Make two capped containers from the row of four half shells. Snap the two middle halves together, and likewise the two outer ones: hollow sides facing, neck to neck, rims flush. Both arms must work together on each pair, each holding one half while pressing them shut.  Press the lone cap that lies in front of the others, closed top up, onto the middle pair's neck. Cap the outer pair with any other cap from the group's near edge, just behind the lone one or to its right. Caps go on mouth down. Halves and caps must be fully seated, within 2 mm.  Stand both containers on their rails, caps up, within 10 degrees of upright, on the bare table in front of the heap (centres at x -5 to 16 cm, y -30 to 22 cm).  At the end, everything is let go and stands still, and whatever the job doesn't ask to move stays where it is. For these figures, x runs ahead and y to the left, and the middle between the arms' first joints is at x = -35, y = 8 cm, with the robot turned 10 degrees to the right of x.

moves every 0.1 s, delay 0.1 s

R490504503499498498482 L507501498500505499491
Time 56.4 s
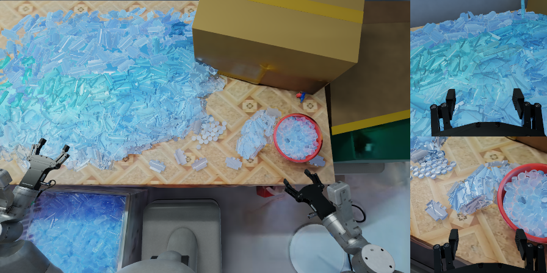C579 R574666249467559574592503539070e576666136 L384660276524524594596505474070e384688150

R480509507497496497482 L514502497500511499491
R463515512495493494488 L522505494500518499493
R452519516494491492500e518485516 L529507492500523498500
R445521517493489491500e521482524 L531509491500525498500
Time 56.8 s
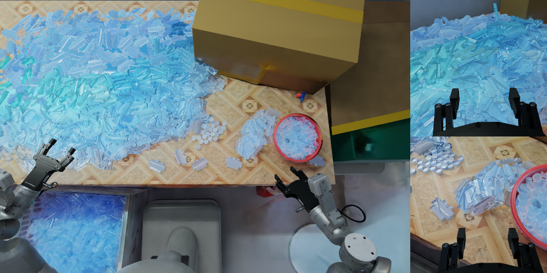C579 R564671253466564568590500544052e579665140 L393660274544522587589504454061e379686151

R447523516492488491500 L532508492500526498500
R446520516493488492500 L532506493500525498500
R448519517493489491500 L532505493500525498500
R453518516493488490500 L534505492500525498500e474481523
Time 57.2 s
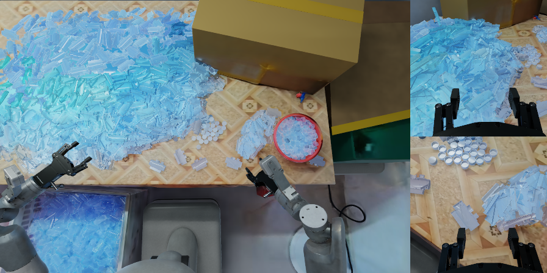C579 R542681259464576555581496558052e586659153 L407664270574519564566501425060e371682156

R461518515493487489500 L534504493501525498500e474479525
R476519511491485487500 L538508491500522500500
R486517509490484485500 L543507491500519499500
R494515508489483483500e496463554 L551506488501516499500
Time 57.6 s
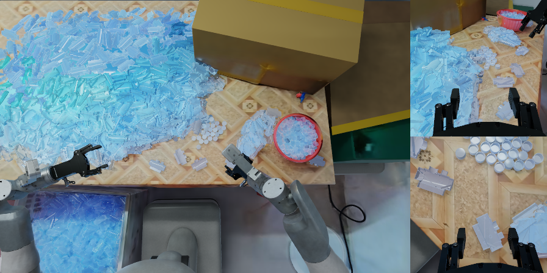C579 R527691262467587536567495574052e590646174 L423666265592517536537500407060e364676165

R498515507488481482500e489467553 L555506488501514499500e499495517
R497514507488480483500 L559506485501513498500e498494516
R496514506488480484500 L558510485500512500500
R498510505492486488500 L544505489500509499500
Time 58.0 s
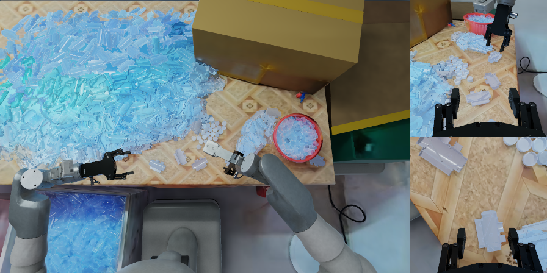C579 R526699263481597514546497589052e586636192 L442669261597515520520500402060e365675172

R499506505495492492500 L528500494501506499500
R500502503498496497500e494486511 L512500498e495494506
R499500502e499489504 L504500500e492493502
R503498502 L499502501
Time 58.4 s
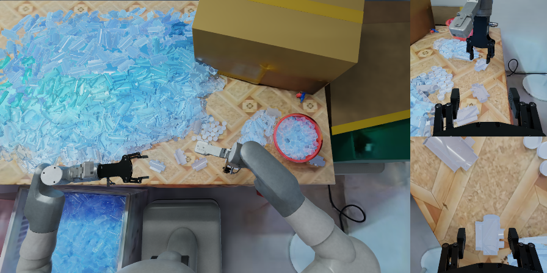C579 R524702264491600502532501595052e581630203 L456670257599513510510500401060e368676176

hold
hold
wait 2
R500502500
R500505500
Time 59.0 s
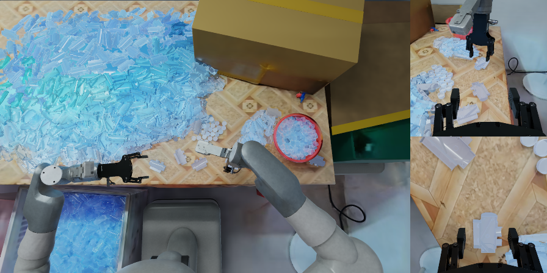C579 R525702264491600503532500595052e581628203 L456671257599514510510500401060e367676176

R500511499
R500516499e499498502
R500519499e498498503
R502518501
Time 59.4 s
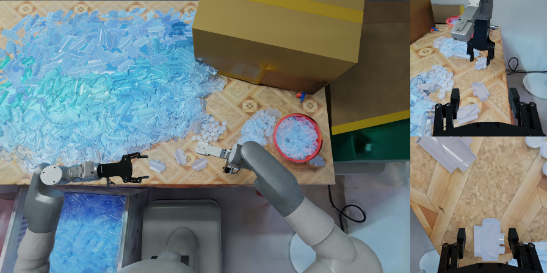C579 R525707264491600503532500595052e581629203 L456671258599514510510500401060e367676176

R501516500
R500515498
R499510499
R499506500
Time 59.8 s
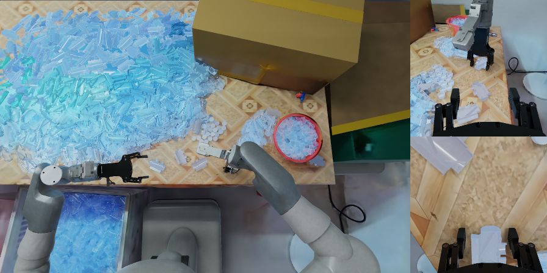C579 R525713264492600503532500595052e580630203 L456671258599514510510500401060e367676176

R499503500
Re499496502
Re499495502
hold
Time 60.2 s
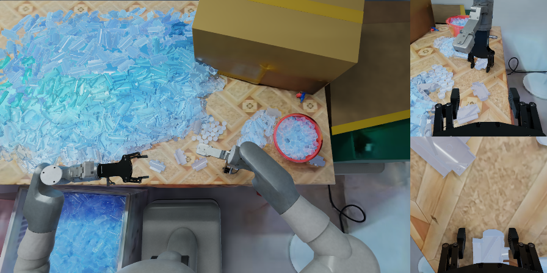C579 R525714263491600503532500595052e580631203 L456671258599514510510500401060e367676176

hold
hold
hold
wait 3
R500500500500500500460
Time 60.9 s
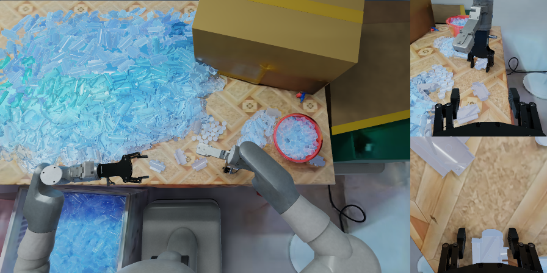C579 R525714264491600503532500595052e580630204 L456671258599514510510500401060e367676176

R500500500500500500460 L499501500500500498500
R500500500500500500460 L499501500500500497500
R500500500500500500465 L500502499500501496500e493494500
R500500500500500500465 L500502499500501496500e491492501
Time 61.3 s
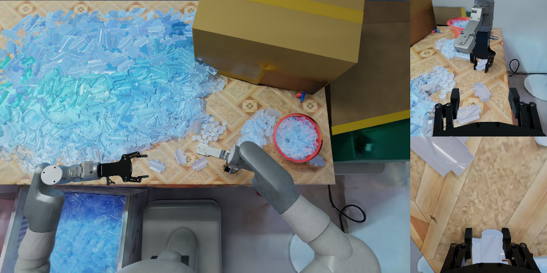C579 R525714264491600503532500595036e580630204 L455670258599511510510500401060e367676176

R500500500500500500465 L498505500500501498500
R498499498 L500503500500501497500
R496499496e500494502 L500502500500501496500
R493492493e501492500 L501501499500501496500e496496502
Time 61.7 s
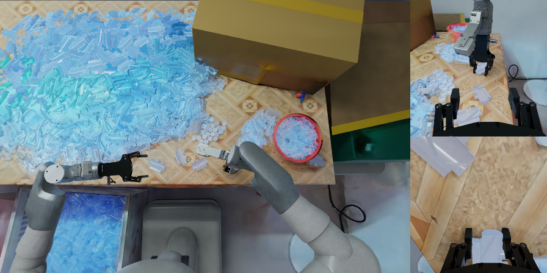C579 R525714263491600503532500595036e580630203 L455672258599507510510501400060e365674177

R492485492500500500490 L501502498499501496500e494494502
R487473492501499505490 L500503500500501497500
R485464493502498509490 L501502500500501497500
R482462498503497515490 L502501499500501497500
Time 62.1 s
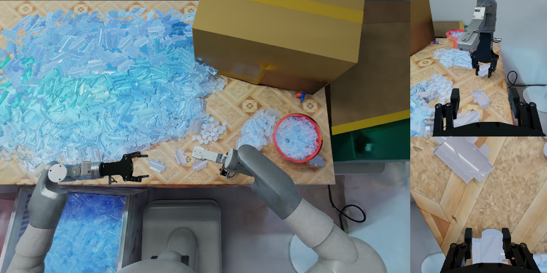C579 R520706260487599503531502595036e582627202 L455673258600501509509500400060e364673177

R479465500503496520490 L503500499500501497500e497496504
R479471501503496524490 L503501499500501497500e496495505
R479476501504495526490 L501502500500501498500
R480479502504496527490 L501501501500501497500
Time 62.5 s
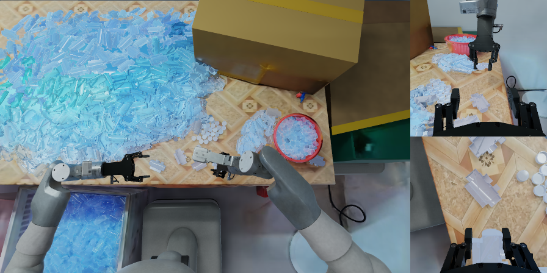C579 R510692260456590505523505597036e587627195 L456673258600497508508500400060e364673178

R480480502503496527490 L502501500500501497500
R479481502503495526490 L504500499500501497500
R478481501503495526490 L504500499500501497500e498496505
R473481499502495527490 L506500499e496494506
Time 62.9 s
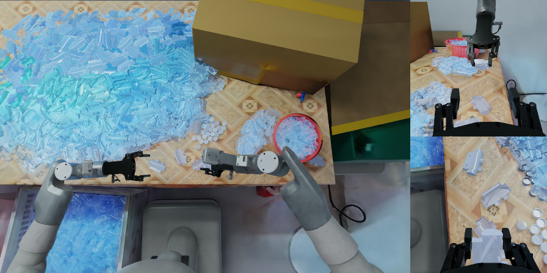C579 R499682261424565505512506599036e589631190 L456673258600493507507501400060e365673179

R469482498502495527490 L505501500500501500500
R464483496503495527490 L507499500
R462483494503495526490e486532508 L509499500
R460483494503494526490e481536511 L510499500
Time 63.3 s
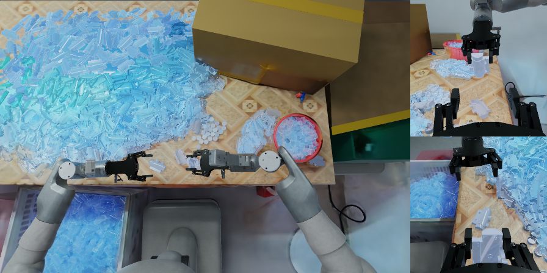C579 R488674260406534502503504600036e587637191 L458674259600493506506500400060e364672181

R458483494502494527490 L510498500e499497505
R468491495501496517490 L508498499e497495505
R477498496500498508490 L504498498
R490499500 L502498499
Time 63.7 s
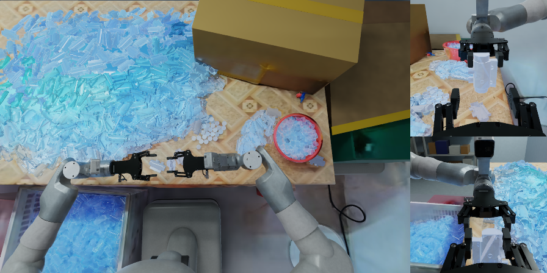C579 R471667258400501495495500600036e579649196 L462674259600493506506500400060e365671182

R496500499 L501498499
hold
hold
hold
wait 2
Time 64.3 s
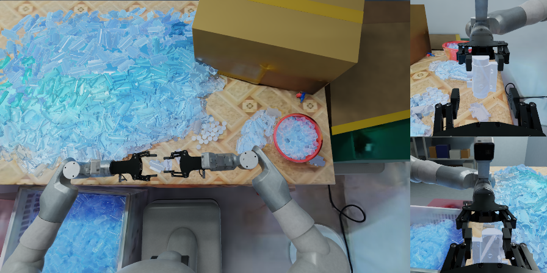C579 R469667258400499495495500600036e578651196 L462673259600493506506500400060e365671182

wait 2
L503500500
L505500501
L510500501
L515500502
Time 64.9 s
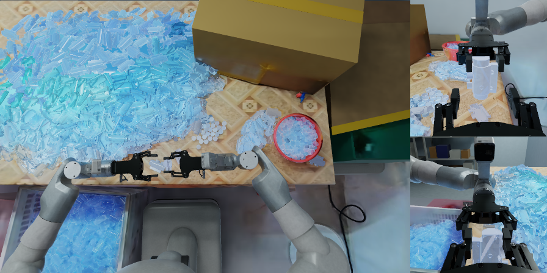C579 R469667258400499495495500600036e578651196 L463673259600493506506500400060e365671183

L518499502
L519499502
L517498501
L514498501
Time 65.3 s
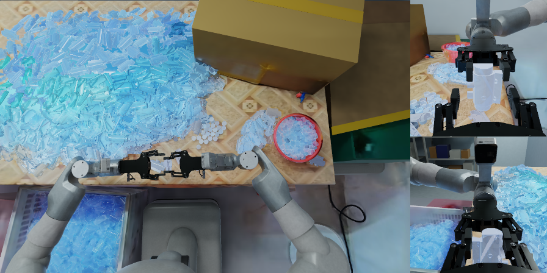C579 R469667258400499495495500600036e578651196 L470673260600493506506500400060e368673185

L509498500
L506499500
L504499500
L502499500e499497504
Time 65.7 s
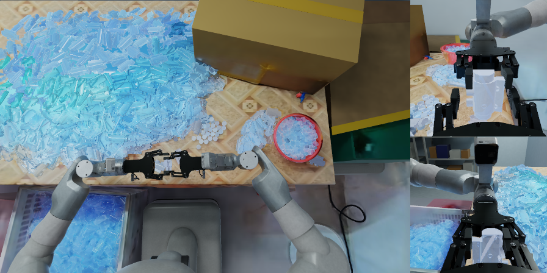C579 R469667258400499495495500600036e578651196 L473673260600492506506500400060e369674186

Le498497503
hold
hold
hold
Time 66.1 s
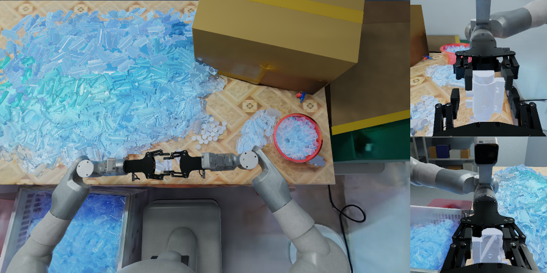C579 R469667258400499495495500600036e578651196 L473673260600492506506500400060e369673186

L500500500500500500460
L500500500499500500460
L500500500499500500460
L500500500500500500460
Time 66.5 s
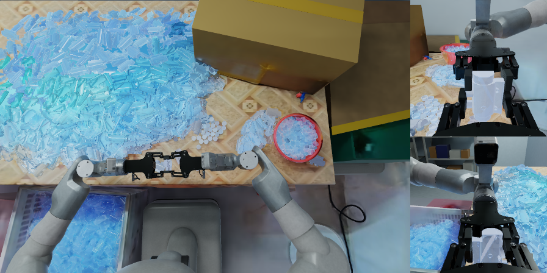C579 R469667258400499495495500600036e578651196 L473673260600493506506500400043e369673186

L500500500500500500460
L500500500500500500460
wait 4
R500500500500500500524
R500500500500500500524
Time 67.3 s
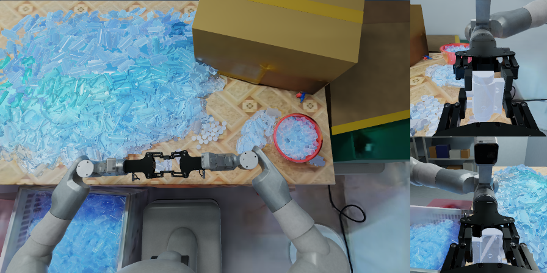C579 R469667258400499495495500600037e578651196 L473673260600493506506500400043e369673186

R500500500500500499522
R500500500500500499506
hold
hold
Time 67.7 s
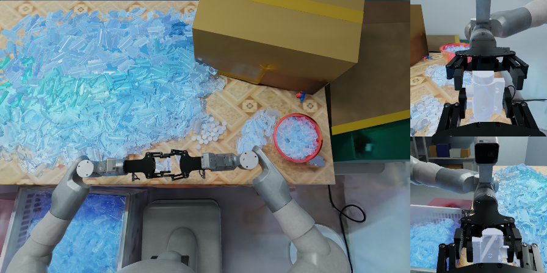C579 R469667258400499495495500600059e578650196 L473673260600493506506500400043e368672186

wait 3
R507502501499501499500 L487501500
R513503501499502497500 L474502499
R503511502498508489500 L452502501499494504490
R490517502497512481500 L437502501498489507490
R483518498496513479500 L430501500497487509490
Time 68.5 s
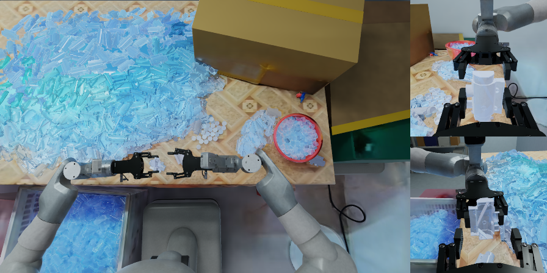C579 R471671260401512503504503600059e581647194 L460672260599495511511500401043e362668181

R482517499497513479500 L431501499497486510490
R481518497497513479500 L431500499497486510490
R480517498497513479500 L431501498497486510490e471454462
R478518497496511479500e480510521 L450503498498489508490e481464472
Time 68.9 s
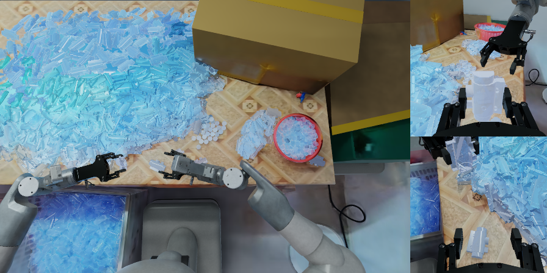C579 R465680261413544523527504596059e582644195 L431670261595507530530499405043e346653167

R477519497495509479500e470516528 L469504497498494505490
R476522497493506479500 L487504496498498502490
R476527497492503478500 L495503498
R477530500491500477500 L499503499
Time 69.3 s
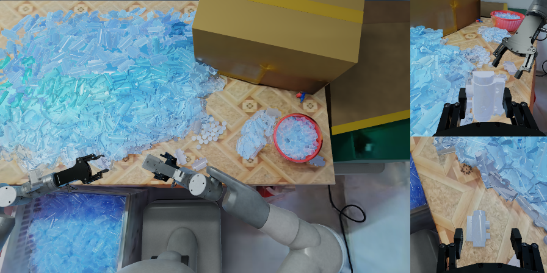C579 R458691260436572528541501591059e570648206 L420670260592513538538500408043e342644160

R477533499490499477500
R482523501493499484500
R487513500496499490500e473477522
R497505503499500495500e489482512
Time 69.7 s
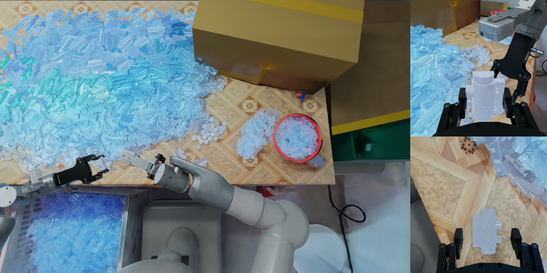C579 R451702259457589518540501592059e552648219 L420670260592513538538500408043e342643160

R498500503
hold
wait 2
R500503501
R500506500
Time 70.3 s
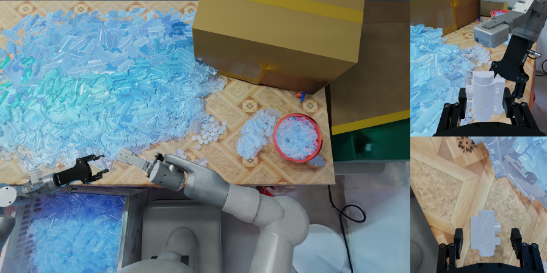C579 R450704260461591517540500592059e549644221 L420671260592513538538500408043e342644160

R501514500
R501520499e500490504
R502521499e500486505
R504516503
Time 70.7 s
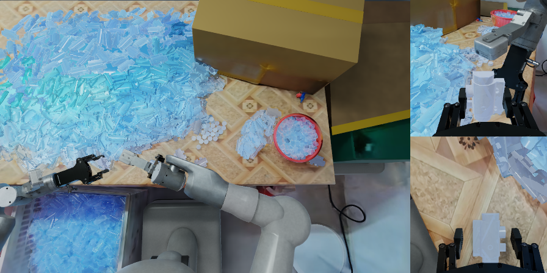C579 R450710260460590517540500592059e549643222 L420671260592514538538500408043e342644160

R502511501
R500507499
R499503499e498490504
R499501499e498490504
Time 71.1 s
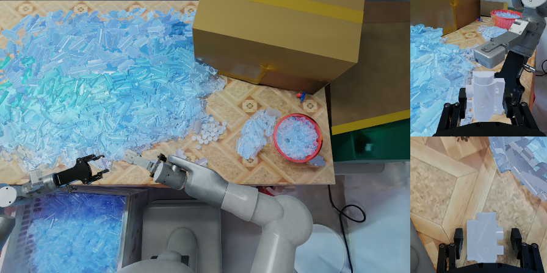C579 R451714260461591517540500592059e549641222 L420671260592514538538500408043e342644160

R501499502
hold
hold
R499500500499500500460
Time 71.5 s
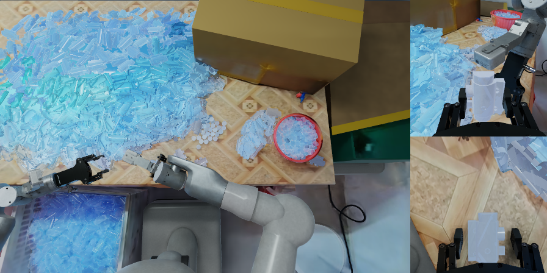C579 R451714260461591517540500592059e549639223 L420671260592514538538500408043e342644160

R499500500499500500460
R499499500500500500460
R500499499500500500460
R500500499500500500460
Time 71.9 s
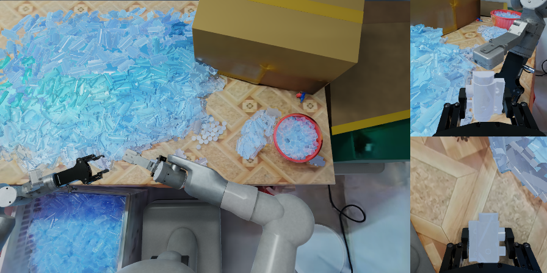C579 R451714260461591517540500591043e549639223 L420671260592514538538500408043e342644160

R500500499500500500460
L505500500501501499490
L509501499501502498490
L515501500501503495490
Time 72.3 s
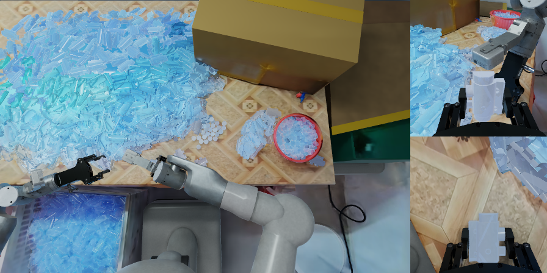C579 R451714260461591517540500591043e549638223 L421671260592513537537500407043e342645160

Re498486504 L519502500502504494490
R500487499e502479504 L522501500502505493490
R502474502501499501490 L522501500502505493490
R504461503502497508490 L522501501502505493490
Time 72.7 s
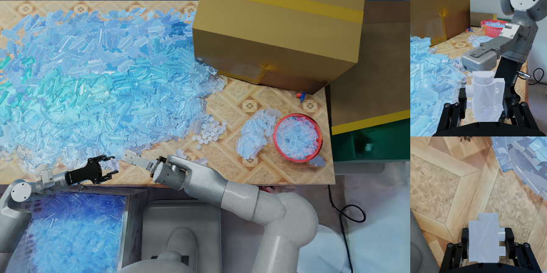C579 R451711260461591516540501592043e550634224 L429673259595504531531499405043e346654163

R510456502503496513490 L522501501502505493490
R517462504504494519490 L522501501502505493490
R519470503504493523490 L522501500502505493490
R526479503504493524490 L522501500502505493490
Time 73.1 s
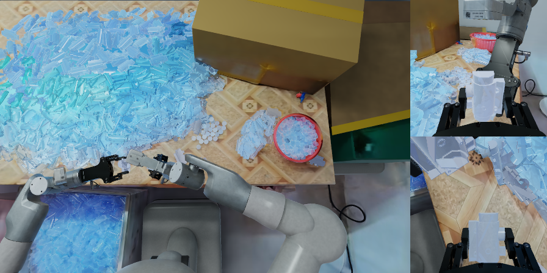C579 R454695260440578516531505595043e564629218 L437674259597495524524498403043e352663168

R525482501504493525490 L522501501502505493490
R526485500503493525490 L522501501502505493490
R525485501503493525490 L522501501502505494490
R523486502503493525490 L522501500501505494490
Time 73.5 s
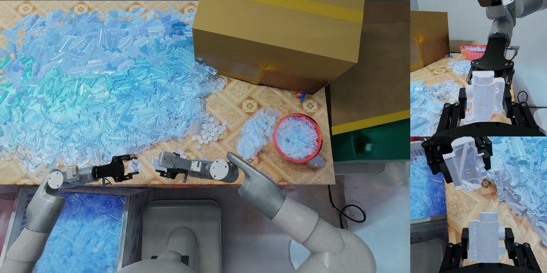C579 R462685260413548510516508598043e578632205 L446675259597485517517499401043e359670173

R520485502504493525490e505525486 L522500500502505494490
R516485502503493525490e497529492 L522500501502504494490
R513485501503493525490 L522499502501504495490
R509485500503492525490 L522497501501503497490e508501513
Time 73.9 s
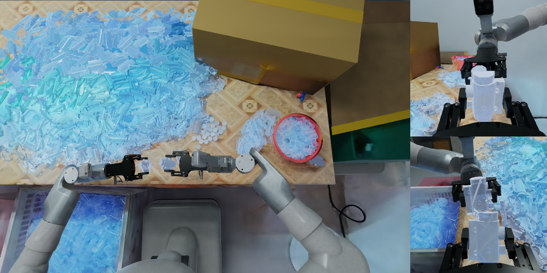C579 R469677260401512501501505600043e580641200 L454676258597476511511499401043e366675178

R508484500503492525490 L522494502e504498512
R499491501502496516490 L515495502
R490497500501499507490 L510494501
R492497499501499503490 L505496501
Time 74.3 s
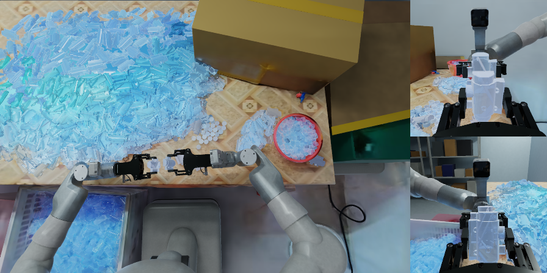C579 R471671260402484492492501600043e574649202 L461675259596475509509500400043e369675181

R497499500 L503497500
L502498500
L502498500
L501499501
L501499501
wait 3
R498501500 L502499500
R496502500 L504498500
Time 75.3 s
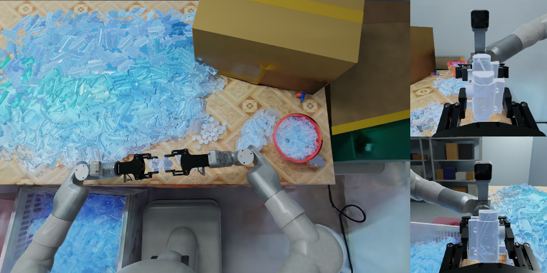C579 R469671259402483491491500600043e572650203 L462674259596475509509500400043e369675181

R495502500500500499490 L505498500
R496502500 L505497500
R496502499 L504498500e497495505
R496501498 L504498500e496494505
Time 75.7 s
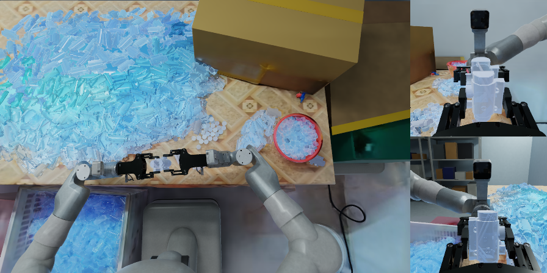C579 R468671260402483492491500600043e572650204 L464674259596474509509500400043e369675182

R496501499 L502499500
R496501499 L502498500
R496501499 L503498499
R497501499 L503499500
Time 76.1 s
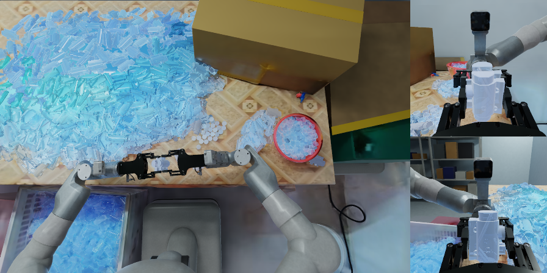C579 R467672259402483491491500600043e571651204 L465674260596474509509500400043e369674183

R496501499 L504499499
R496501499 L504499499
R496501499 L504499499
R497501500 L503499499e497495504
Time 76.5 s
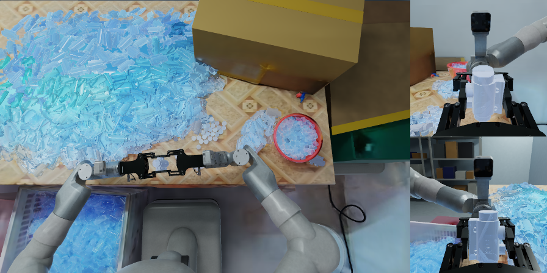C579 R466672259402483491491500600043e571651204 L465673260596474509509500400043e369674183

R498500499 L502500499e496495504
R499500498 L500500498
R499500498 L501500498
R499500498 L501500498
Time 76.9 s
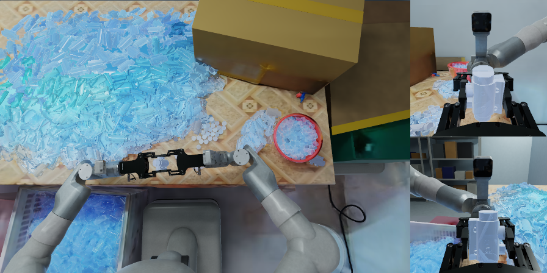C579 R466672260402483492492499600043e571651204 L466673260596475509510500400043e368673184

R499500499 L501500498
R498500499 L501500498
R499500499 L501500498
L501500498
L501500498
R498500499
R499500499500499500514
R499500499500499500509
R498500499500500499508
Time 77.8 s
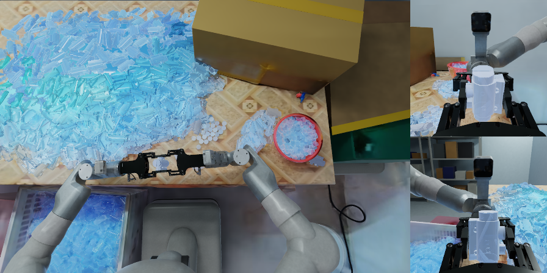C579 R466672259402483491491500600047e571651204 L466673260596475509509500400043e368673184

hold
hold
hold
hold
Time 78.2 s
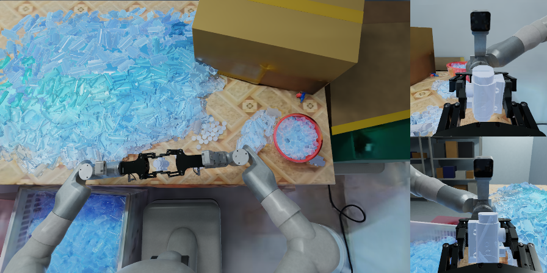C579 R465672259402484491491500600052e571651204 L466673260596475509509500400043e368673184

hold
R511502501499501500500 L500500500498499500490
R522504502498502499500 L501501501496498499490
R529506502494507495500 L503504502488494495490
R531506501491512491500 L506506502481489491490
R528506498491513489500 L508508499478488490490
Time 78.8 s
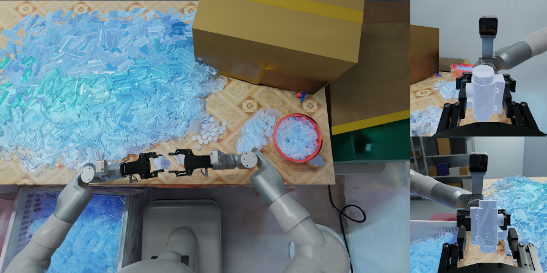C579 R474674260401489499499506600052e577648199 L467673261594471518515489402043e368674181

R522503497492513488500 L508508498477488490490
R517500496493512487500 L508508499477488489490
R515499495494511486500 L509508499477488489490
R512497495495510485500 L510507499477488489490
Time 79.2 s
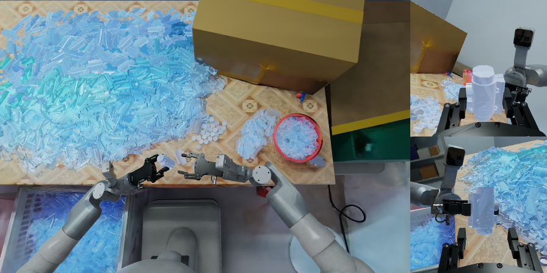C579 R482676260402508518520517597052e588638188 L470675262584468544528455415043e369679171

R509496496496509483500 L510506499477488489490
R507494497498507483500 L510506499477488489490e520515470
R506493498499506483500e506490486 L510506499477488489490e524516470
R505494500500505482500e503494492 L509505499477487488490
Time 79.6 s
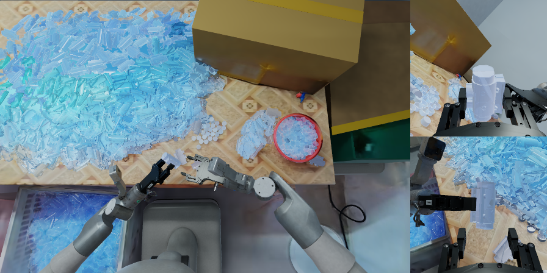C579 R486676258411534529536515592052e593630180 L474678263569475568533427440043e374684161

R504495499501504482500 L510505499478487488490
R503494500502502481500 L511504499478488488490
R502494501503501481500 L511505499477488488490
R499493502503500487500 L508502499484491491490
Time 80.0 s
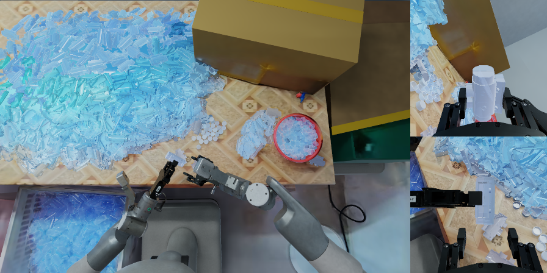C579 R489676258426558534544504590052e594628180 L477680264551491586528408473043e385689153

R498494501502499492500 L507501498490495494490
R499497501501500496500 L503503499495498498490
R498497501 L502501499
R498499500 L500502499
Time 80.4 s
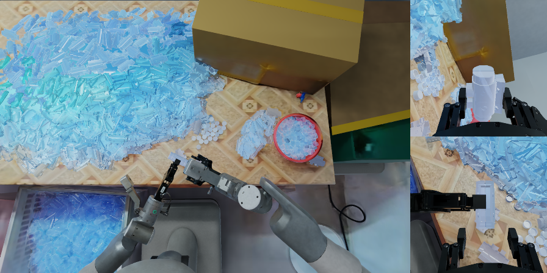C579 R489675258433565535544497590052e593627183 L479680264545498590523404486043e392691150

L500502499
L500502499
L500503499
L500503499
L500502500
L500502500
L500502500
L500502500
L500502500
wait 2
R499501501
R497503502
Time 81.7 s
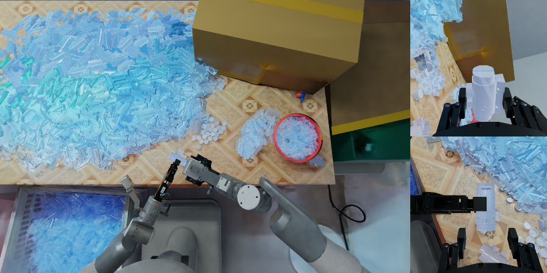C579 R488674258432565535544497590052e592627183 L479680263545498589523404487043e392691150

R493507504
R490510505
R488512505
R487513506
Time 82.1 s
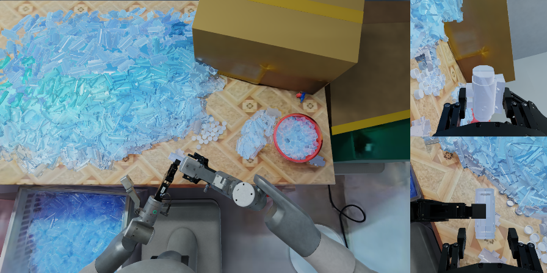C579 R485677260432565536544497590052e591629186 L479680263545498589523404487043e392691150

R489512505
R491510504
R494507503
R496505502
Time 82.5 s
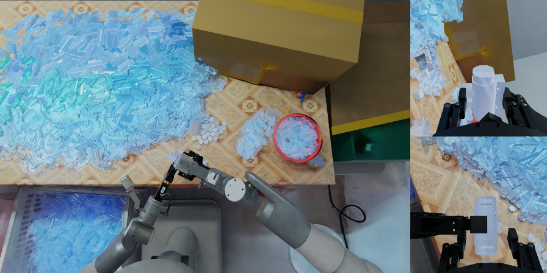C579 R481680262432565536544497590052e589631190 L479680263545498589523404487043e392691150

R499503501
hold
hold
hold
R501501500500500500460
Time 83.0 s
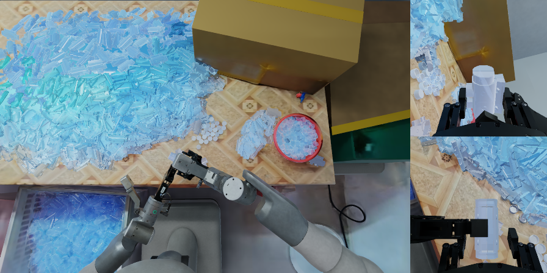C579 R480681263432565535544497590052e588632191 L479680263545498589523404487043e392691150

R501501500500500500460
R501501500500500500460
R501500501501500500474
R501500501500500500474
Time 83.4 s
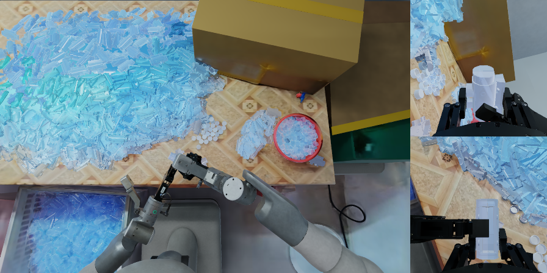C579 R480681262432564535544497590026e588632191 L479680263545498589523404487043e392691150

R501500500500501500474
hold
hold
hold
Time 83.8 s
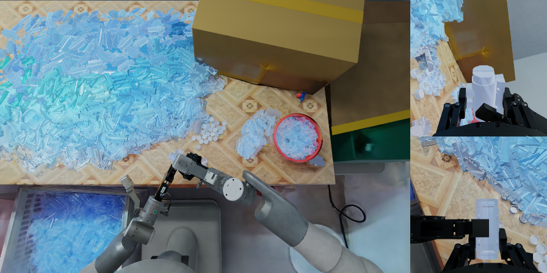C579 R480681262432564536544497590026e588632191 L479680263545498589523404487043e392691150

hold
L500500500500500500514
L500500500500500500514
L500500500500500500512
hold
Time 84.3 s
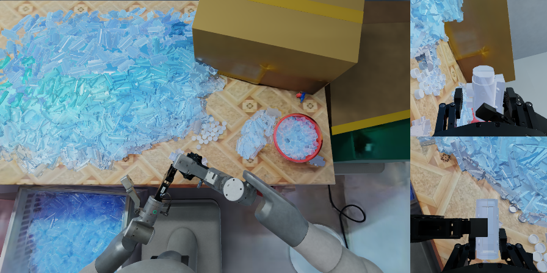C579 R481682263432564536545497589026e588632191 L479680263545498589523404487054e392691150

hold
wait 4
R501500503 L495500489
R503500507 L489500478
R507502512500500499490 L486499477506506505500
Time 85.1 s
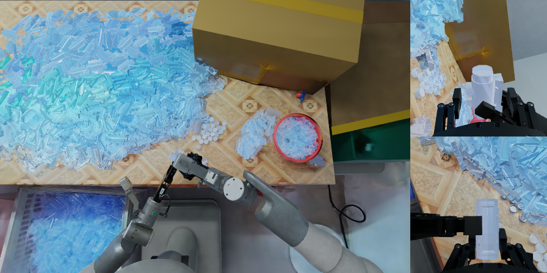C579 R481682263432564535544497590026e588632191 L478680261544498590523403487056e390690149

R510503513500499498490 L486497482511511510500
R513506511499499497490 L483497493514512514500
R514508509498500496490 L485495498516514514500
R515510508497500495490 L486492503518515515500
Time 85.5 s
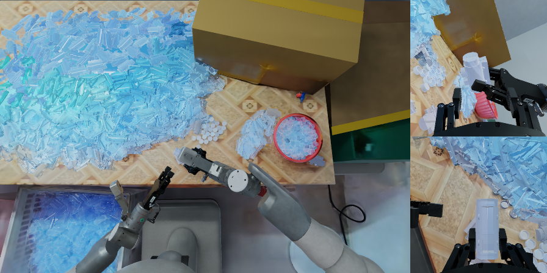C579 R485683267434567534543497590026e588631192 L473679254558492581532411468056e375684148

R515510507497500495490 L485494505519515516500
R515510507498500496490 L485493505519515516500
R514511507498499496490 L485494506519515517500e478482520
R515511507497499496490 L486493506519515517500e482483521
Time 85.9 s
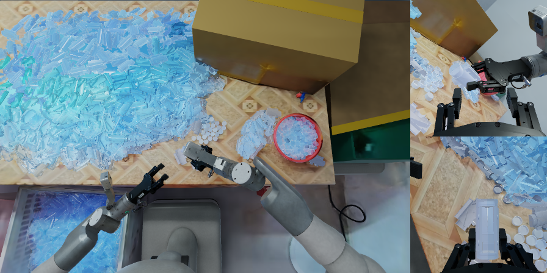C579 R491688269438572531542498591026e587630193 L468676255577488562538431439056e363675156

R515510507497500496490 L485492507518514516500
R515510508498500495490 L485492507518515515500
R514511507498499495490 L485492507519515515500
R513512506498500496490e497505504 L485492507519515516500
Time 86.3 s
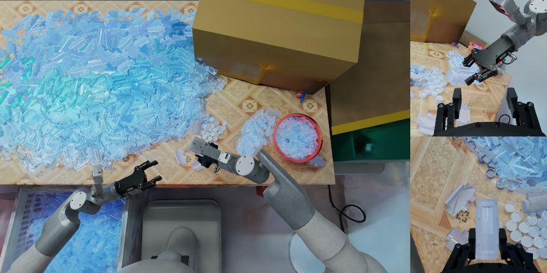C579 R497692272442577527541499591026e586630195 L463674255591493540534458416056e356669165

R513513506498500496490e497506503 L486492506518515516500
R511515505497500497490 L486492507518515515500
R510516506498500498490 L486492506519515515500
R507513504499500498490 L490493506514510511500
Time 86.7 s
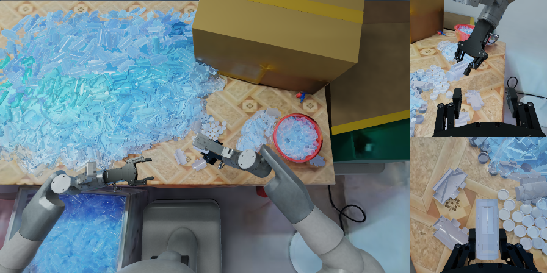C579 R502697274446581525541500591026e585631196 L458672256598507517518488402056e354663175

R505509502 L493493505509506507500
R502504501 L497497502504503503500
R501503500 L499498502
hold
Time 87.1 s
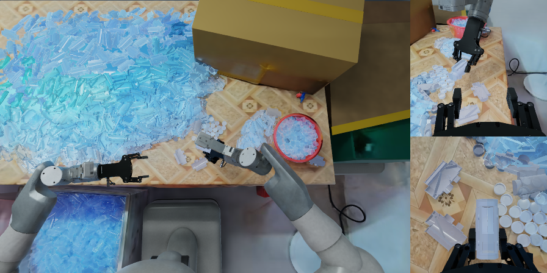C579 R504700275447582524541500591026e585631197 L456671257599513511511500401056e354661180

hold
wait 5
R502502506
R504503511499500499490
R506505513
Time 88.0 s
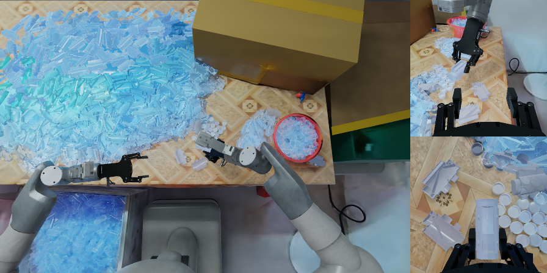C579 R504701276448582524541500591026e584632198 L456671258599513511511500401056e354660180

R506504515
R506506514
R505507512499500499490
R503509507
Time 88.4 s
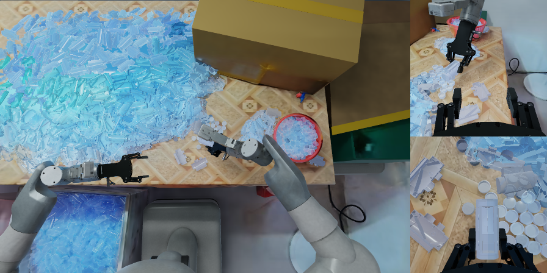C579 R507703282448583523541500591026e582632201 L456671258599513511511500401056e354660180

R500508503
R500508500
R500508499
R500507500
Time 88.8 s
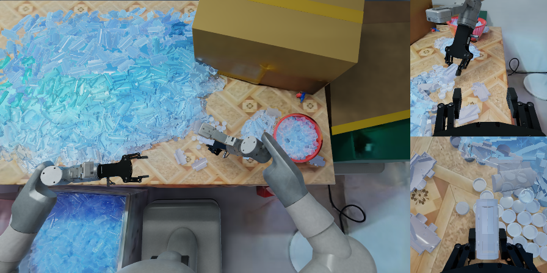C579 R507707283449583522541500591026e580633202 L456671258599513511511500401056e354660180

R500507500
R500506500
R500506499
R500505499
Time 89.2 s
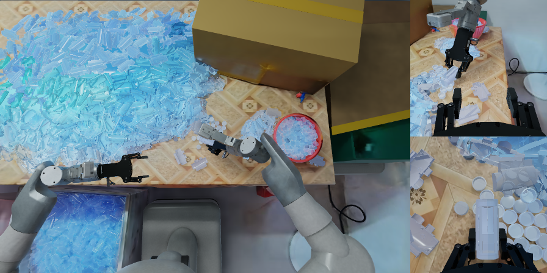C579 R507709283449583523541500591026e580634203 L456671258599513511511500401056e354660180

R500504499
R500500500
R501498500
hold
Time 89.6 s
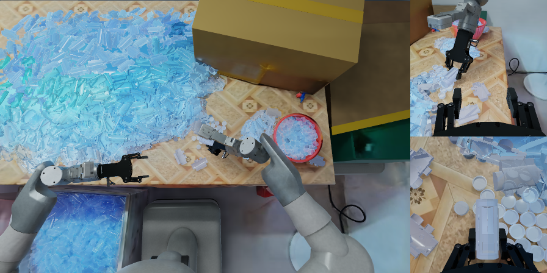C579 R507710283449583523541500591026e580634203 L456671258599513511511500401056e354660180

hold
hold
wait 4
R500496500 L501499500500501499490
R500493500 L502498501500501498490
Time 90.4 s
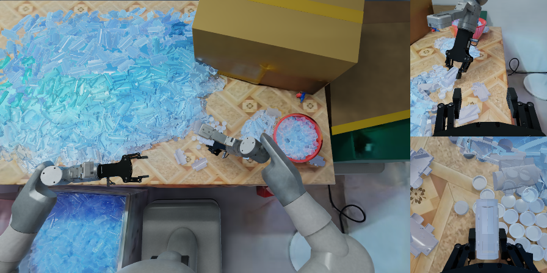C579 R507709283449583522541501591026e580634203 L456671258599513511511500401056e354660180

R498480499501499502490 L503496502500502496494
R496470497502499505490 L504494502500503494500
R492464495503498511490 L505493503499502493500
R489464491504497515490 L506493502499502493500
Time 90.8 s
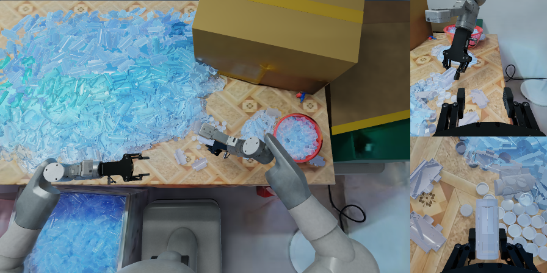C579 R506700282444580523539501592026e582632200 L457669258599507507507500400047e356663182

R488469488505496519490 L505494502500503493500
R485474484506495523490 L505494502500503493500
R485478482505495525490e509516478 L505493503500502494500
R485480481505495526490e506518481 L505493503500502494500
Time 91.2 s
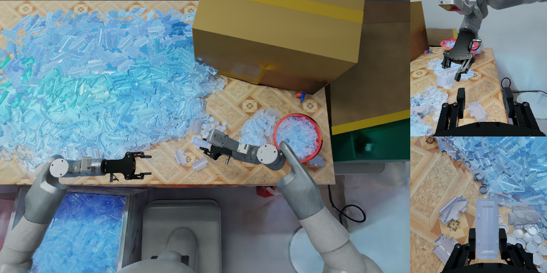C579 R499686277422557524532504595026e587633193 L459666259600497503503499400047e360666184

R484482481505495526490 L505493502500502493500
R485484482505495525490 L506493502500503493500
R482482483505495526490 L506494502500503493500e506500510
R478482483505494526490 L505493503500502493500e505499510
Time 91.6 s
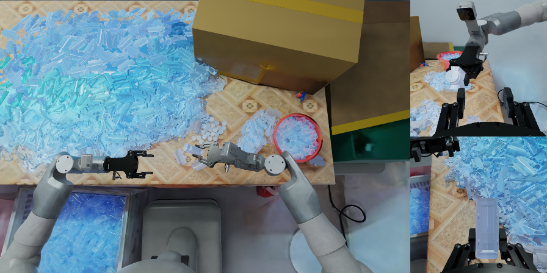C579 R492676270404521520522505597026e587640188 L461663259599487500499499400047e364668187

R474482482505494525490 L504495503500502495500
R473481483506494526490 L505494503500503494500
R472481483505494526490e476538506 L505493502499503493500
R470482484505494526490e471541507 L506493502499503493500
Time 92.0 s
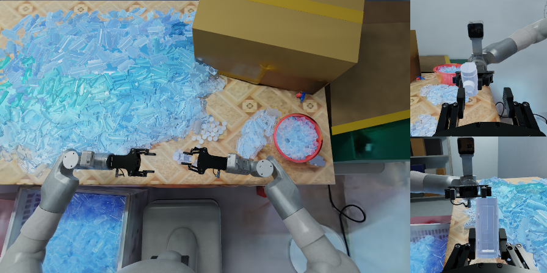C579 R482667263402483511511502599026e582650190 L463661260598479496495499400047e367669190

R475486490503497517490 L504495502500502495500
R480493497500499507490 L503496502e500495506
R491495500 L501498501e496494504
R496497499
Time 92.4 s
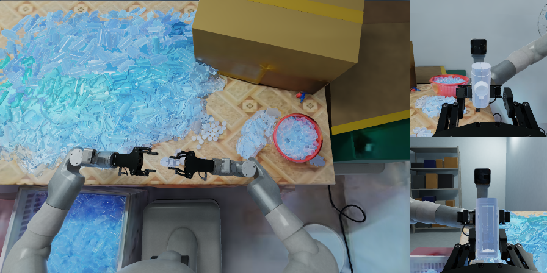C579 R474662260407463506507500600026e575659192 L465659260596473493493499400047e370669193

hold
hold
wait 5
L502499500
L504498500
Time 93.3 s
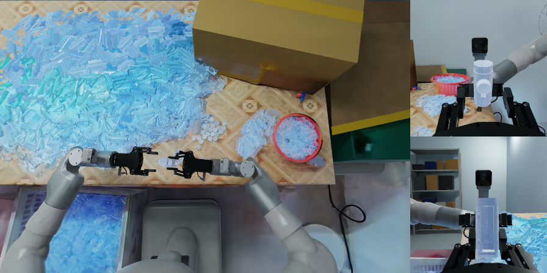C579 R473662259407463506507500600026e574659193 L464659261596473494493499400047e369669193

L511496498500500498500
L517495497
L520495496e505499506
L521495496e504498507
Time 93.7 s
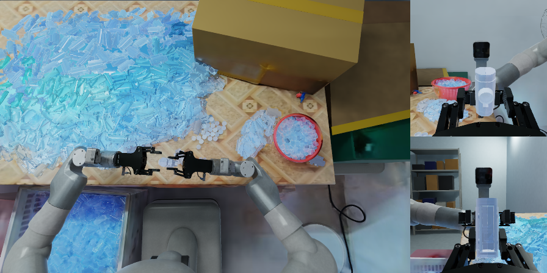C579 R473662259407463506507500600026e574660192 L469657261596472495494499400047e370669194

L518494497
L515495497
L510497498
L507498498
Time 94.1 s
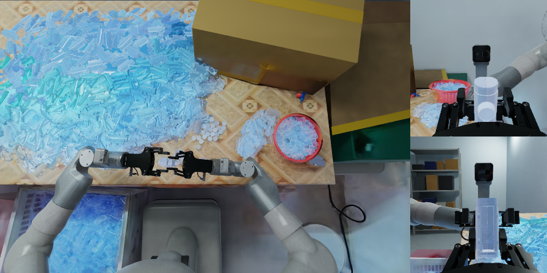C579 R473662259407463506507500600026e574660192 L475656260596471494494499400047e372669196

L504499499
L503499499
L502500499
hold
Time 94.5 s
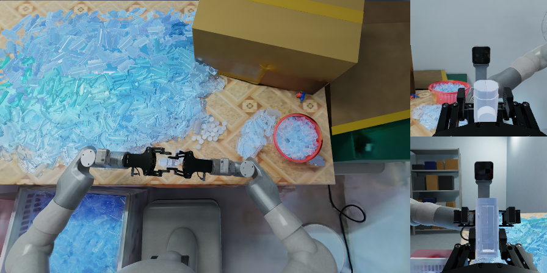C579 R473662259407463506507500600026e574660192 L476655260596471494494499400047e372669196

hold
hold
L500500499500500499460
L500500499500500499460
L500500500499500500466
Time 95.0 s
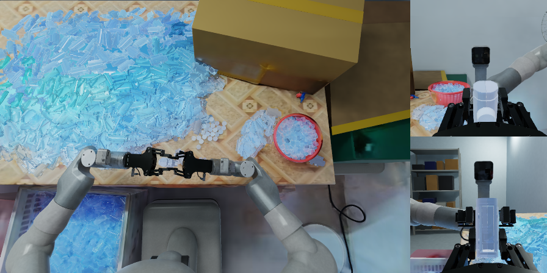C579 R473662259407463506507500600026e574660192 L476655260596471494494499400031e372669196

L500501500499500500474
L500501500500500500474
L500501500500500500474
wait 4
R500500500500500500534
R500500500500500500534
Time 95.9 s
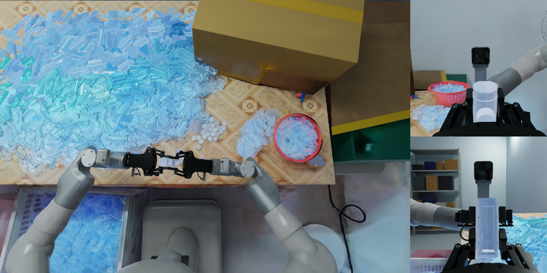C579 R473662260407463506507501600028e575660192 L476655260596471494494499400027e373669196

R500500500500500500529
R500500500500500500510
hold
hold
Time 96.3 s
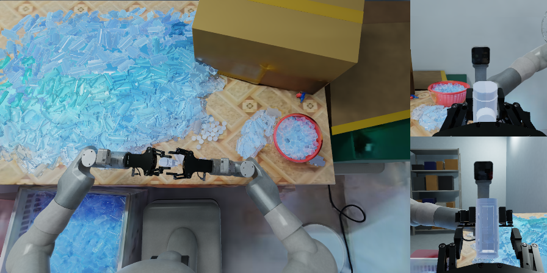C579 R473662260407463506507500600059e575659192 L476655260596471494494499400027e372669196

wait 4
R511505499 L490503500500500502490
R523510498501500499500 L480507500500500503490
R527518502502498489500 L475514500501500514490
R524521503503496480500 L476519499503501523490
R521518505505495475500 L476515499505501527490
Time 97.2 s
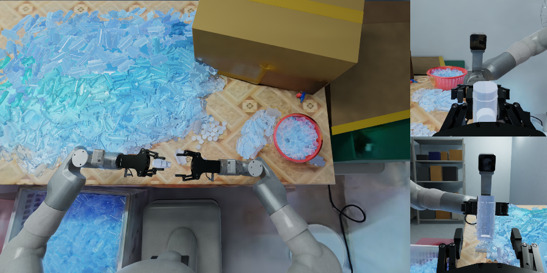C579 R479666258405468503504499600059e577658191 L471660259598480493493498400027e368667194

R517517505506495473500 L477515498504502528490
R515515506507494473500 L477514498504501528490
R514515505507494473500 L477514498505501527490
R514515505506494473500 L478514498505502527490
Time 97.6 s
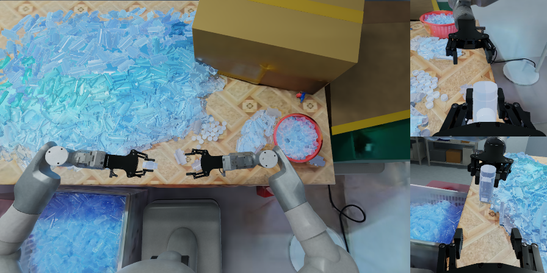C579 R487676259401512493492491599059e582646194 L460670258596525491491499400027e358653195

R514514504506494473500 L478514498505502528490
R513514505506493473500 L479515498505502528490
R513515505506493473500 L479516497504502527490
R509518505507493474500 L480519497504502527490e498470512
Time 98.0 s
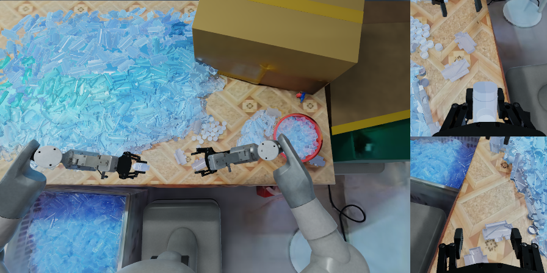C579 R494684261415551486478489597059e582638198 L450678257578562491489500401027e355644198

R508520503507493474500 L480521498505502527490e500469513
R507523502506493473500 L479522499505502528490
R506524503505493473500 L481522497504502528490
R505524503505492473500 L483523497504503527490
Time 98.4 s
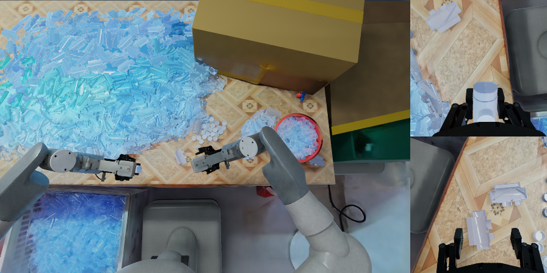C579 R498694262443581486465492593059e578632205 L441689256546588493487499401027e356634203

R505525503506492473500e477479526 L484525497504503526490
R502517502504494481500e482478520 L487530497503502522490e517478520
R503509502503496487500 L489535497503502519490e518481519
R502504503502499494500 L491528501503502512490
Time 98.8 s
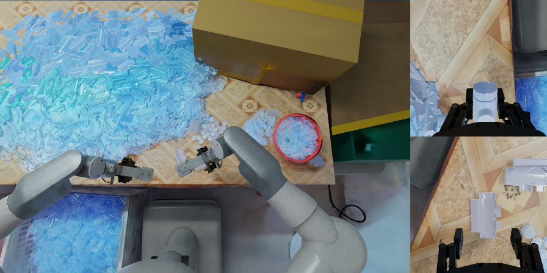C579 R500703263474596487455499589059e571626213 L434702254513599496485498401027e362628210

L498522501501501504490
Re498489502 L500512501
Re498489502 L500506499e501497501
R502499501 Le501494501
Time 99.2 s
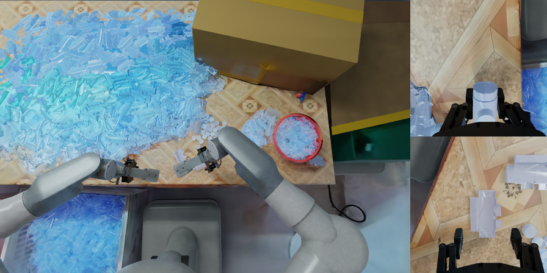C579 R500704263476596488455500589059e569624215 L433710254506600497484498401027e365628213

L499498503
L500498502
L501498502
L500498502
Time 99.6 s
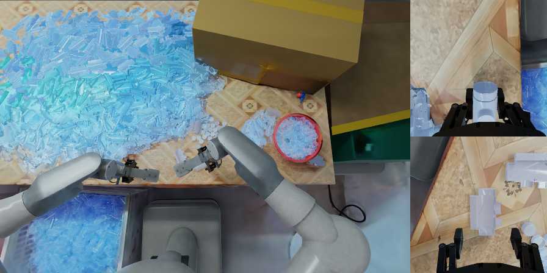C579 R501704264477597488454500589059e569623215 L433710254506600497484498401027e365626213

L500498502
L500498502
L500499502
hold
L500501501
L500502501
L500503501
L500504500e502491502
L500505499e503489503
L499502503
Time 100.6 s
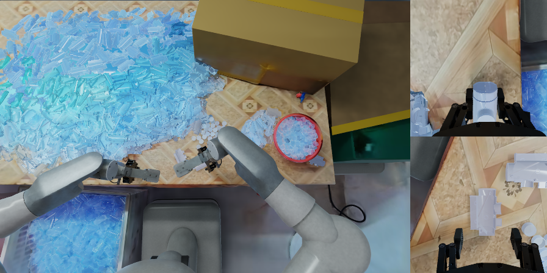C579 R501704264477597488454500589059e569623215 L433712253507600497484498401027e365625214

L500502503
L500500500
L500500500
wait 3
R500503500 L500500500500500500520
R500506500 L500500500500500500520
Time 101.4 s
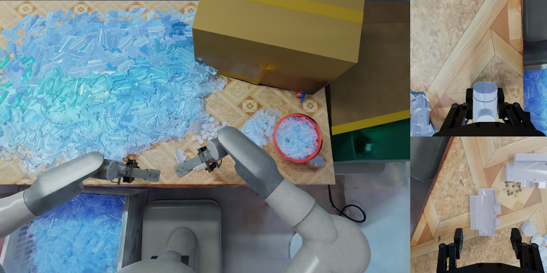C579 R501704264477597488454500589059e569623215 L433712254506600498484499401028e366624214

R500514499 L500500500500500500517
R500520500e494498505 L500500501500500500505
R500520499e493496505 Le502490502
R502516501 Le502489502
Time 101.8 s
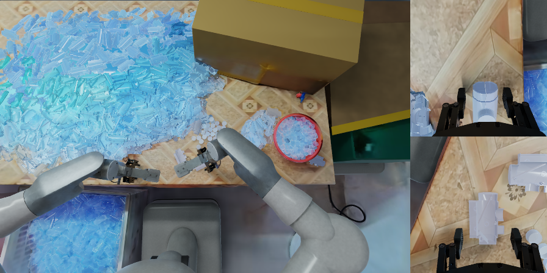C579 R500710263476596488455500589059e568623216 L433712254506600497484498401046e366624214

R501511501 L499498503
R500508499 L500498501
R500504500
R500502500e497496502
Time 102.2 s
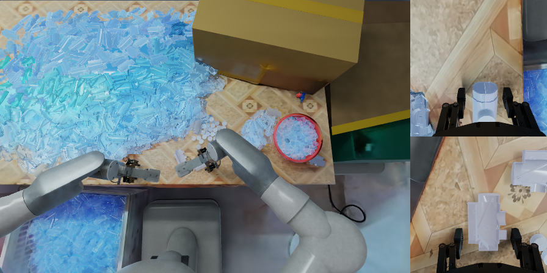C579 R500713263476596488455500589059e567623216 L433712254506600497484498401046e366621215

Re497495502
hold
hold
hold
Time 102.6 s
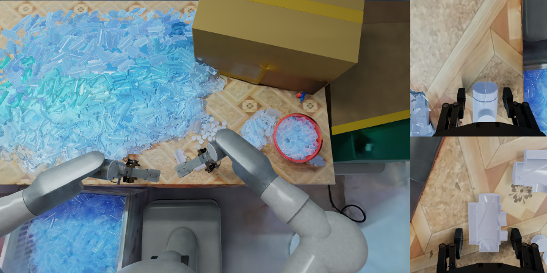C579 R500714263477597488455500589059e567622217 L433712254506600497484498401046e366621215

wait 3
R500500500500500500460 L500490501500500499514
R500500500500500500460 L501481501500500498514
R500500500500500500460 L504470502500500494509
R500500500500500500460 L505464502499500491500
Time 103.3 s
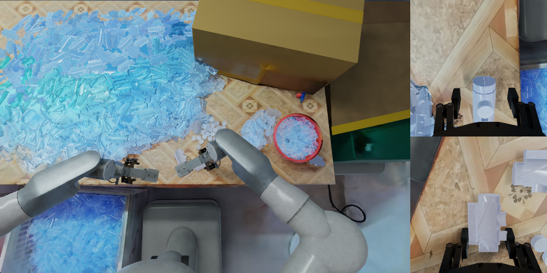C579 R500714263477597488454500589044e566622217 L433707254509600497484498401059e365620213

R500500500500500500460e497491503 L506468504499499486500
R500500500500500500460e496490503 L507476505499498483500
R501488501 L507485504498498481500e483503483
R500476500500500501490 L507490504497498480500e485506484
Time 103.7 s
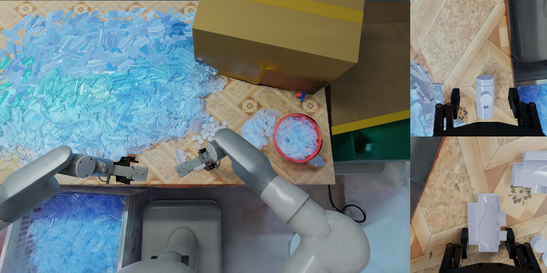C579 R500713263477596488454500589044e566619217 L437695255530595495484500401060e359619208

R495467500499503508490 L505492505498498480500
R493464500497505514490 L506493504497498479500
R493471499496506518490 L506494503496498479500
R492478499496507521490 L506494505497497479500
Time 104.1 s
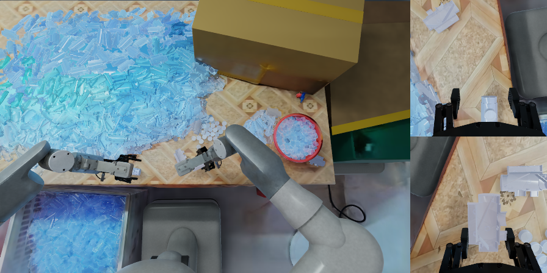C579 R497700263463592486458497591044e571617213 L441690256557581492485501401060e353623202

R492486498496508523490 L506495504497497479500
R492488498495509523490 L506495503497498479500
R492490496494509524490 L508495504497498479500
R491490497494509524490 L509495503496498479500
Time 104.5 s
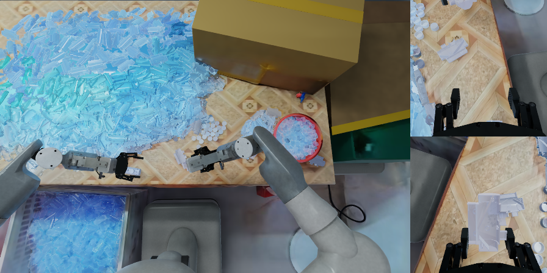C579 R492693262433573486471490595044e578623207 L445686258580559491488502401060e351629198

R491491496494509523490 L511494502496498479500
R490490496495508524490 L513494502496499479500
R487490496495508524490 L515493501497499479500
R485491497494508523490 L516493501497499479500
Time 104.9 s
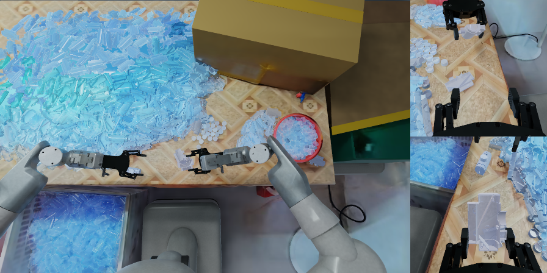C579 R487687261410543492486489598044e582630201 L450681259595530492491501400060e353636198

R482490496494508523490 L517493501496500479500
R480489497494508524490 L517493501496500479500
R477489495494507524490e494531494 L518493501497499479500
R477490495494507523490e491533494 L518493500497499480500
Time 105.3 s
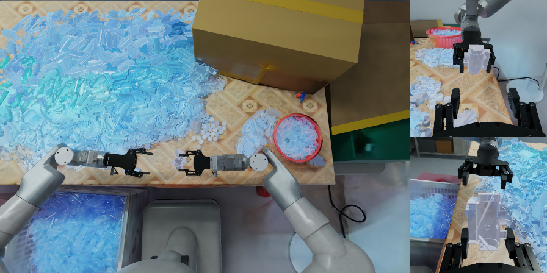C579 R479680261400509501501494600044e581638199 L457675261600499492492500400060e358645201

R481494496495505515490 L517497498497500488500
R483499497497502506490 L516500498499500495500
R490498499 L508500500
R496499498 L503501499
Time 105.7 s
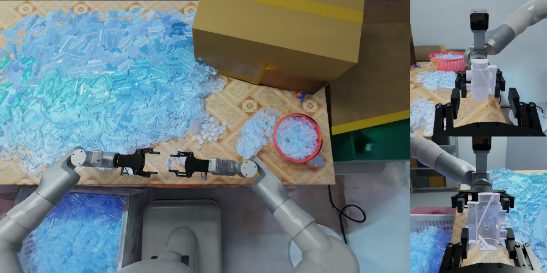C579 R472678260401491507507500600044e579646198 L463673261598484493493499400060e363651203

hold
hold
hold
hold
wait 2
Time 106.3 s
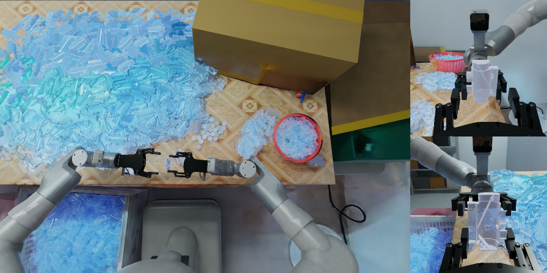C579 R471678260401491507507500600044e578647198 L464673260598483493493499400060e363651203

hold
L503500500
L506500500
L513499500
L518498500
L519497498
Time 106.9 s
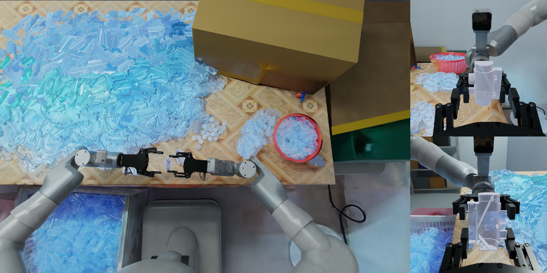C579 R471678260401491507507500600044e578647198 L467673261598483494494499400060e364652204

L517496498
L511496498
L507497498
L504499499
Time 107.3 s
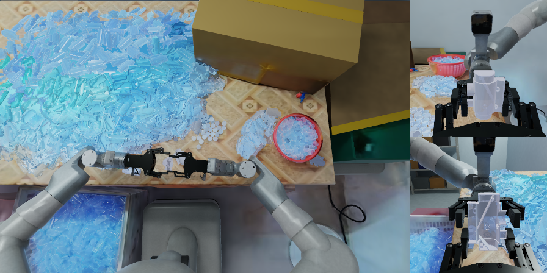C579 R471678260401491507507500600044e578647198 L472673260598483494493499400060e366652205

L502499499
hold
hold
L501499500500501500460
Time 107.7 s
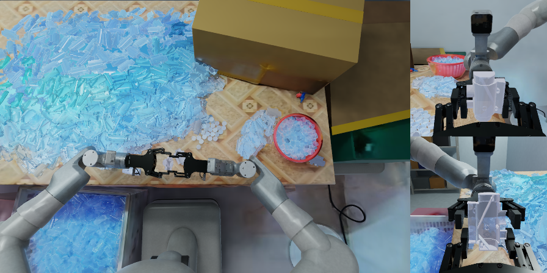C579 R471678260401491507507500600044e578647198 L473673260598483494493499400060e366652205

L501499500500501500460
L500499500500500500460
L499499500500500500460
L500499500500500500460
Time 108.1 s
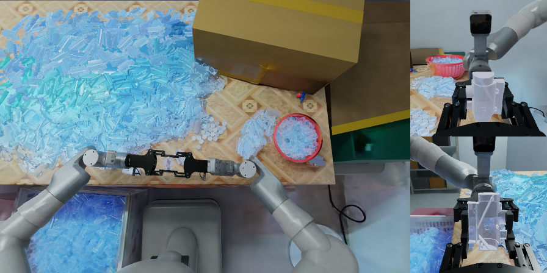C579 R471678260401491507507500600044e578647198 L473672260598483493493499400043e367652206

L500499501500500500460
hold
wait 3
R500500500500500500516
R500500500500500500516
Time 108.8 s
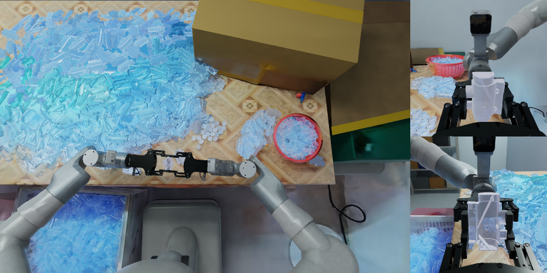C579 R471678260401491507507500600044e578647198 L473672260598483493493499400043e367652206

R500500500500500500515
hold
hold
hold
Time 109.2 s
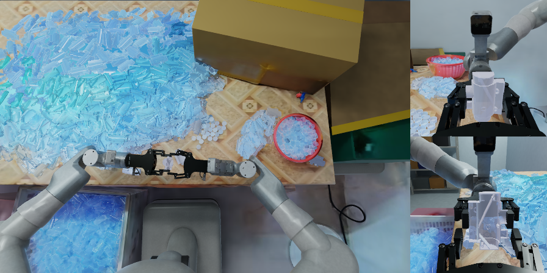C579 R471678260401491507507500600059e579646198 L473672260598483493493499400043e366652205

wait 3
R513501499 L491503500500500502490
R526502499 L483505500501501503490
R547498509499508495500 L483509499504502513490
R559491517498515490500 L489512499506503522490
R565484521498519487500 L492506499507504525490
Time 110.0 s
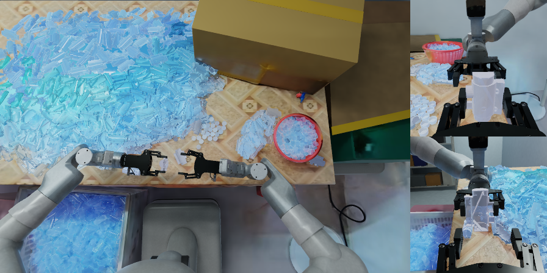C579 R484678261401495513513501599059e584643192 L469676259599497490490501401043e363648205

R562480522497520486500e527471454 L493507498507504526490
R544483517498515490500e517481465 L494506498508504525490
R526488511499510494500 L495507498508504525490
R510495504500504497500 L495507497508504525490
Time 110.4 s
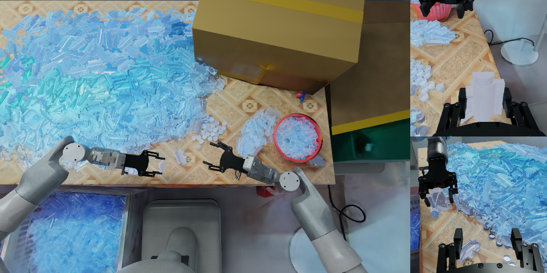C579 R505672269408512536537501593059e593632178 L466682258592536485482505402043e360636207

R504496502 L496507497508505525490e504480508
L497509497508505526490e509482512
L500509496507505525490
L499512495507506525490
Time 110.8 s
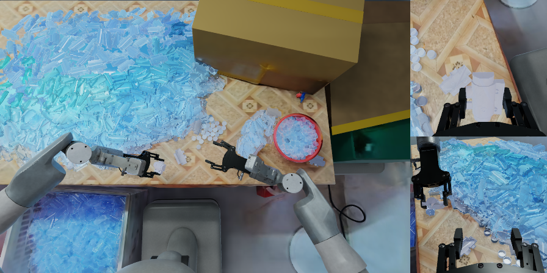C579 R506671269409513538539500592059e594631176 L463687258570570486475506403043e362627211

L499515494507506526490
L500517494507505526490
L501518494507506526490
L499520494507506526490
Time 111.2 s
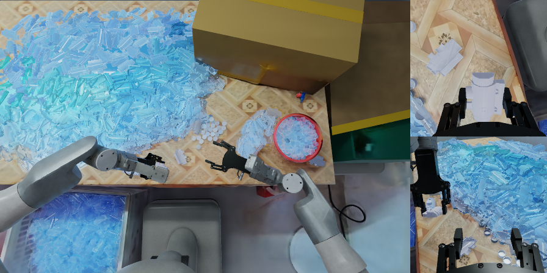C579 R506671269409513538539500592059e594631176 L461695256538592491467504406043e372619218

L500521495506506525490
L500527495505505521490
L500533497505504518490
L500531497502502510490
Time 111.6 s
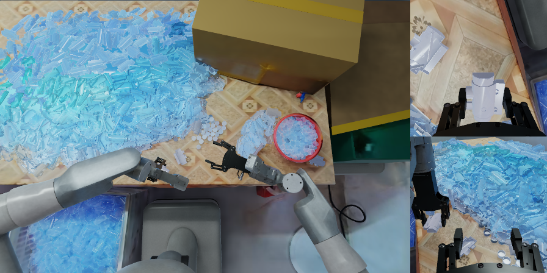C579 R506671269409513538539500592059e594631176 L460704255505600498460500408043e388614225

L501526496500501503490
L499515498
L500507497
L501502499
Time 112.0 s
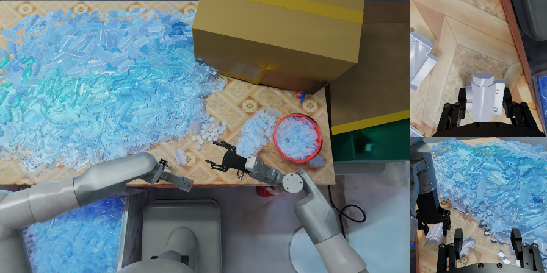C579 R506671269409513538539500592059e594631176 L460712254499600499459499409043e393616227

L501502499e502497500
hold
hold
hold
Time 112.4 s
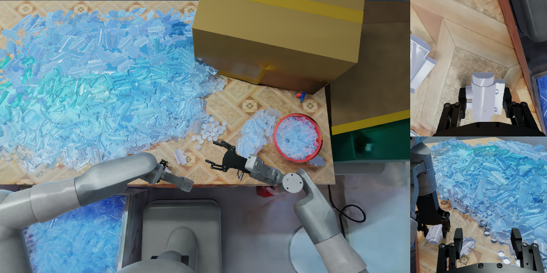C579 R506671269409513538539500592059e594631176 L460713254499600499459498409043e394616227

hold
L500501501
L500503500
L500504500
L500505499
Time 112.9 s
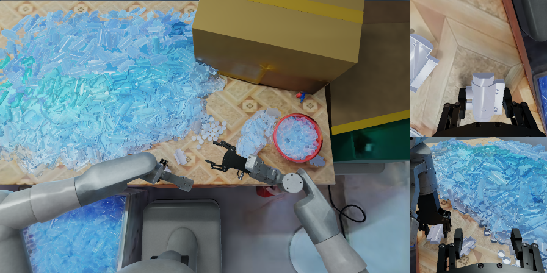C579 R506671269409513538539500592059e594631176 L460713255499600499459499409043e394616228

L500506498
L500506498
L500506498
L500506498
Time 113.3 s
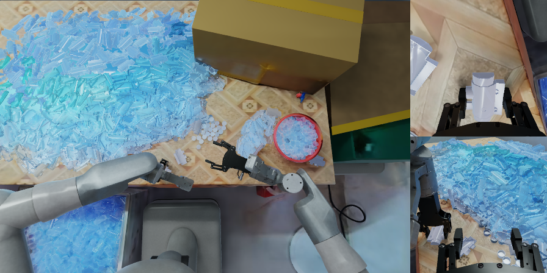C579 R506671269409513538539500592059e594631176 L461714255499600499459499409043e394616228

L500506498e503498501
L500500500
L500500500500500500490
hold
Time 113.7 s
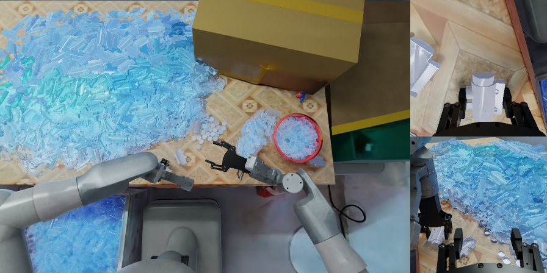C579 R506671269409513538539500592059e594631176 L461715255500600499459499409043e395616228

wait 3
L500501499500500500518
L500501499500500500518
L500501499500500500516
hold
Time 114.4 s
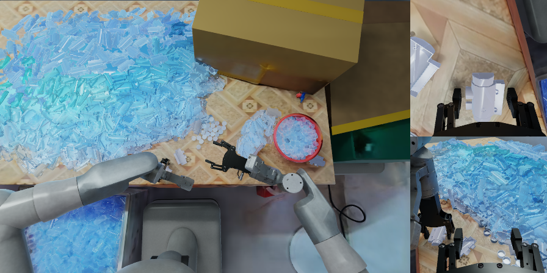C579 R506671269409513538539500592059e594631176 L461715255500600500460500409056e395616228

hold
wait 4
L500489500
L500478500
L506472509500507498500
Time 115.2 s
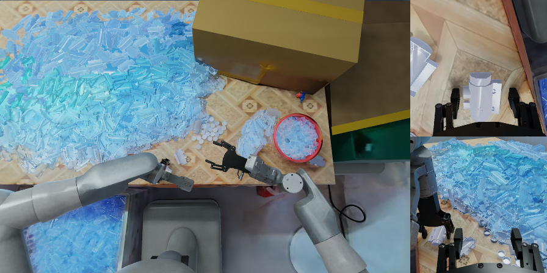C579 R506671269409513538539500592059e594631176 L461713254500600499460499409060e395615228

L511473515501514497500
L514479522502519496500
L517485523501522495500
L517492524501522495500
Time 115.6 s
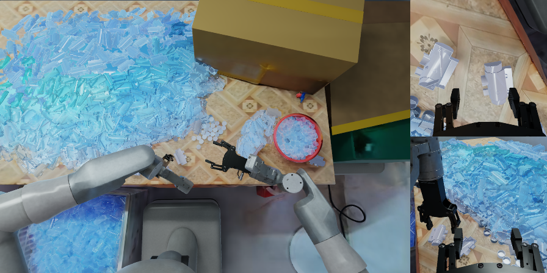C579 R506671269409513538539500592059e594631176 L466704260505600499440502420060e397610227

L517495524501522495500e518498503
L517501522501522495500e521502503
L516503523502522496500
L512504516501515497500
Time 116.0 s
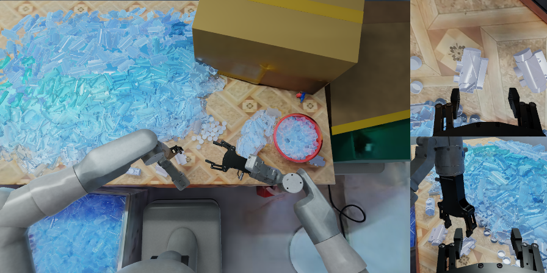C579 R506671269409513538539500592059e594631176 L473703269513599497417509445060e403610228

L508504509500509499500
L503502505500504500500
L501501502
hold
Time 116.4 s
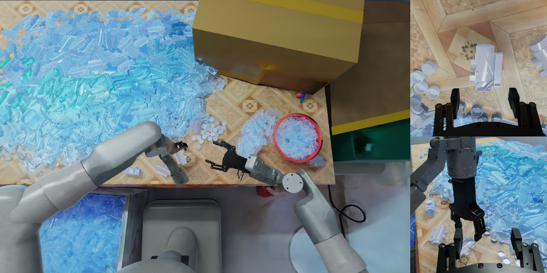C579 R506671269409513538539500592059e594631176 L476704273515599497412511455060e407613229

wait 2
L499503500500501500494
L499507500500501500494
L499514501
L500520501501500500500
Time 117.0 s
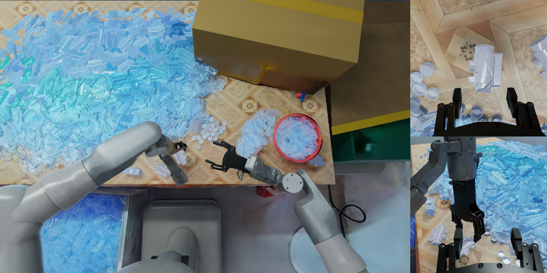C579 R506671269409513538539500592059e594631176 L476705273515599496411511456055e408614229

L500521500
L500518499
L500512500
L500508499
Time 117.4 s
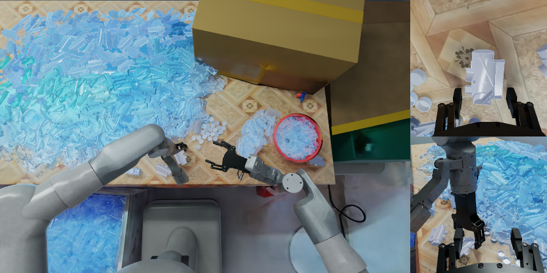C579 R506671269409513538539500592059e594631176 L476713273514599497411512456055e409617229

L500504500
hold
hold
hold
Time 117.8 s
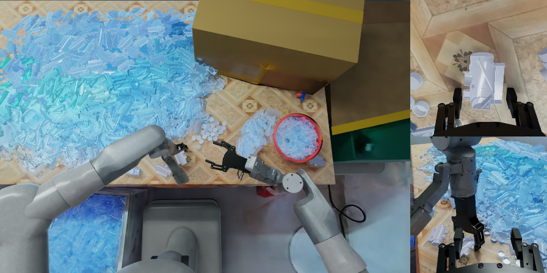C579 R506671269409513538539500592059e594631176 L476714273514599497411512456055e409618230

R498500499 L500500501500500500460
R495500498500498500500 L500500500500500500460
R491500496500496501500 L500500500500500500460
R489501495500495502500 L500500500500500500460
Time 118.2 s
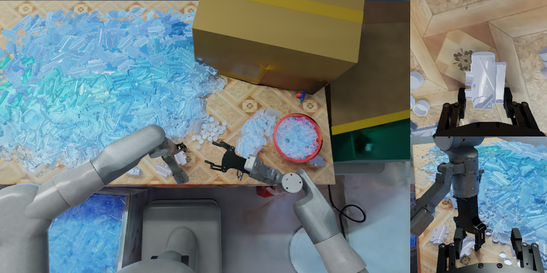C579 R505671269408513537537500593059e594631177 L476714273515599497411512456044e409618230

R488501495500495503500 L500500500500500500460
R488501495500495502500
R488502495500495502500 L500487499499499499490
R488502495500495502500 L500475499499499498490
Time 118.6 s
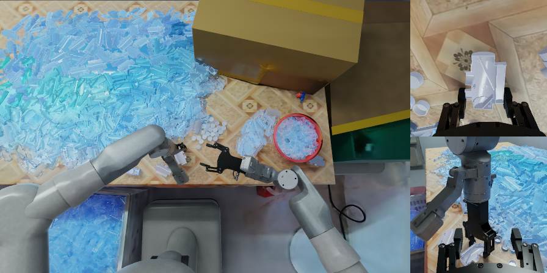C579 R501670267405510530530500595059e593633180 L476714273515599497411512456044e408618229

R488502495500495502500 L497464500496495492490
R488502495500494502500 L494461498493492487490
R488502495500494503500 L490468497490489484490
R488502495500495503500 L490476495489488481490
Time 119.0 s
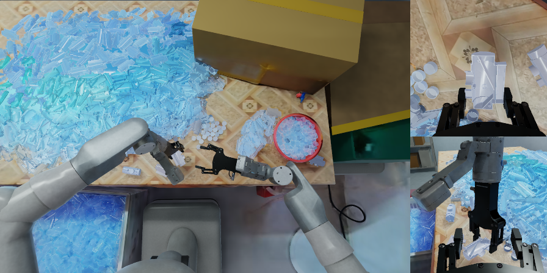C579 R496671265403507522522500597059e591635183 L475701271528595490417519447044e399615228

R488502495499496502500 L488484494488487480490
R488502495499496502500 L488489492486486479490
R488502495500495502500 L488489492486486479490
R488502495500495502500 L487490492486487479490
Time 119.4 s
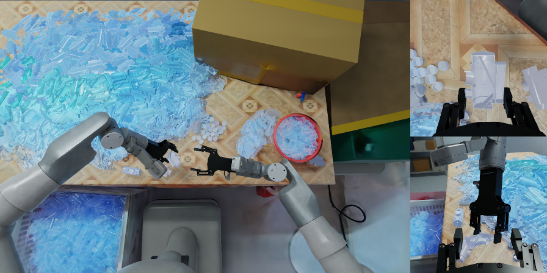C579 R492671263401504516516500599059e589638186 L472694268557580482436529429044e383619224

R488501495500495502500 L488489492487487479490
R488501495500495502500 L488490492486486479490
R488502495500495502500e493511506 L490489492486486479490
R488502495500495502500e493512505 L491489492486486479490
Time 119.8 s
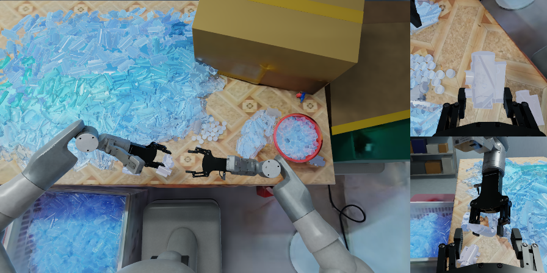C579 R487671261400502508508500600059e587640190 L468689265582554482461530413045e370628217

R487502496499496502500 L494488492486487479490
R487501496500497502500 L495489493486487480490
R487501497500497501500 L497489492486487480490
R487501498 L497488492486487479490
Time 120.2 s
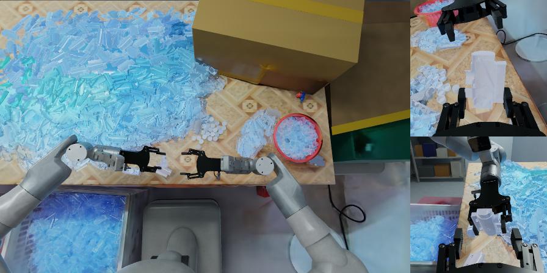C579 R482671259400499503503500600059e584643192 L466683263597524491487519403045e362636208

R487500499 L498488492487487479490
R486500499 L499489492487487480490e489523477
R489500499 L504493494491492487490e495518486
R492500498 L509498496495497494490
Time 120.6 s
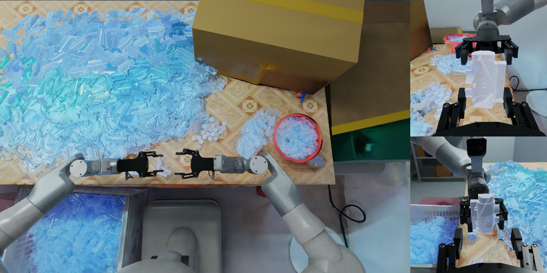C579 R477672259400499502502500600059e582644194 L466678260600496507507502400045e357643201

R496501499 L507496500
R498501499 L504497499
L501498500
hold
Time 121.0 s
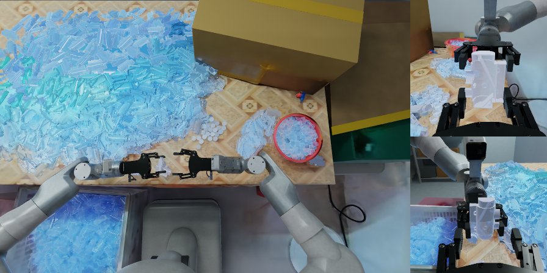C579 R476672259400499502502500600059e582645195 L468678260599492509509499400045e358645200

L501498500
L501498500
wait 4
R497500500
R494499499499500501500
R486498499
R480498499499499502500
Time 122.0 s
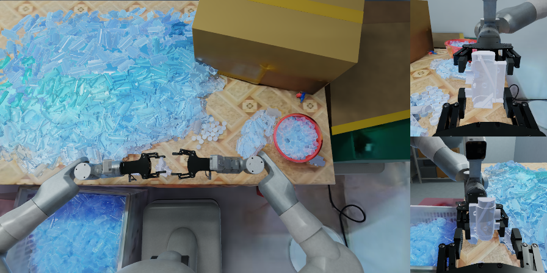C579 R474672259400499502502501600059e581645195 L468677260599492509509499400045e358645200

R479499498
R482500500
R489500500
R493499500
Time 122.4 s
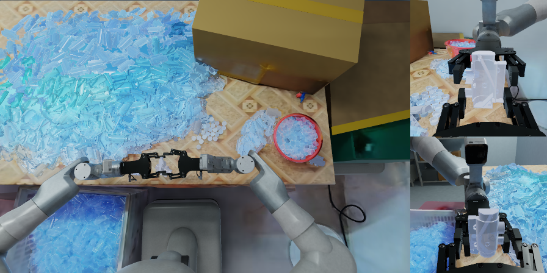C579 R467672259400497501501501600059e578647198 L468677260599492509509499400045e358645200

R496499500
R498499500
hold
hold
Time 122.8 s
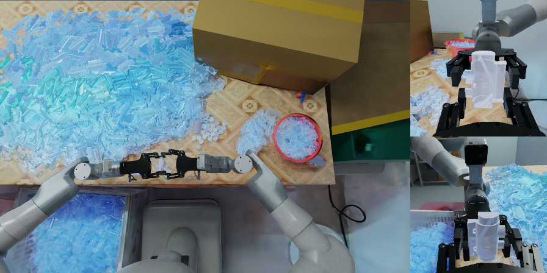C579 R466671259400497501501501600059e578647199 L468677260599492509509499400045e358645200

R500499499500500500460
R500499499500500500460
R500499500500500500460
R500500500500500500460
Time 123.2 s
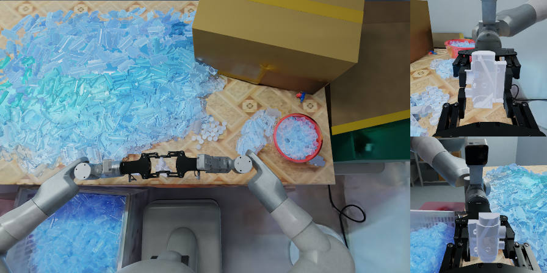C579 R466671259400497501501501600043e578647199 L468677260599492509509499400045e358645200

R500500500500500500460
R500500500500500500460
hold
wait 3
L500500500500500500517
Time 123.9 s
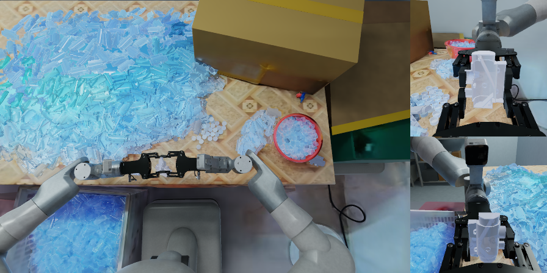C579 R466671259400497501501501600043e578647199 L468677260599492509509499400045e358645200

L500500500500500500516
L500500500500500500514
hold
hold
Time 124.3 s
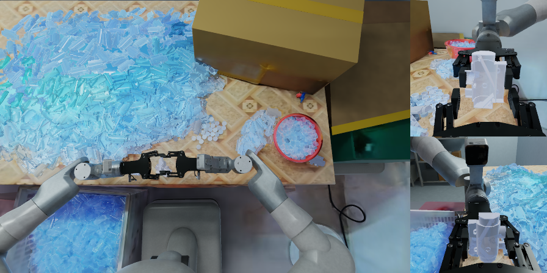C579 R466671259400497501501501600043e578647199 L468677260599492509509499400059e357645200

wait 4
R513500500 L492502499500500502500
R526500500500501499490 L484503498501501504500
R547500510499510496490 L486507498503504513500
R559499515499516493490 L494510498504505521500
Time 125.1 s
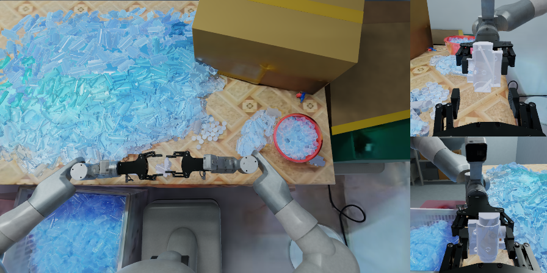C579 R473671260400499503503502600043e581645195 L465679259600498507507500400059e356643199

R566499518499520490490 L498507500505506523500
R565498518499522490490e526477453 L499507500505507524500
R548498512500516493490e517485465 L500507500505507525500
R530501506499510495490 L501506498505507524500e504484510
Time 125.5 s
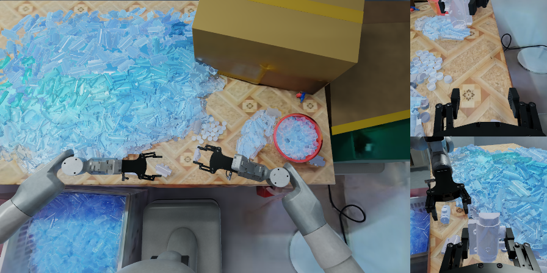C579 R497670267405511530530501595043e592636180 L464685258595532500498506400059e355635201

R512501502499504497490 L501507498505508524500e508486512
R504499500 L502506498505508524500
L503506499506508524500
L502509498505508524500
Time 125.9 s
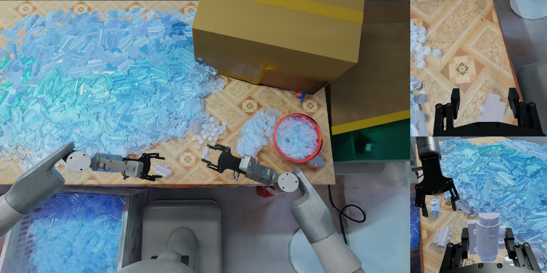C579 R502671268408514536536500593043e594634176 L464690257576564494485509402060e359628207

L500512497505507524500
L499514497505508524500
L498516497504508525500
L497518499504507525500
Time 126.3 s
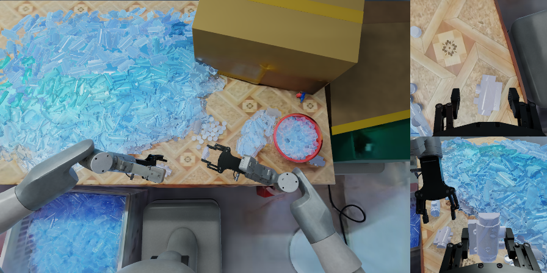C579 R502671268408514536536500593043e594634176 L463696256548587492472507404060e369620216

L496518499505508525500e540488521
L496519499505508525500e544488520
L499513498503505518500
L499507500502503512500
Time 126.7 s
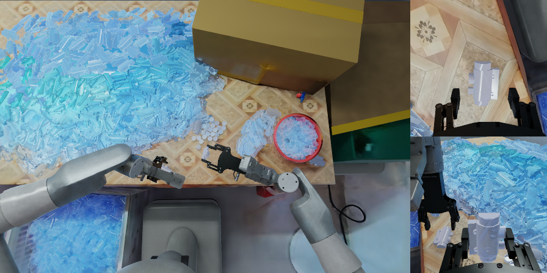C579 R502671268408514536536500593043e594634176 L461704255515599494461501408060e384615224

L498503501501501506500
hold
L498499502
L498499502
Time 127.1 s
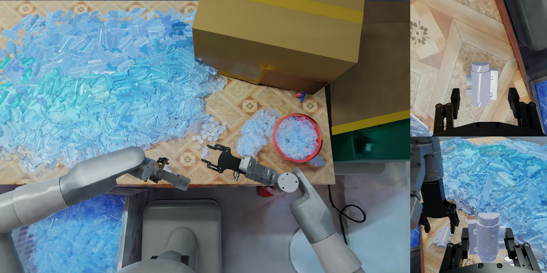C579 R502671268408514536536500593043e594634176 L461706255507600495460499409060e389613226

L498499502
L498500501
L498500501
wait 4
L499502501
L499505501
L500513501501500499500
L500520499
L499521497
L500518498
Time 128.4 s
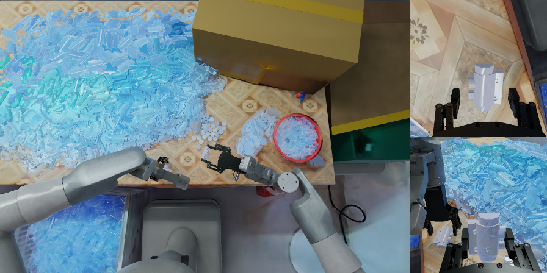C579 R502671268408514536536500593043e594634176 L461710256508600497460500409060e389615226

L500513498
L501509497
L501505498
L501503499
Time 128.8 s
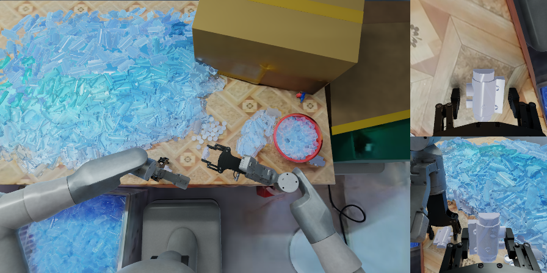C579 R502671268408514536536500593043e594634176 L461714255508600497460500408060e390618226

L501502499
L501502499
L501502499
L501502499
L501502498
L501502498
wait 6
R498500499500499501490 L500500500500500500460
R495500498500498501490 L500500500500500500460
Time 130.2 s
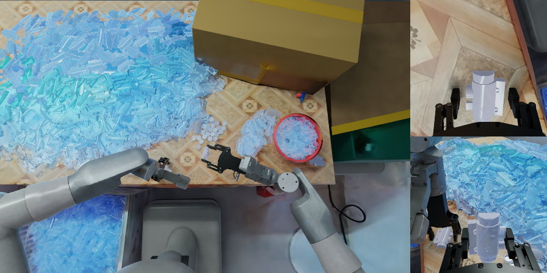C579 R502671268408514535536500593043e594634176 L461715255508600496460500408054e390618227

R490501497500497501490 L500500500500500500460
R487501496501495501490 L500500500500500500460
R486501496501495502490 L500500500500500500460
R486501497500495502490 L500500500500500500460
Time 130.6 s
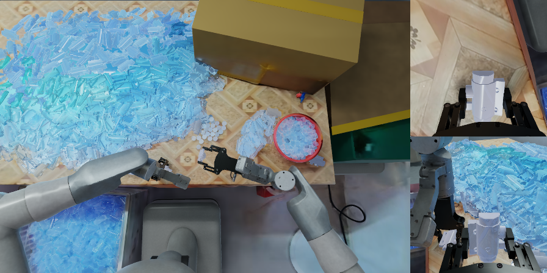C579 R498670266406513530531500595043e593636178 L461715255508600496460500408043e390618226

R486501496500495501490 L500487500500499499490
R486501496500495501490 L500474500499499497490
R486501495500495502490 L499460504498498491490
R486502496500495502490 L498456505498497485490
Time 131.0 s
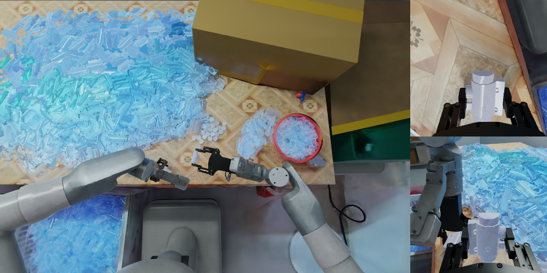C579 R493670264403511523524500597043e591638182 L461709254512599494460500408043e386616225

R486502496500495501490 L494463506497495479490
R486501496500495501490 L493472506495494476490
R486501496500495501490 L491481506494493474490
R486501497500495501490 L492484504494493472490
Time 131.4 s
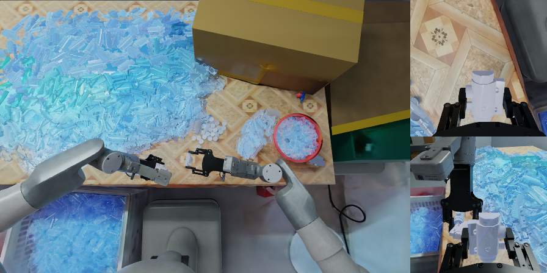C579 R487671262402509516516500599043e589640185 L460695256542590490466505406043e371617217

R486501497500495501490 L490485504493493472490
R486501496500495502490e492512507 L489486505493493473490
R485501496500495502490e492512507 L490486506493492473490
R485502496500496502490 L491487505493493473490
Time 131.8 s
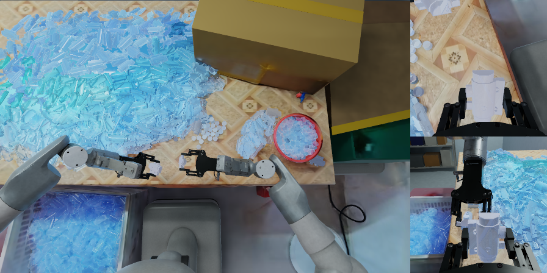C579 R482671261401507509509500600043e586643189 L458688257575565487476508403043e359627207

R486502496500496501490 L494487505493493473490
R486502497500496501490 L496487504493493474490e495530486
R485501498500497501490 L499487504493494474490e499531488
R485501498 L501487503492494473490
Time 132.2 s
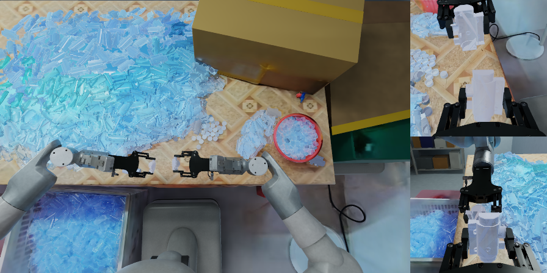C579 R476671259400505503503500600043e583646192 L458680259595529491488507401043e355637201

R486502500 L503488503493494473490
R485501499 L503488502493495473490
R488501499 L507494501495497484490
R492500499 L512499500498498494490
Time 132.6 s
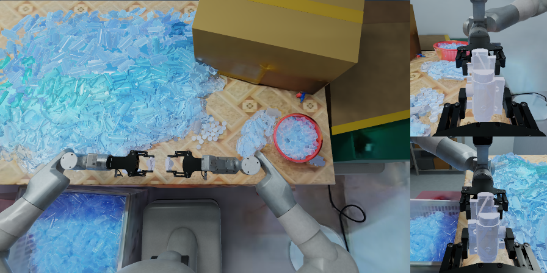C579 R471671259400505503503500600043e581648194 L459674260600491497497500400043e357647199

R496501500 L508496501
R498500500 L503498499
hold
hold
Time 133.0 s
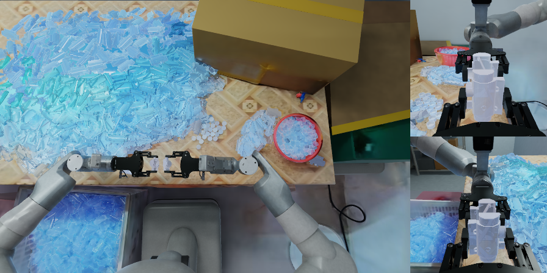C579 R470671259400505503503500600043e580648195 L462674260599487498498499400043e359649199

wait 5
R498501500500499500490 L501500500
R497501500 L503499500
R496501500 L505499499500501500490
R496501500 L505500499
R496501500 L504500500
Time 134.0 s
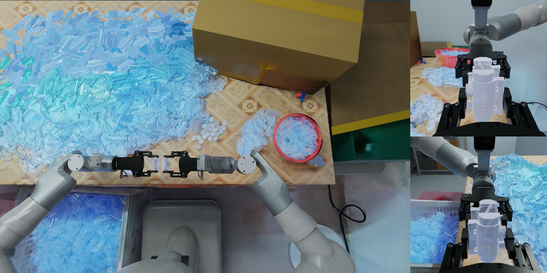C579 R468672259400505502502500600043e580649196 L463673260599487498498499400043e359650200

R497501500 L503500500
R497500500 L503500500
R497500500 L504500500
R497500500 L504500500
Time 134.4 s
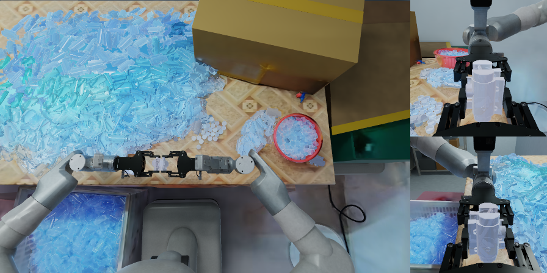C579 R467672259400505502502500600043e579649196 L464673260599487498498499400043e360650200

R497500500 L504500500
R497500500 L504500500
R497500500 L504500499
R496499499 L504499499
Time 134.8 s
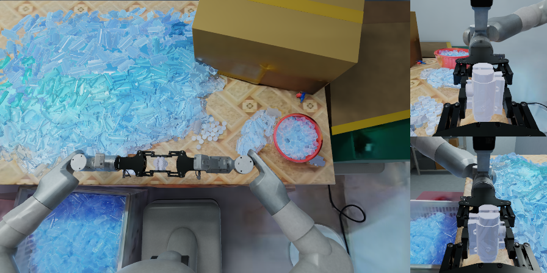C579 R466672259400505502502500600043e579649196 L465673260599487499498499400043e360650200

R497499499 L504500499
R500500500 L501500499
R501500499 L500500499
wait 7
L500500500500500500514
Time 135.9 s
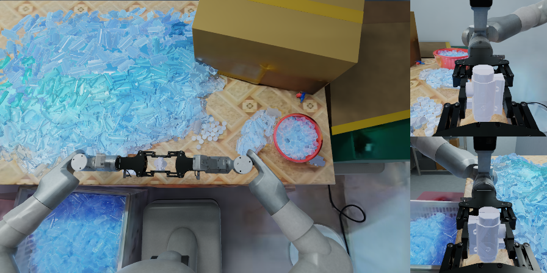C579 R466672259400505502502500600043e578649197 L465673260599487498498499400043e360650201

L500500500500500499510
L500500500500500499508
hold
hold
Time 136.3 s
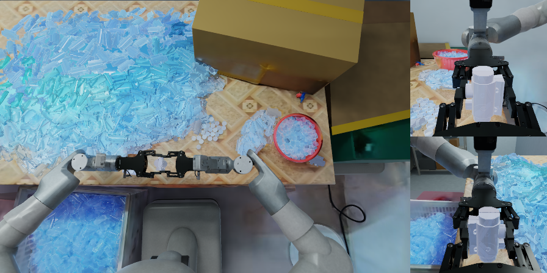C579 R466672259400505502502500600043e578649197 L466673260599486498497499400052e360650201

hold
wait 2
R499500500501499499490 L490502500499499501500
R499500500502499497490 L480503500498499502500
R497501502508498489490 L474504500492495504500
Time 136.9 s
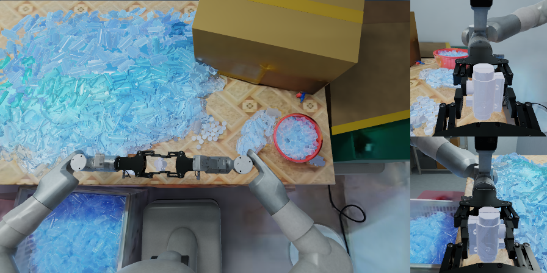C579 R466672259400506501501499600043e579648197 L463673260599487498498498400052e359649199

R496502501514497481490 L474504500486492506500
R496499502517496479490 L478504497484491507500
R496499502516495479490 L484501497484492507500
R496499502516495478490 L488499497483493506500
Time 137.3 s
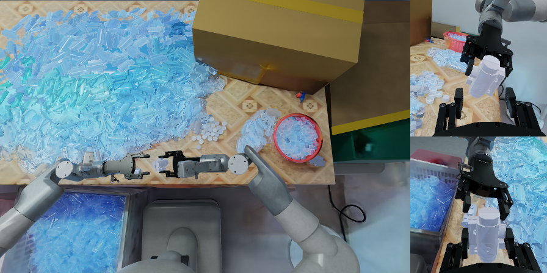C579 R465675259405532500494481598043e579643200 L454675259599496511509478403052e351644192

R494498502517495478490 L490499498483493506500
R493499501517495479490e492488514 L492499498482495506500
R493500500517495479490e489490515 L493499498482497505500
R492499499517495479490 L494499500482498504500e496496493
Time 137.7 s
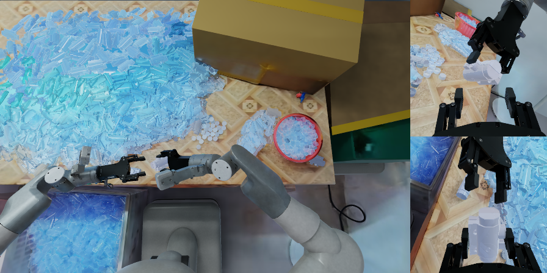C579 R464676260421561506478464591043e577636206 L451676258598508518520454414052e346639186

R492499500517494478490 L495500501482499503500e498499496
R493500500516494478490 L496500502482500503500
R493501500516495479490 L496502503481501503500
R493502500517495478490 L498500506482503503500
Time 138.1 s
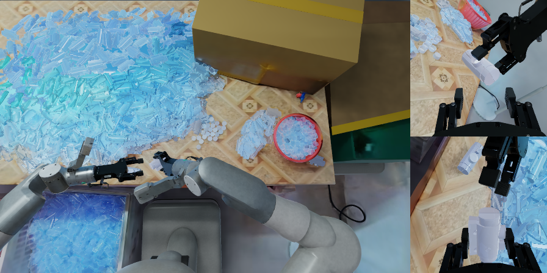C579 R462678261443580518459454579043e570628213 L449677258597518514523432430052e346638185

R493502499517494478490 L499502506483505503500
R493502499516494478490e466474521 L500502506483506502500
R494502500516494477490e461471520 L500503506482506502500
R494501499512495484490 L500502506488505502500
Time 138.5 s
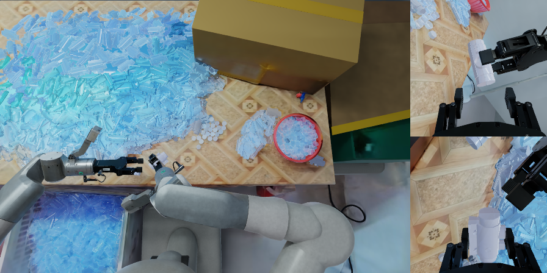C579 R461679261470589535439454565043e559618221 L449679259597523501521416450052e349638192

R495500499508497490490 L500500505493503502500
R499501501504499495490 L500500502497501501500
Re495491501
Re498494500
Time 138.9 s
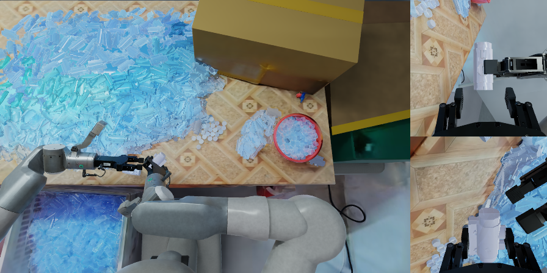C579 R459680261479588542431456558043e551612225 L449679260597525496520412457052e352638196

hold
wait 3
L502500500
L505501500
L511503499
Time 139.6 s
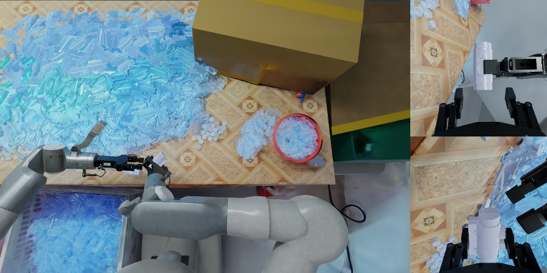C579 R459680261480588542431456558043e550611225 L449679261597524496520412457052e352638196

L516505498
L520506497
L521507497
L518505497
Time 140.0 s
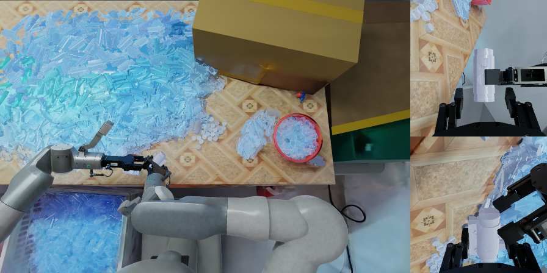C579 R459680261480588543431456558043e550611225 L455680261597525496521412457052e354639198

L515504498
L510503498
L507503498
L504502499
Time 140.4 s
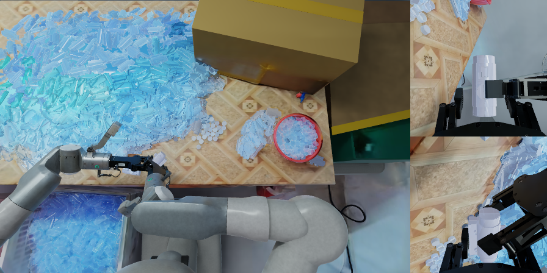C579 R459680261480588543431456558043e550611225 L460681260597525496520412457052e355641200

L502501499
hold
hold
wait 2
L500501499500501500460
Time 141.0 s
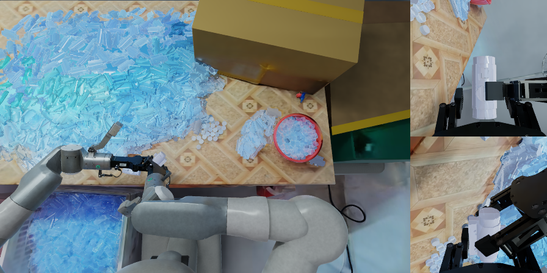C579 R459680261480588543431456558043e550611225 L461682260597525496520412457052e356641200

L500501499500501500460
L500501500500500500460
L500500500500500500474
L500500500500500500474
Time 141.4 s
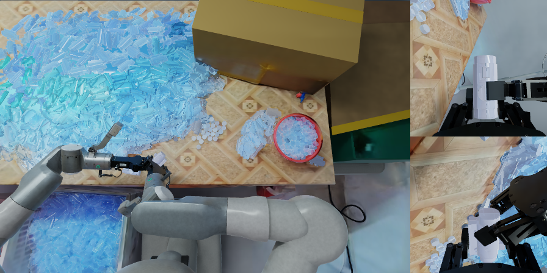C579 R459680261480588543431456558043e550611225 L461682260597525495520412457027e356641200

L500500500500500500474
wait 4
R500500499500500500517
R500500499500500500517
R500500500500500500516
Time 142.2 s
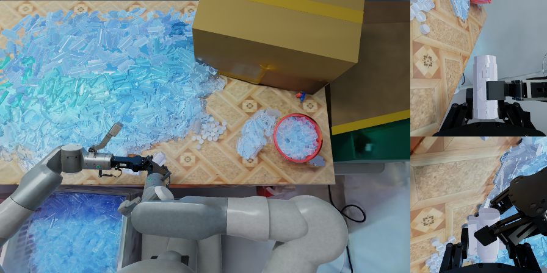C579 R459680261480588543431456558049e550611225 L461682260597525495520412457027e356641200

R499500499500500500505
R499500499
R500500499
R500500499
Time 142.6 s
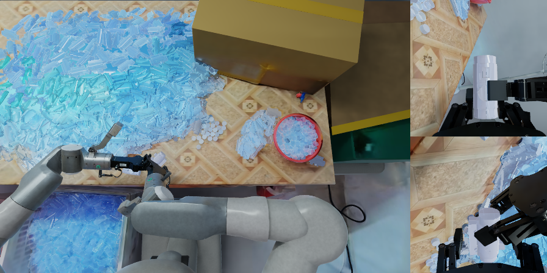C579 R459680261480588543431456558060e551611225 L461682260597525495520412457027e356641200

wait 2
R502490495 L492498500501500501490
R505480491 L484497501502501502490
R521488501493500499500 L484500501510503509490
R536503513485500497500e522492489 L490505501516503515490
R545516525482502497500e519496490 L495504499519504517490
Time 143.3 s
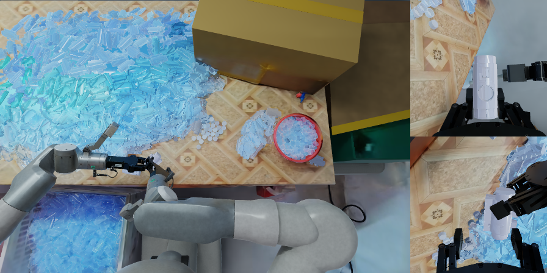C579 R462676258480590538429460558060e553609223 L456683260595531495525416451027e354639199

R546521529482501496500 L496505498519505518490
R545531528482501496500 L497506498519505518490
R542538527483502497500 L498508498520505518490
R538545525483502497500e485513509 L499513498519506518490e498499498
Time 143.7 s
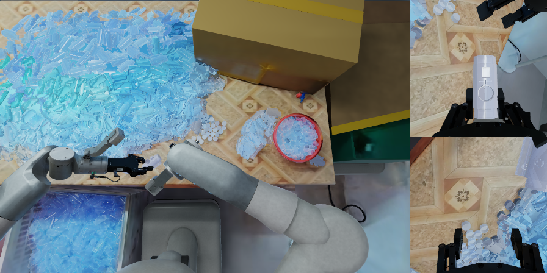C579 R483686270486598510428483567060e557610221 L454687259581558502541446427027e352634198

R533548524484501497500e475515513 L500516497519506518490e500502500
R524535519490500497500 L502521496518505517490
R515524510493501498500 L503524494517505516490
R505511504496501499500 L503531494514505514490
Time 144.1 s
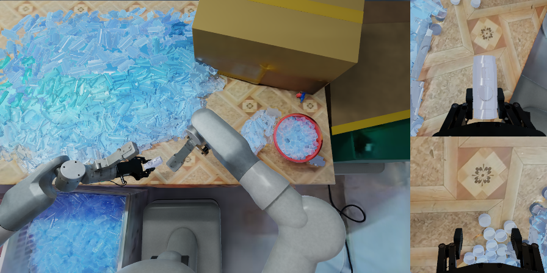C579 R495702278490599492428498569060e551616225 L453695260564575517546481413027e352634198

R500505501e492490502 L503537494512504513490
R498500499e493484501 L502533495506502507490
R502498502 L503526494
L500515498
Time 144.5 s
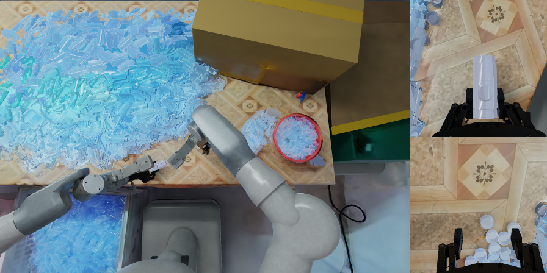C579 R496704279491599489428501570060e548614226 L454707258554580525543499410027e354637200

L499506499e501507498
R498499500 L499501500e500506498
R498499500 L500501499
hold
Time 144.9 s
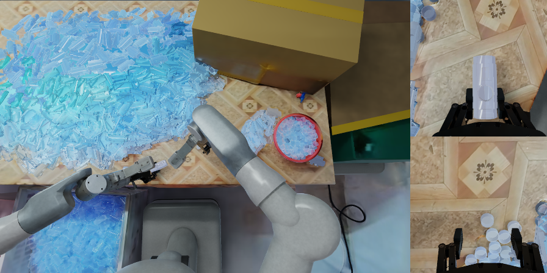C579 R496704279491599489428501570060e548614226 L454709258554580525543499410027e354639199

hold
L500502500
L500504500
L500505501
L499505501
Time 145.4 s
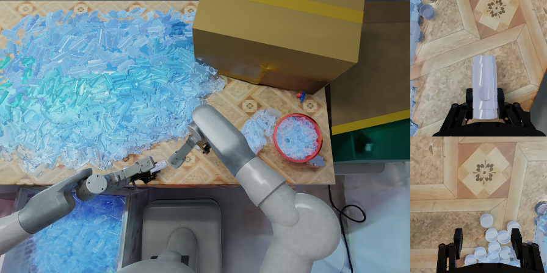C579 R496704279491599489428501570060e548614226 L454710258554581525543499410027e354639199

L499505500
L500505499
L500506499
L500506499
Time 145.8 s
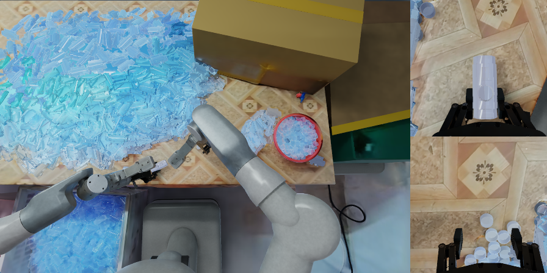C579 R496704279491599489428501570060e548614226 L454711258554580525543499410027e355640199

L500506499
L500506499
L499505499
L500500500500500500490
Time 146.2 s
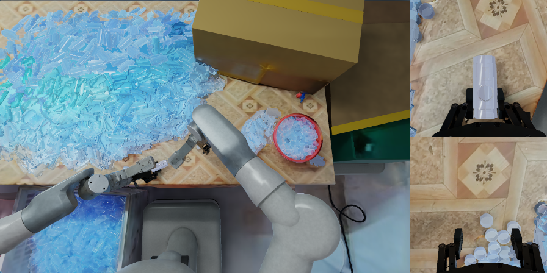C579 R495704279491599489428501570060e548614226 L455712258554580526543499410027e355640199

hold
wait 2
R500501500500500500469 L500501500500500500520
R500502500500500500469 L500500500500500500520
R500505500500499500478 L500500500500500500517
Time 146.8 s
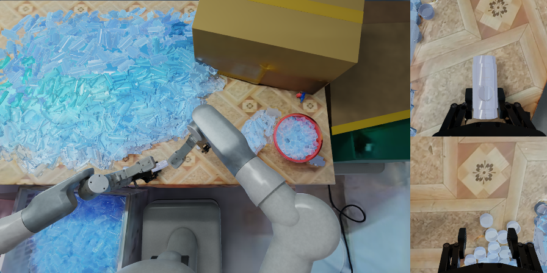C579 R495704279491599489428501570042e547613226 L455712258554580526543499410035e355640199

R500508500500499500495e494493501 L500501500500500500505
R500510499e493492501 L496495498
R502508501 L492489496
R501509501 L478475495
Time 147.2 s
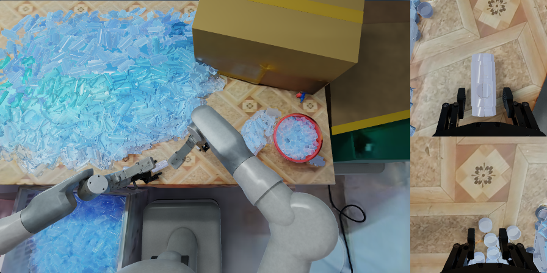C579 R495706279490599489428500569029e545612226 L454711257554580525543499410046e353639198

R501510500 L466465494
R501511499 L453462498
R501511499e495497501 L446464500
R501511499e494496501 L443464501
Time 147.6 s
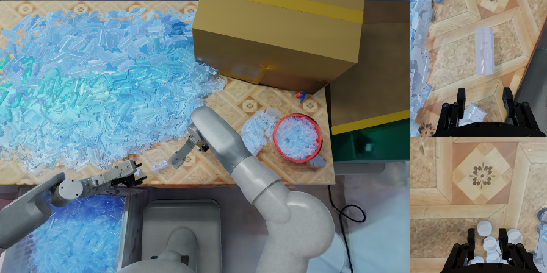C579 R495710279490599489428500569029e544613227 L440699254555580524542498409046e346632187

R503509501 L443464501
R502507500 L452470501
R501507499 L460475503
R501506499 L473483502
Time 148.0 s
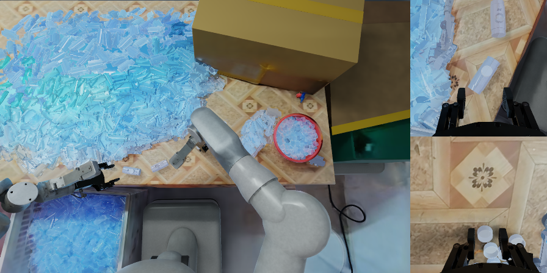C579 R495713279490599490428500569029e543613227 L420687252555580524542498409046e340625172

R501505499 L483488503
R501503499 L492494502
R501502500 L496496503
R501502500 L499498502
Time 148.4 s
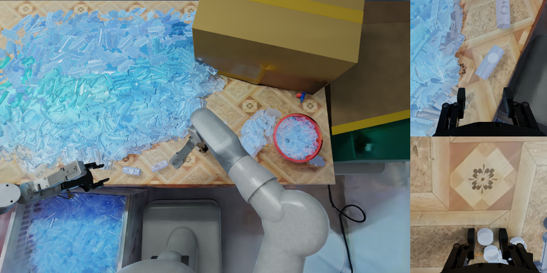C579 R495714279490599490428500569029e542614227 L414684253554580525543499410046e339624168

R502502499 L499498502
R502502499 L499498502
R501502499 L499498502
R502502499 L499498502
R502502499 L499499501
R502502499 L499499501
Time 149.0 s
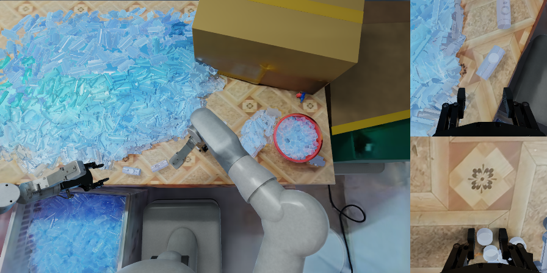C579 R495714279490599490428500569029e542614228 L414683253554580525543499410046e339624168

R502501499
R502501499
R501501500
hold
R501501500500500500471
R501501500500500500471
R501501499500500500482
R501501499500500500483
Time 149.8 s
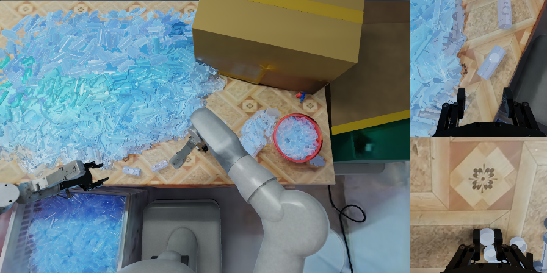C579 R495714279490599490428500569017e542614227 L414683253554580525543499410046e339624168

R501501500500500500483
R501501500500501500483
hold
hold
hold
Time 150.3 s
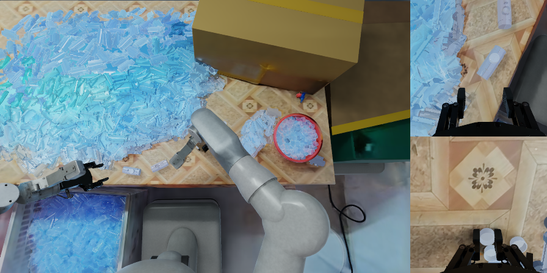C579 R495714279490599490428500569017e543613227 L414683253554580525543499410046e339624168

hold
R500489499
R500478499
R485468495501503500490
R471466488501507500490
R458469481501508500490
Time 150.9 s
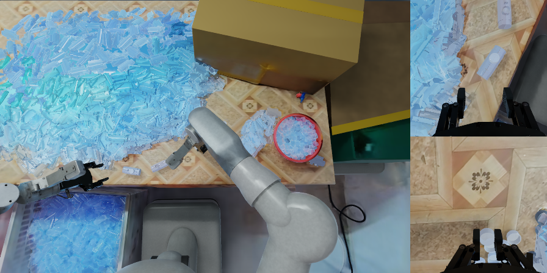C579 R492706277490599490431500573017e543609227 L414683253554580525543499410046e339624168

R454473479501509500490
R450481476500509501490
R448486475500510501490
R447494474500510500490
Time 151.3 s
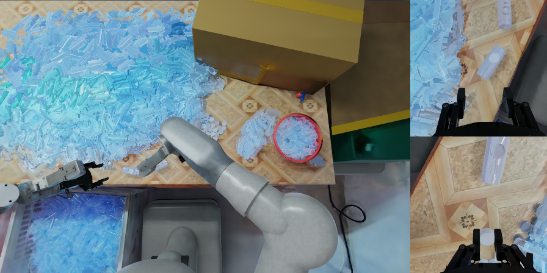C579 R473697268488599492444500583017e538603227 L414683253554580525543499410046e339624168

R446499473500510500490
R460502479500507500490
R474502485500504500490
R489501494
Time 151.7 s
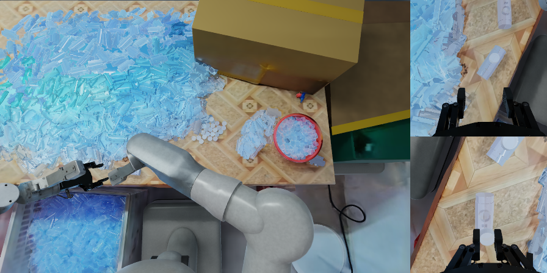C579 R455696260487599494456500590017e529603228 L414683253554580526543499410046e339624168

R495500497
hold
hold
R500505499
R500511498
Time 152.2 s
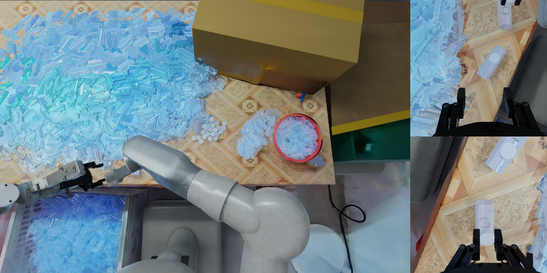C579 R454696258487599494457500590017e528604228 L414683253554580526543499410046e339624168

R501513498
R501513499
R500510500
R500509500
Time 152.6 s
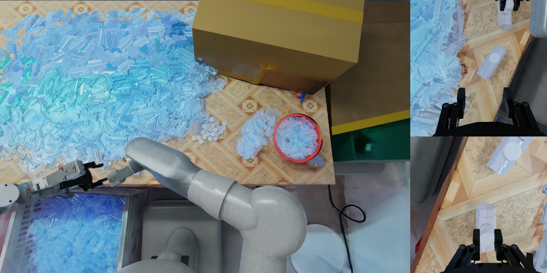C579 R454701258487599494457500590017e528606229 L414683253554580526543499410046e339624168

R500507500
R500507500
R500506501e501511502
R500506501e502511502
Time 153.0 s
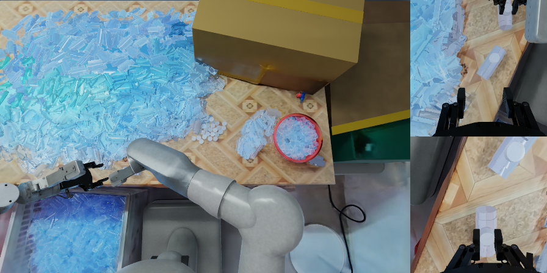C579 R454704258487599494456500590017e528608229 L414683253554580526543499410046e339624168

R500505499
R500503500
R501501500
R501499500
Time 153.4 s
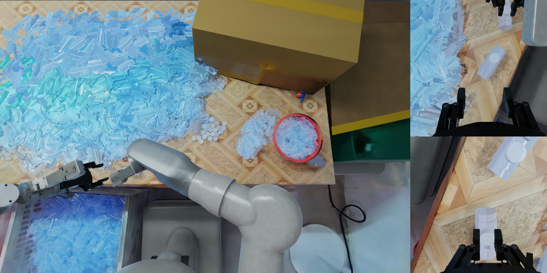C579 R453705258487599494456500590017e528610229 L414683253554580526543499410046e339624168

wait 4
R501500500500499499523
R500500500500499499523
R499500501500500500520
R499499501500500500505
hold
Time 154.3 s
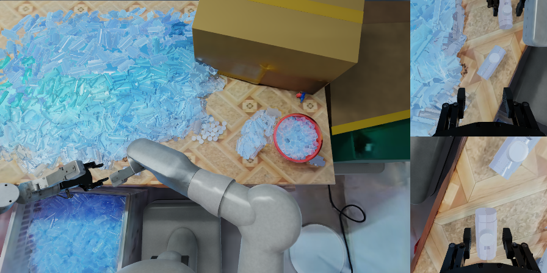C579 R454705258488599493456501590039e528610229 L414683253554580526543499410046e339624168

hold
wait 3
R500490500
R500480500
R506466502
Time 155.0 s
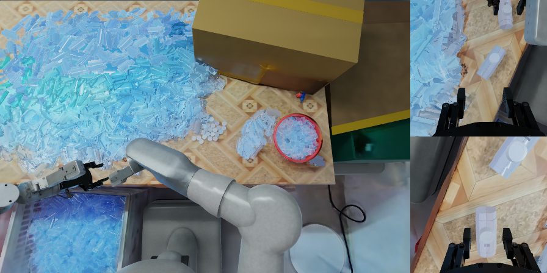C579 R454702258488599493456501590039e528608229 L414683253554580526543499410046e339624168

R514457504
R513464505
R509477504
R504490500
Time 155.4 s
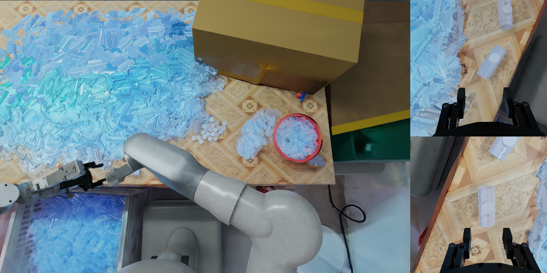C579 R458689259488599493456501590039e532601227 L414683253554580526543499410046e339624168

R501496501
hold
hold
hold
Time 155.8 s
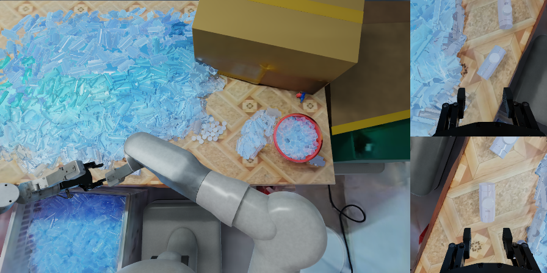C579 R459687259488599494456501590039e533600227 L414683253554580526543499410046e339624168

hold
hold
hold
hold
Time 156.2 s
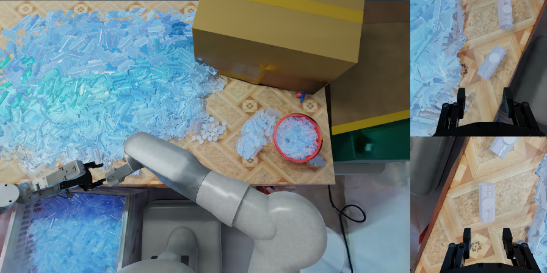C579 R459687259488599494456501590039e533600227 L414683253554580526543499410046e339624168

hold
hold
hold
hold
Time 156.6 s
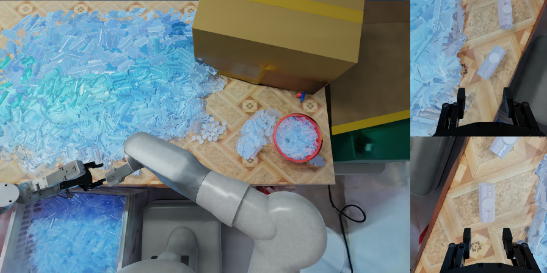C579 R459687259488599493456501590039e533600227 L414683253554580526543499410046e339624168

hold
hold
hold
hold
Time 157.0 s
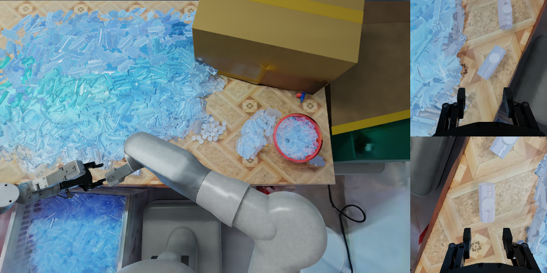C579 R459687259488599493456501590039e533600227 L414683253554580526543499410046e339624168

done
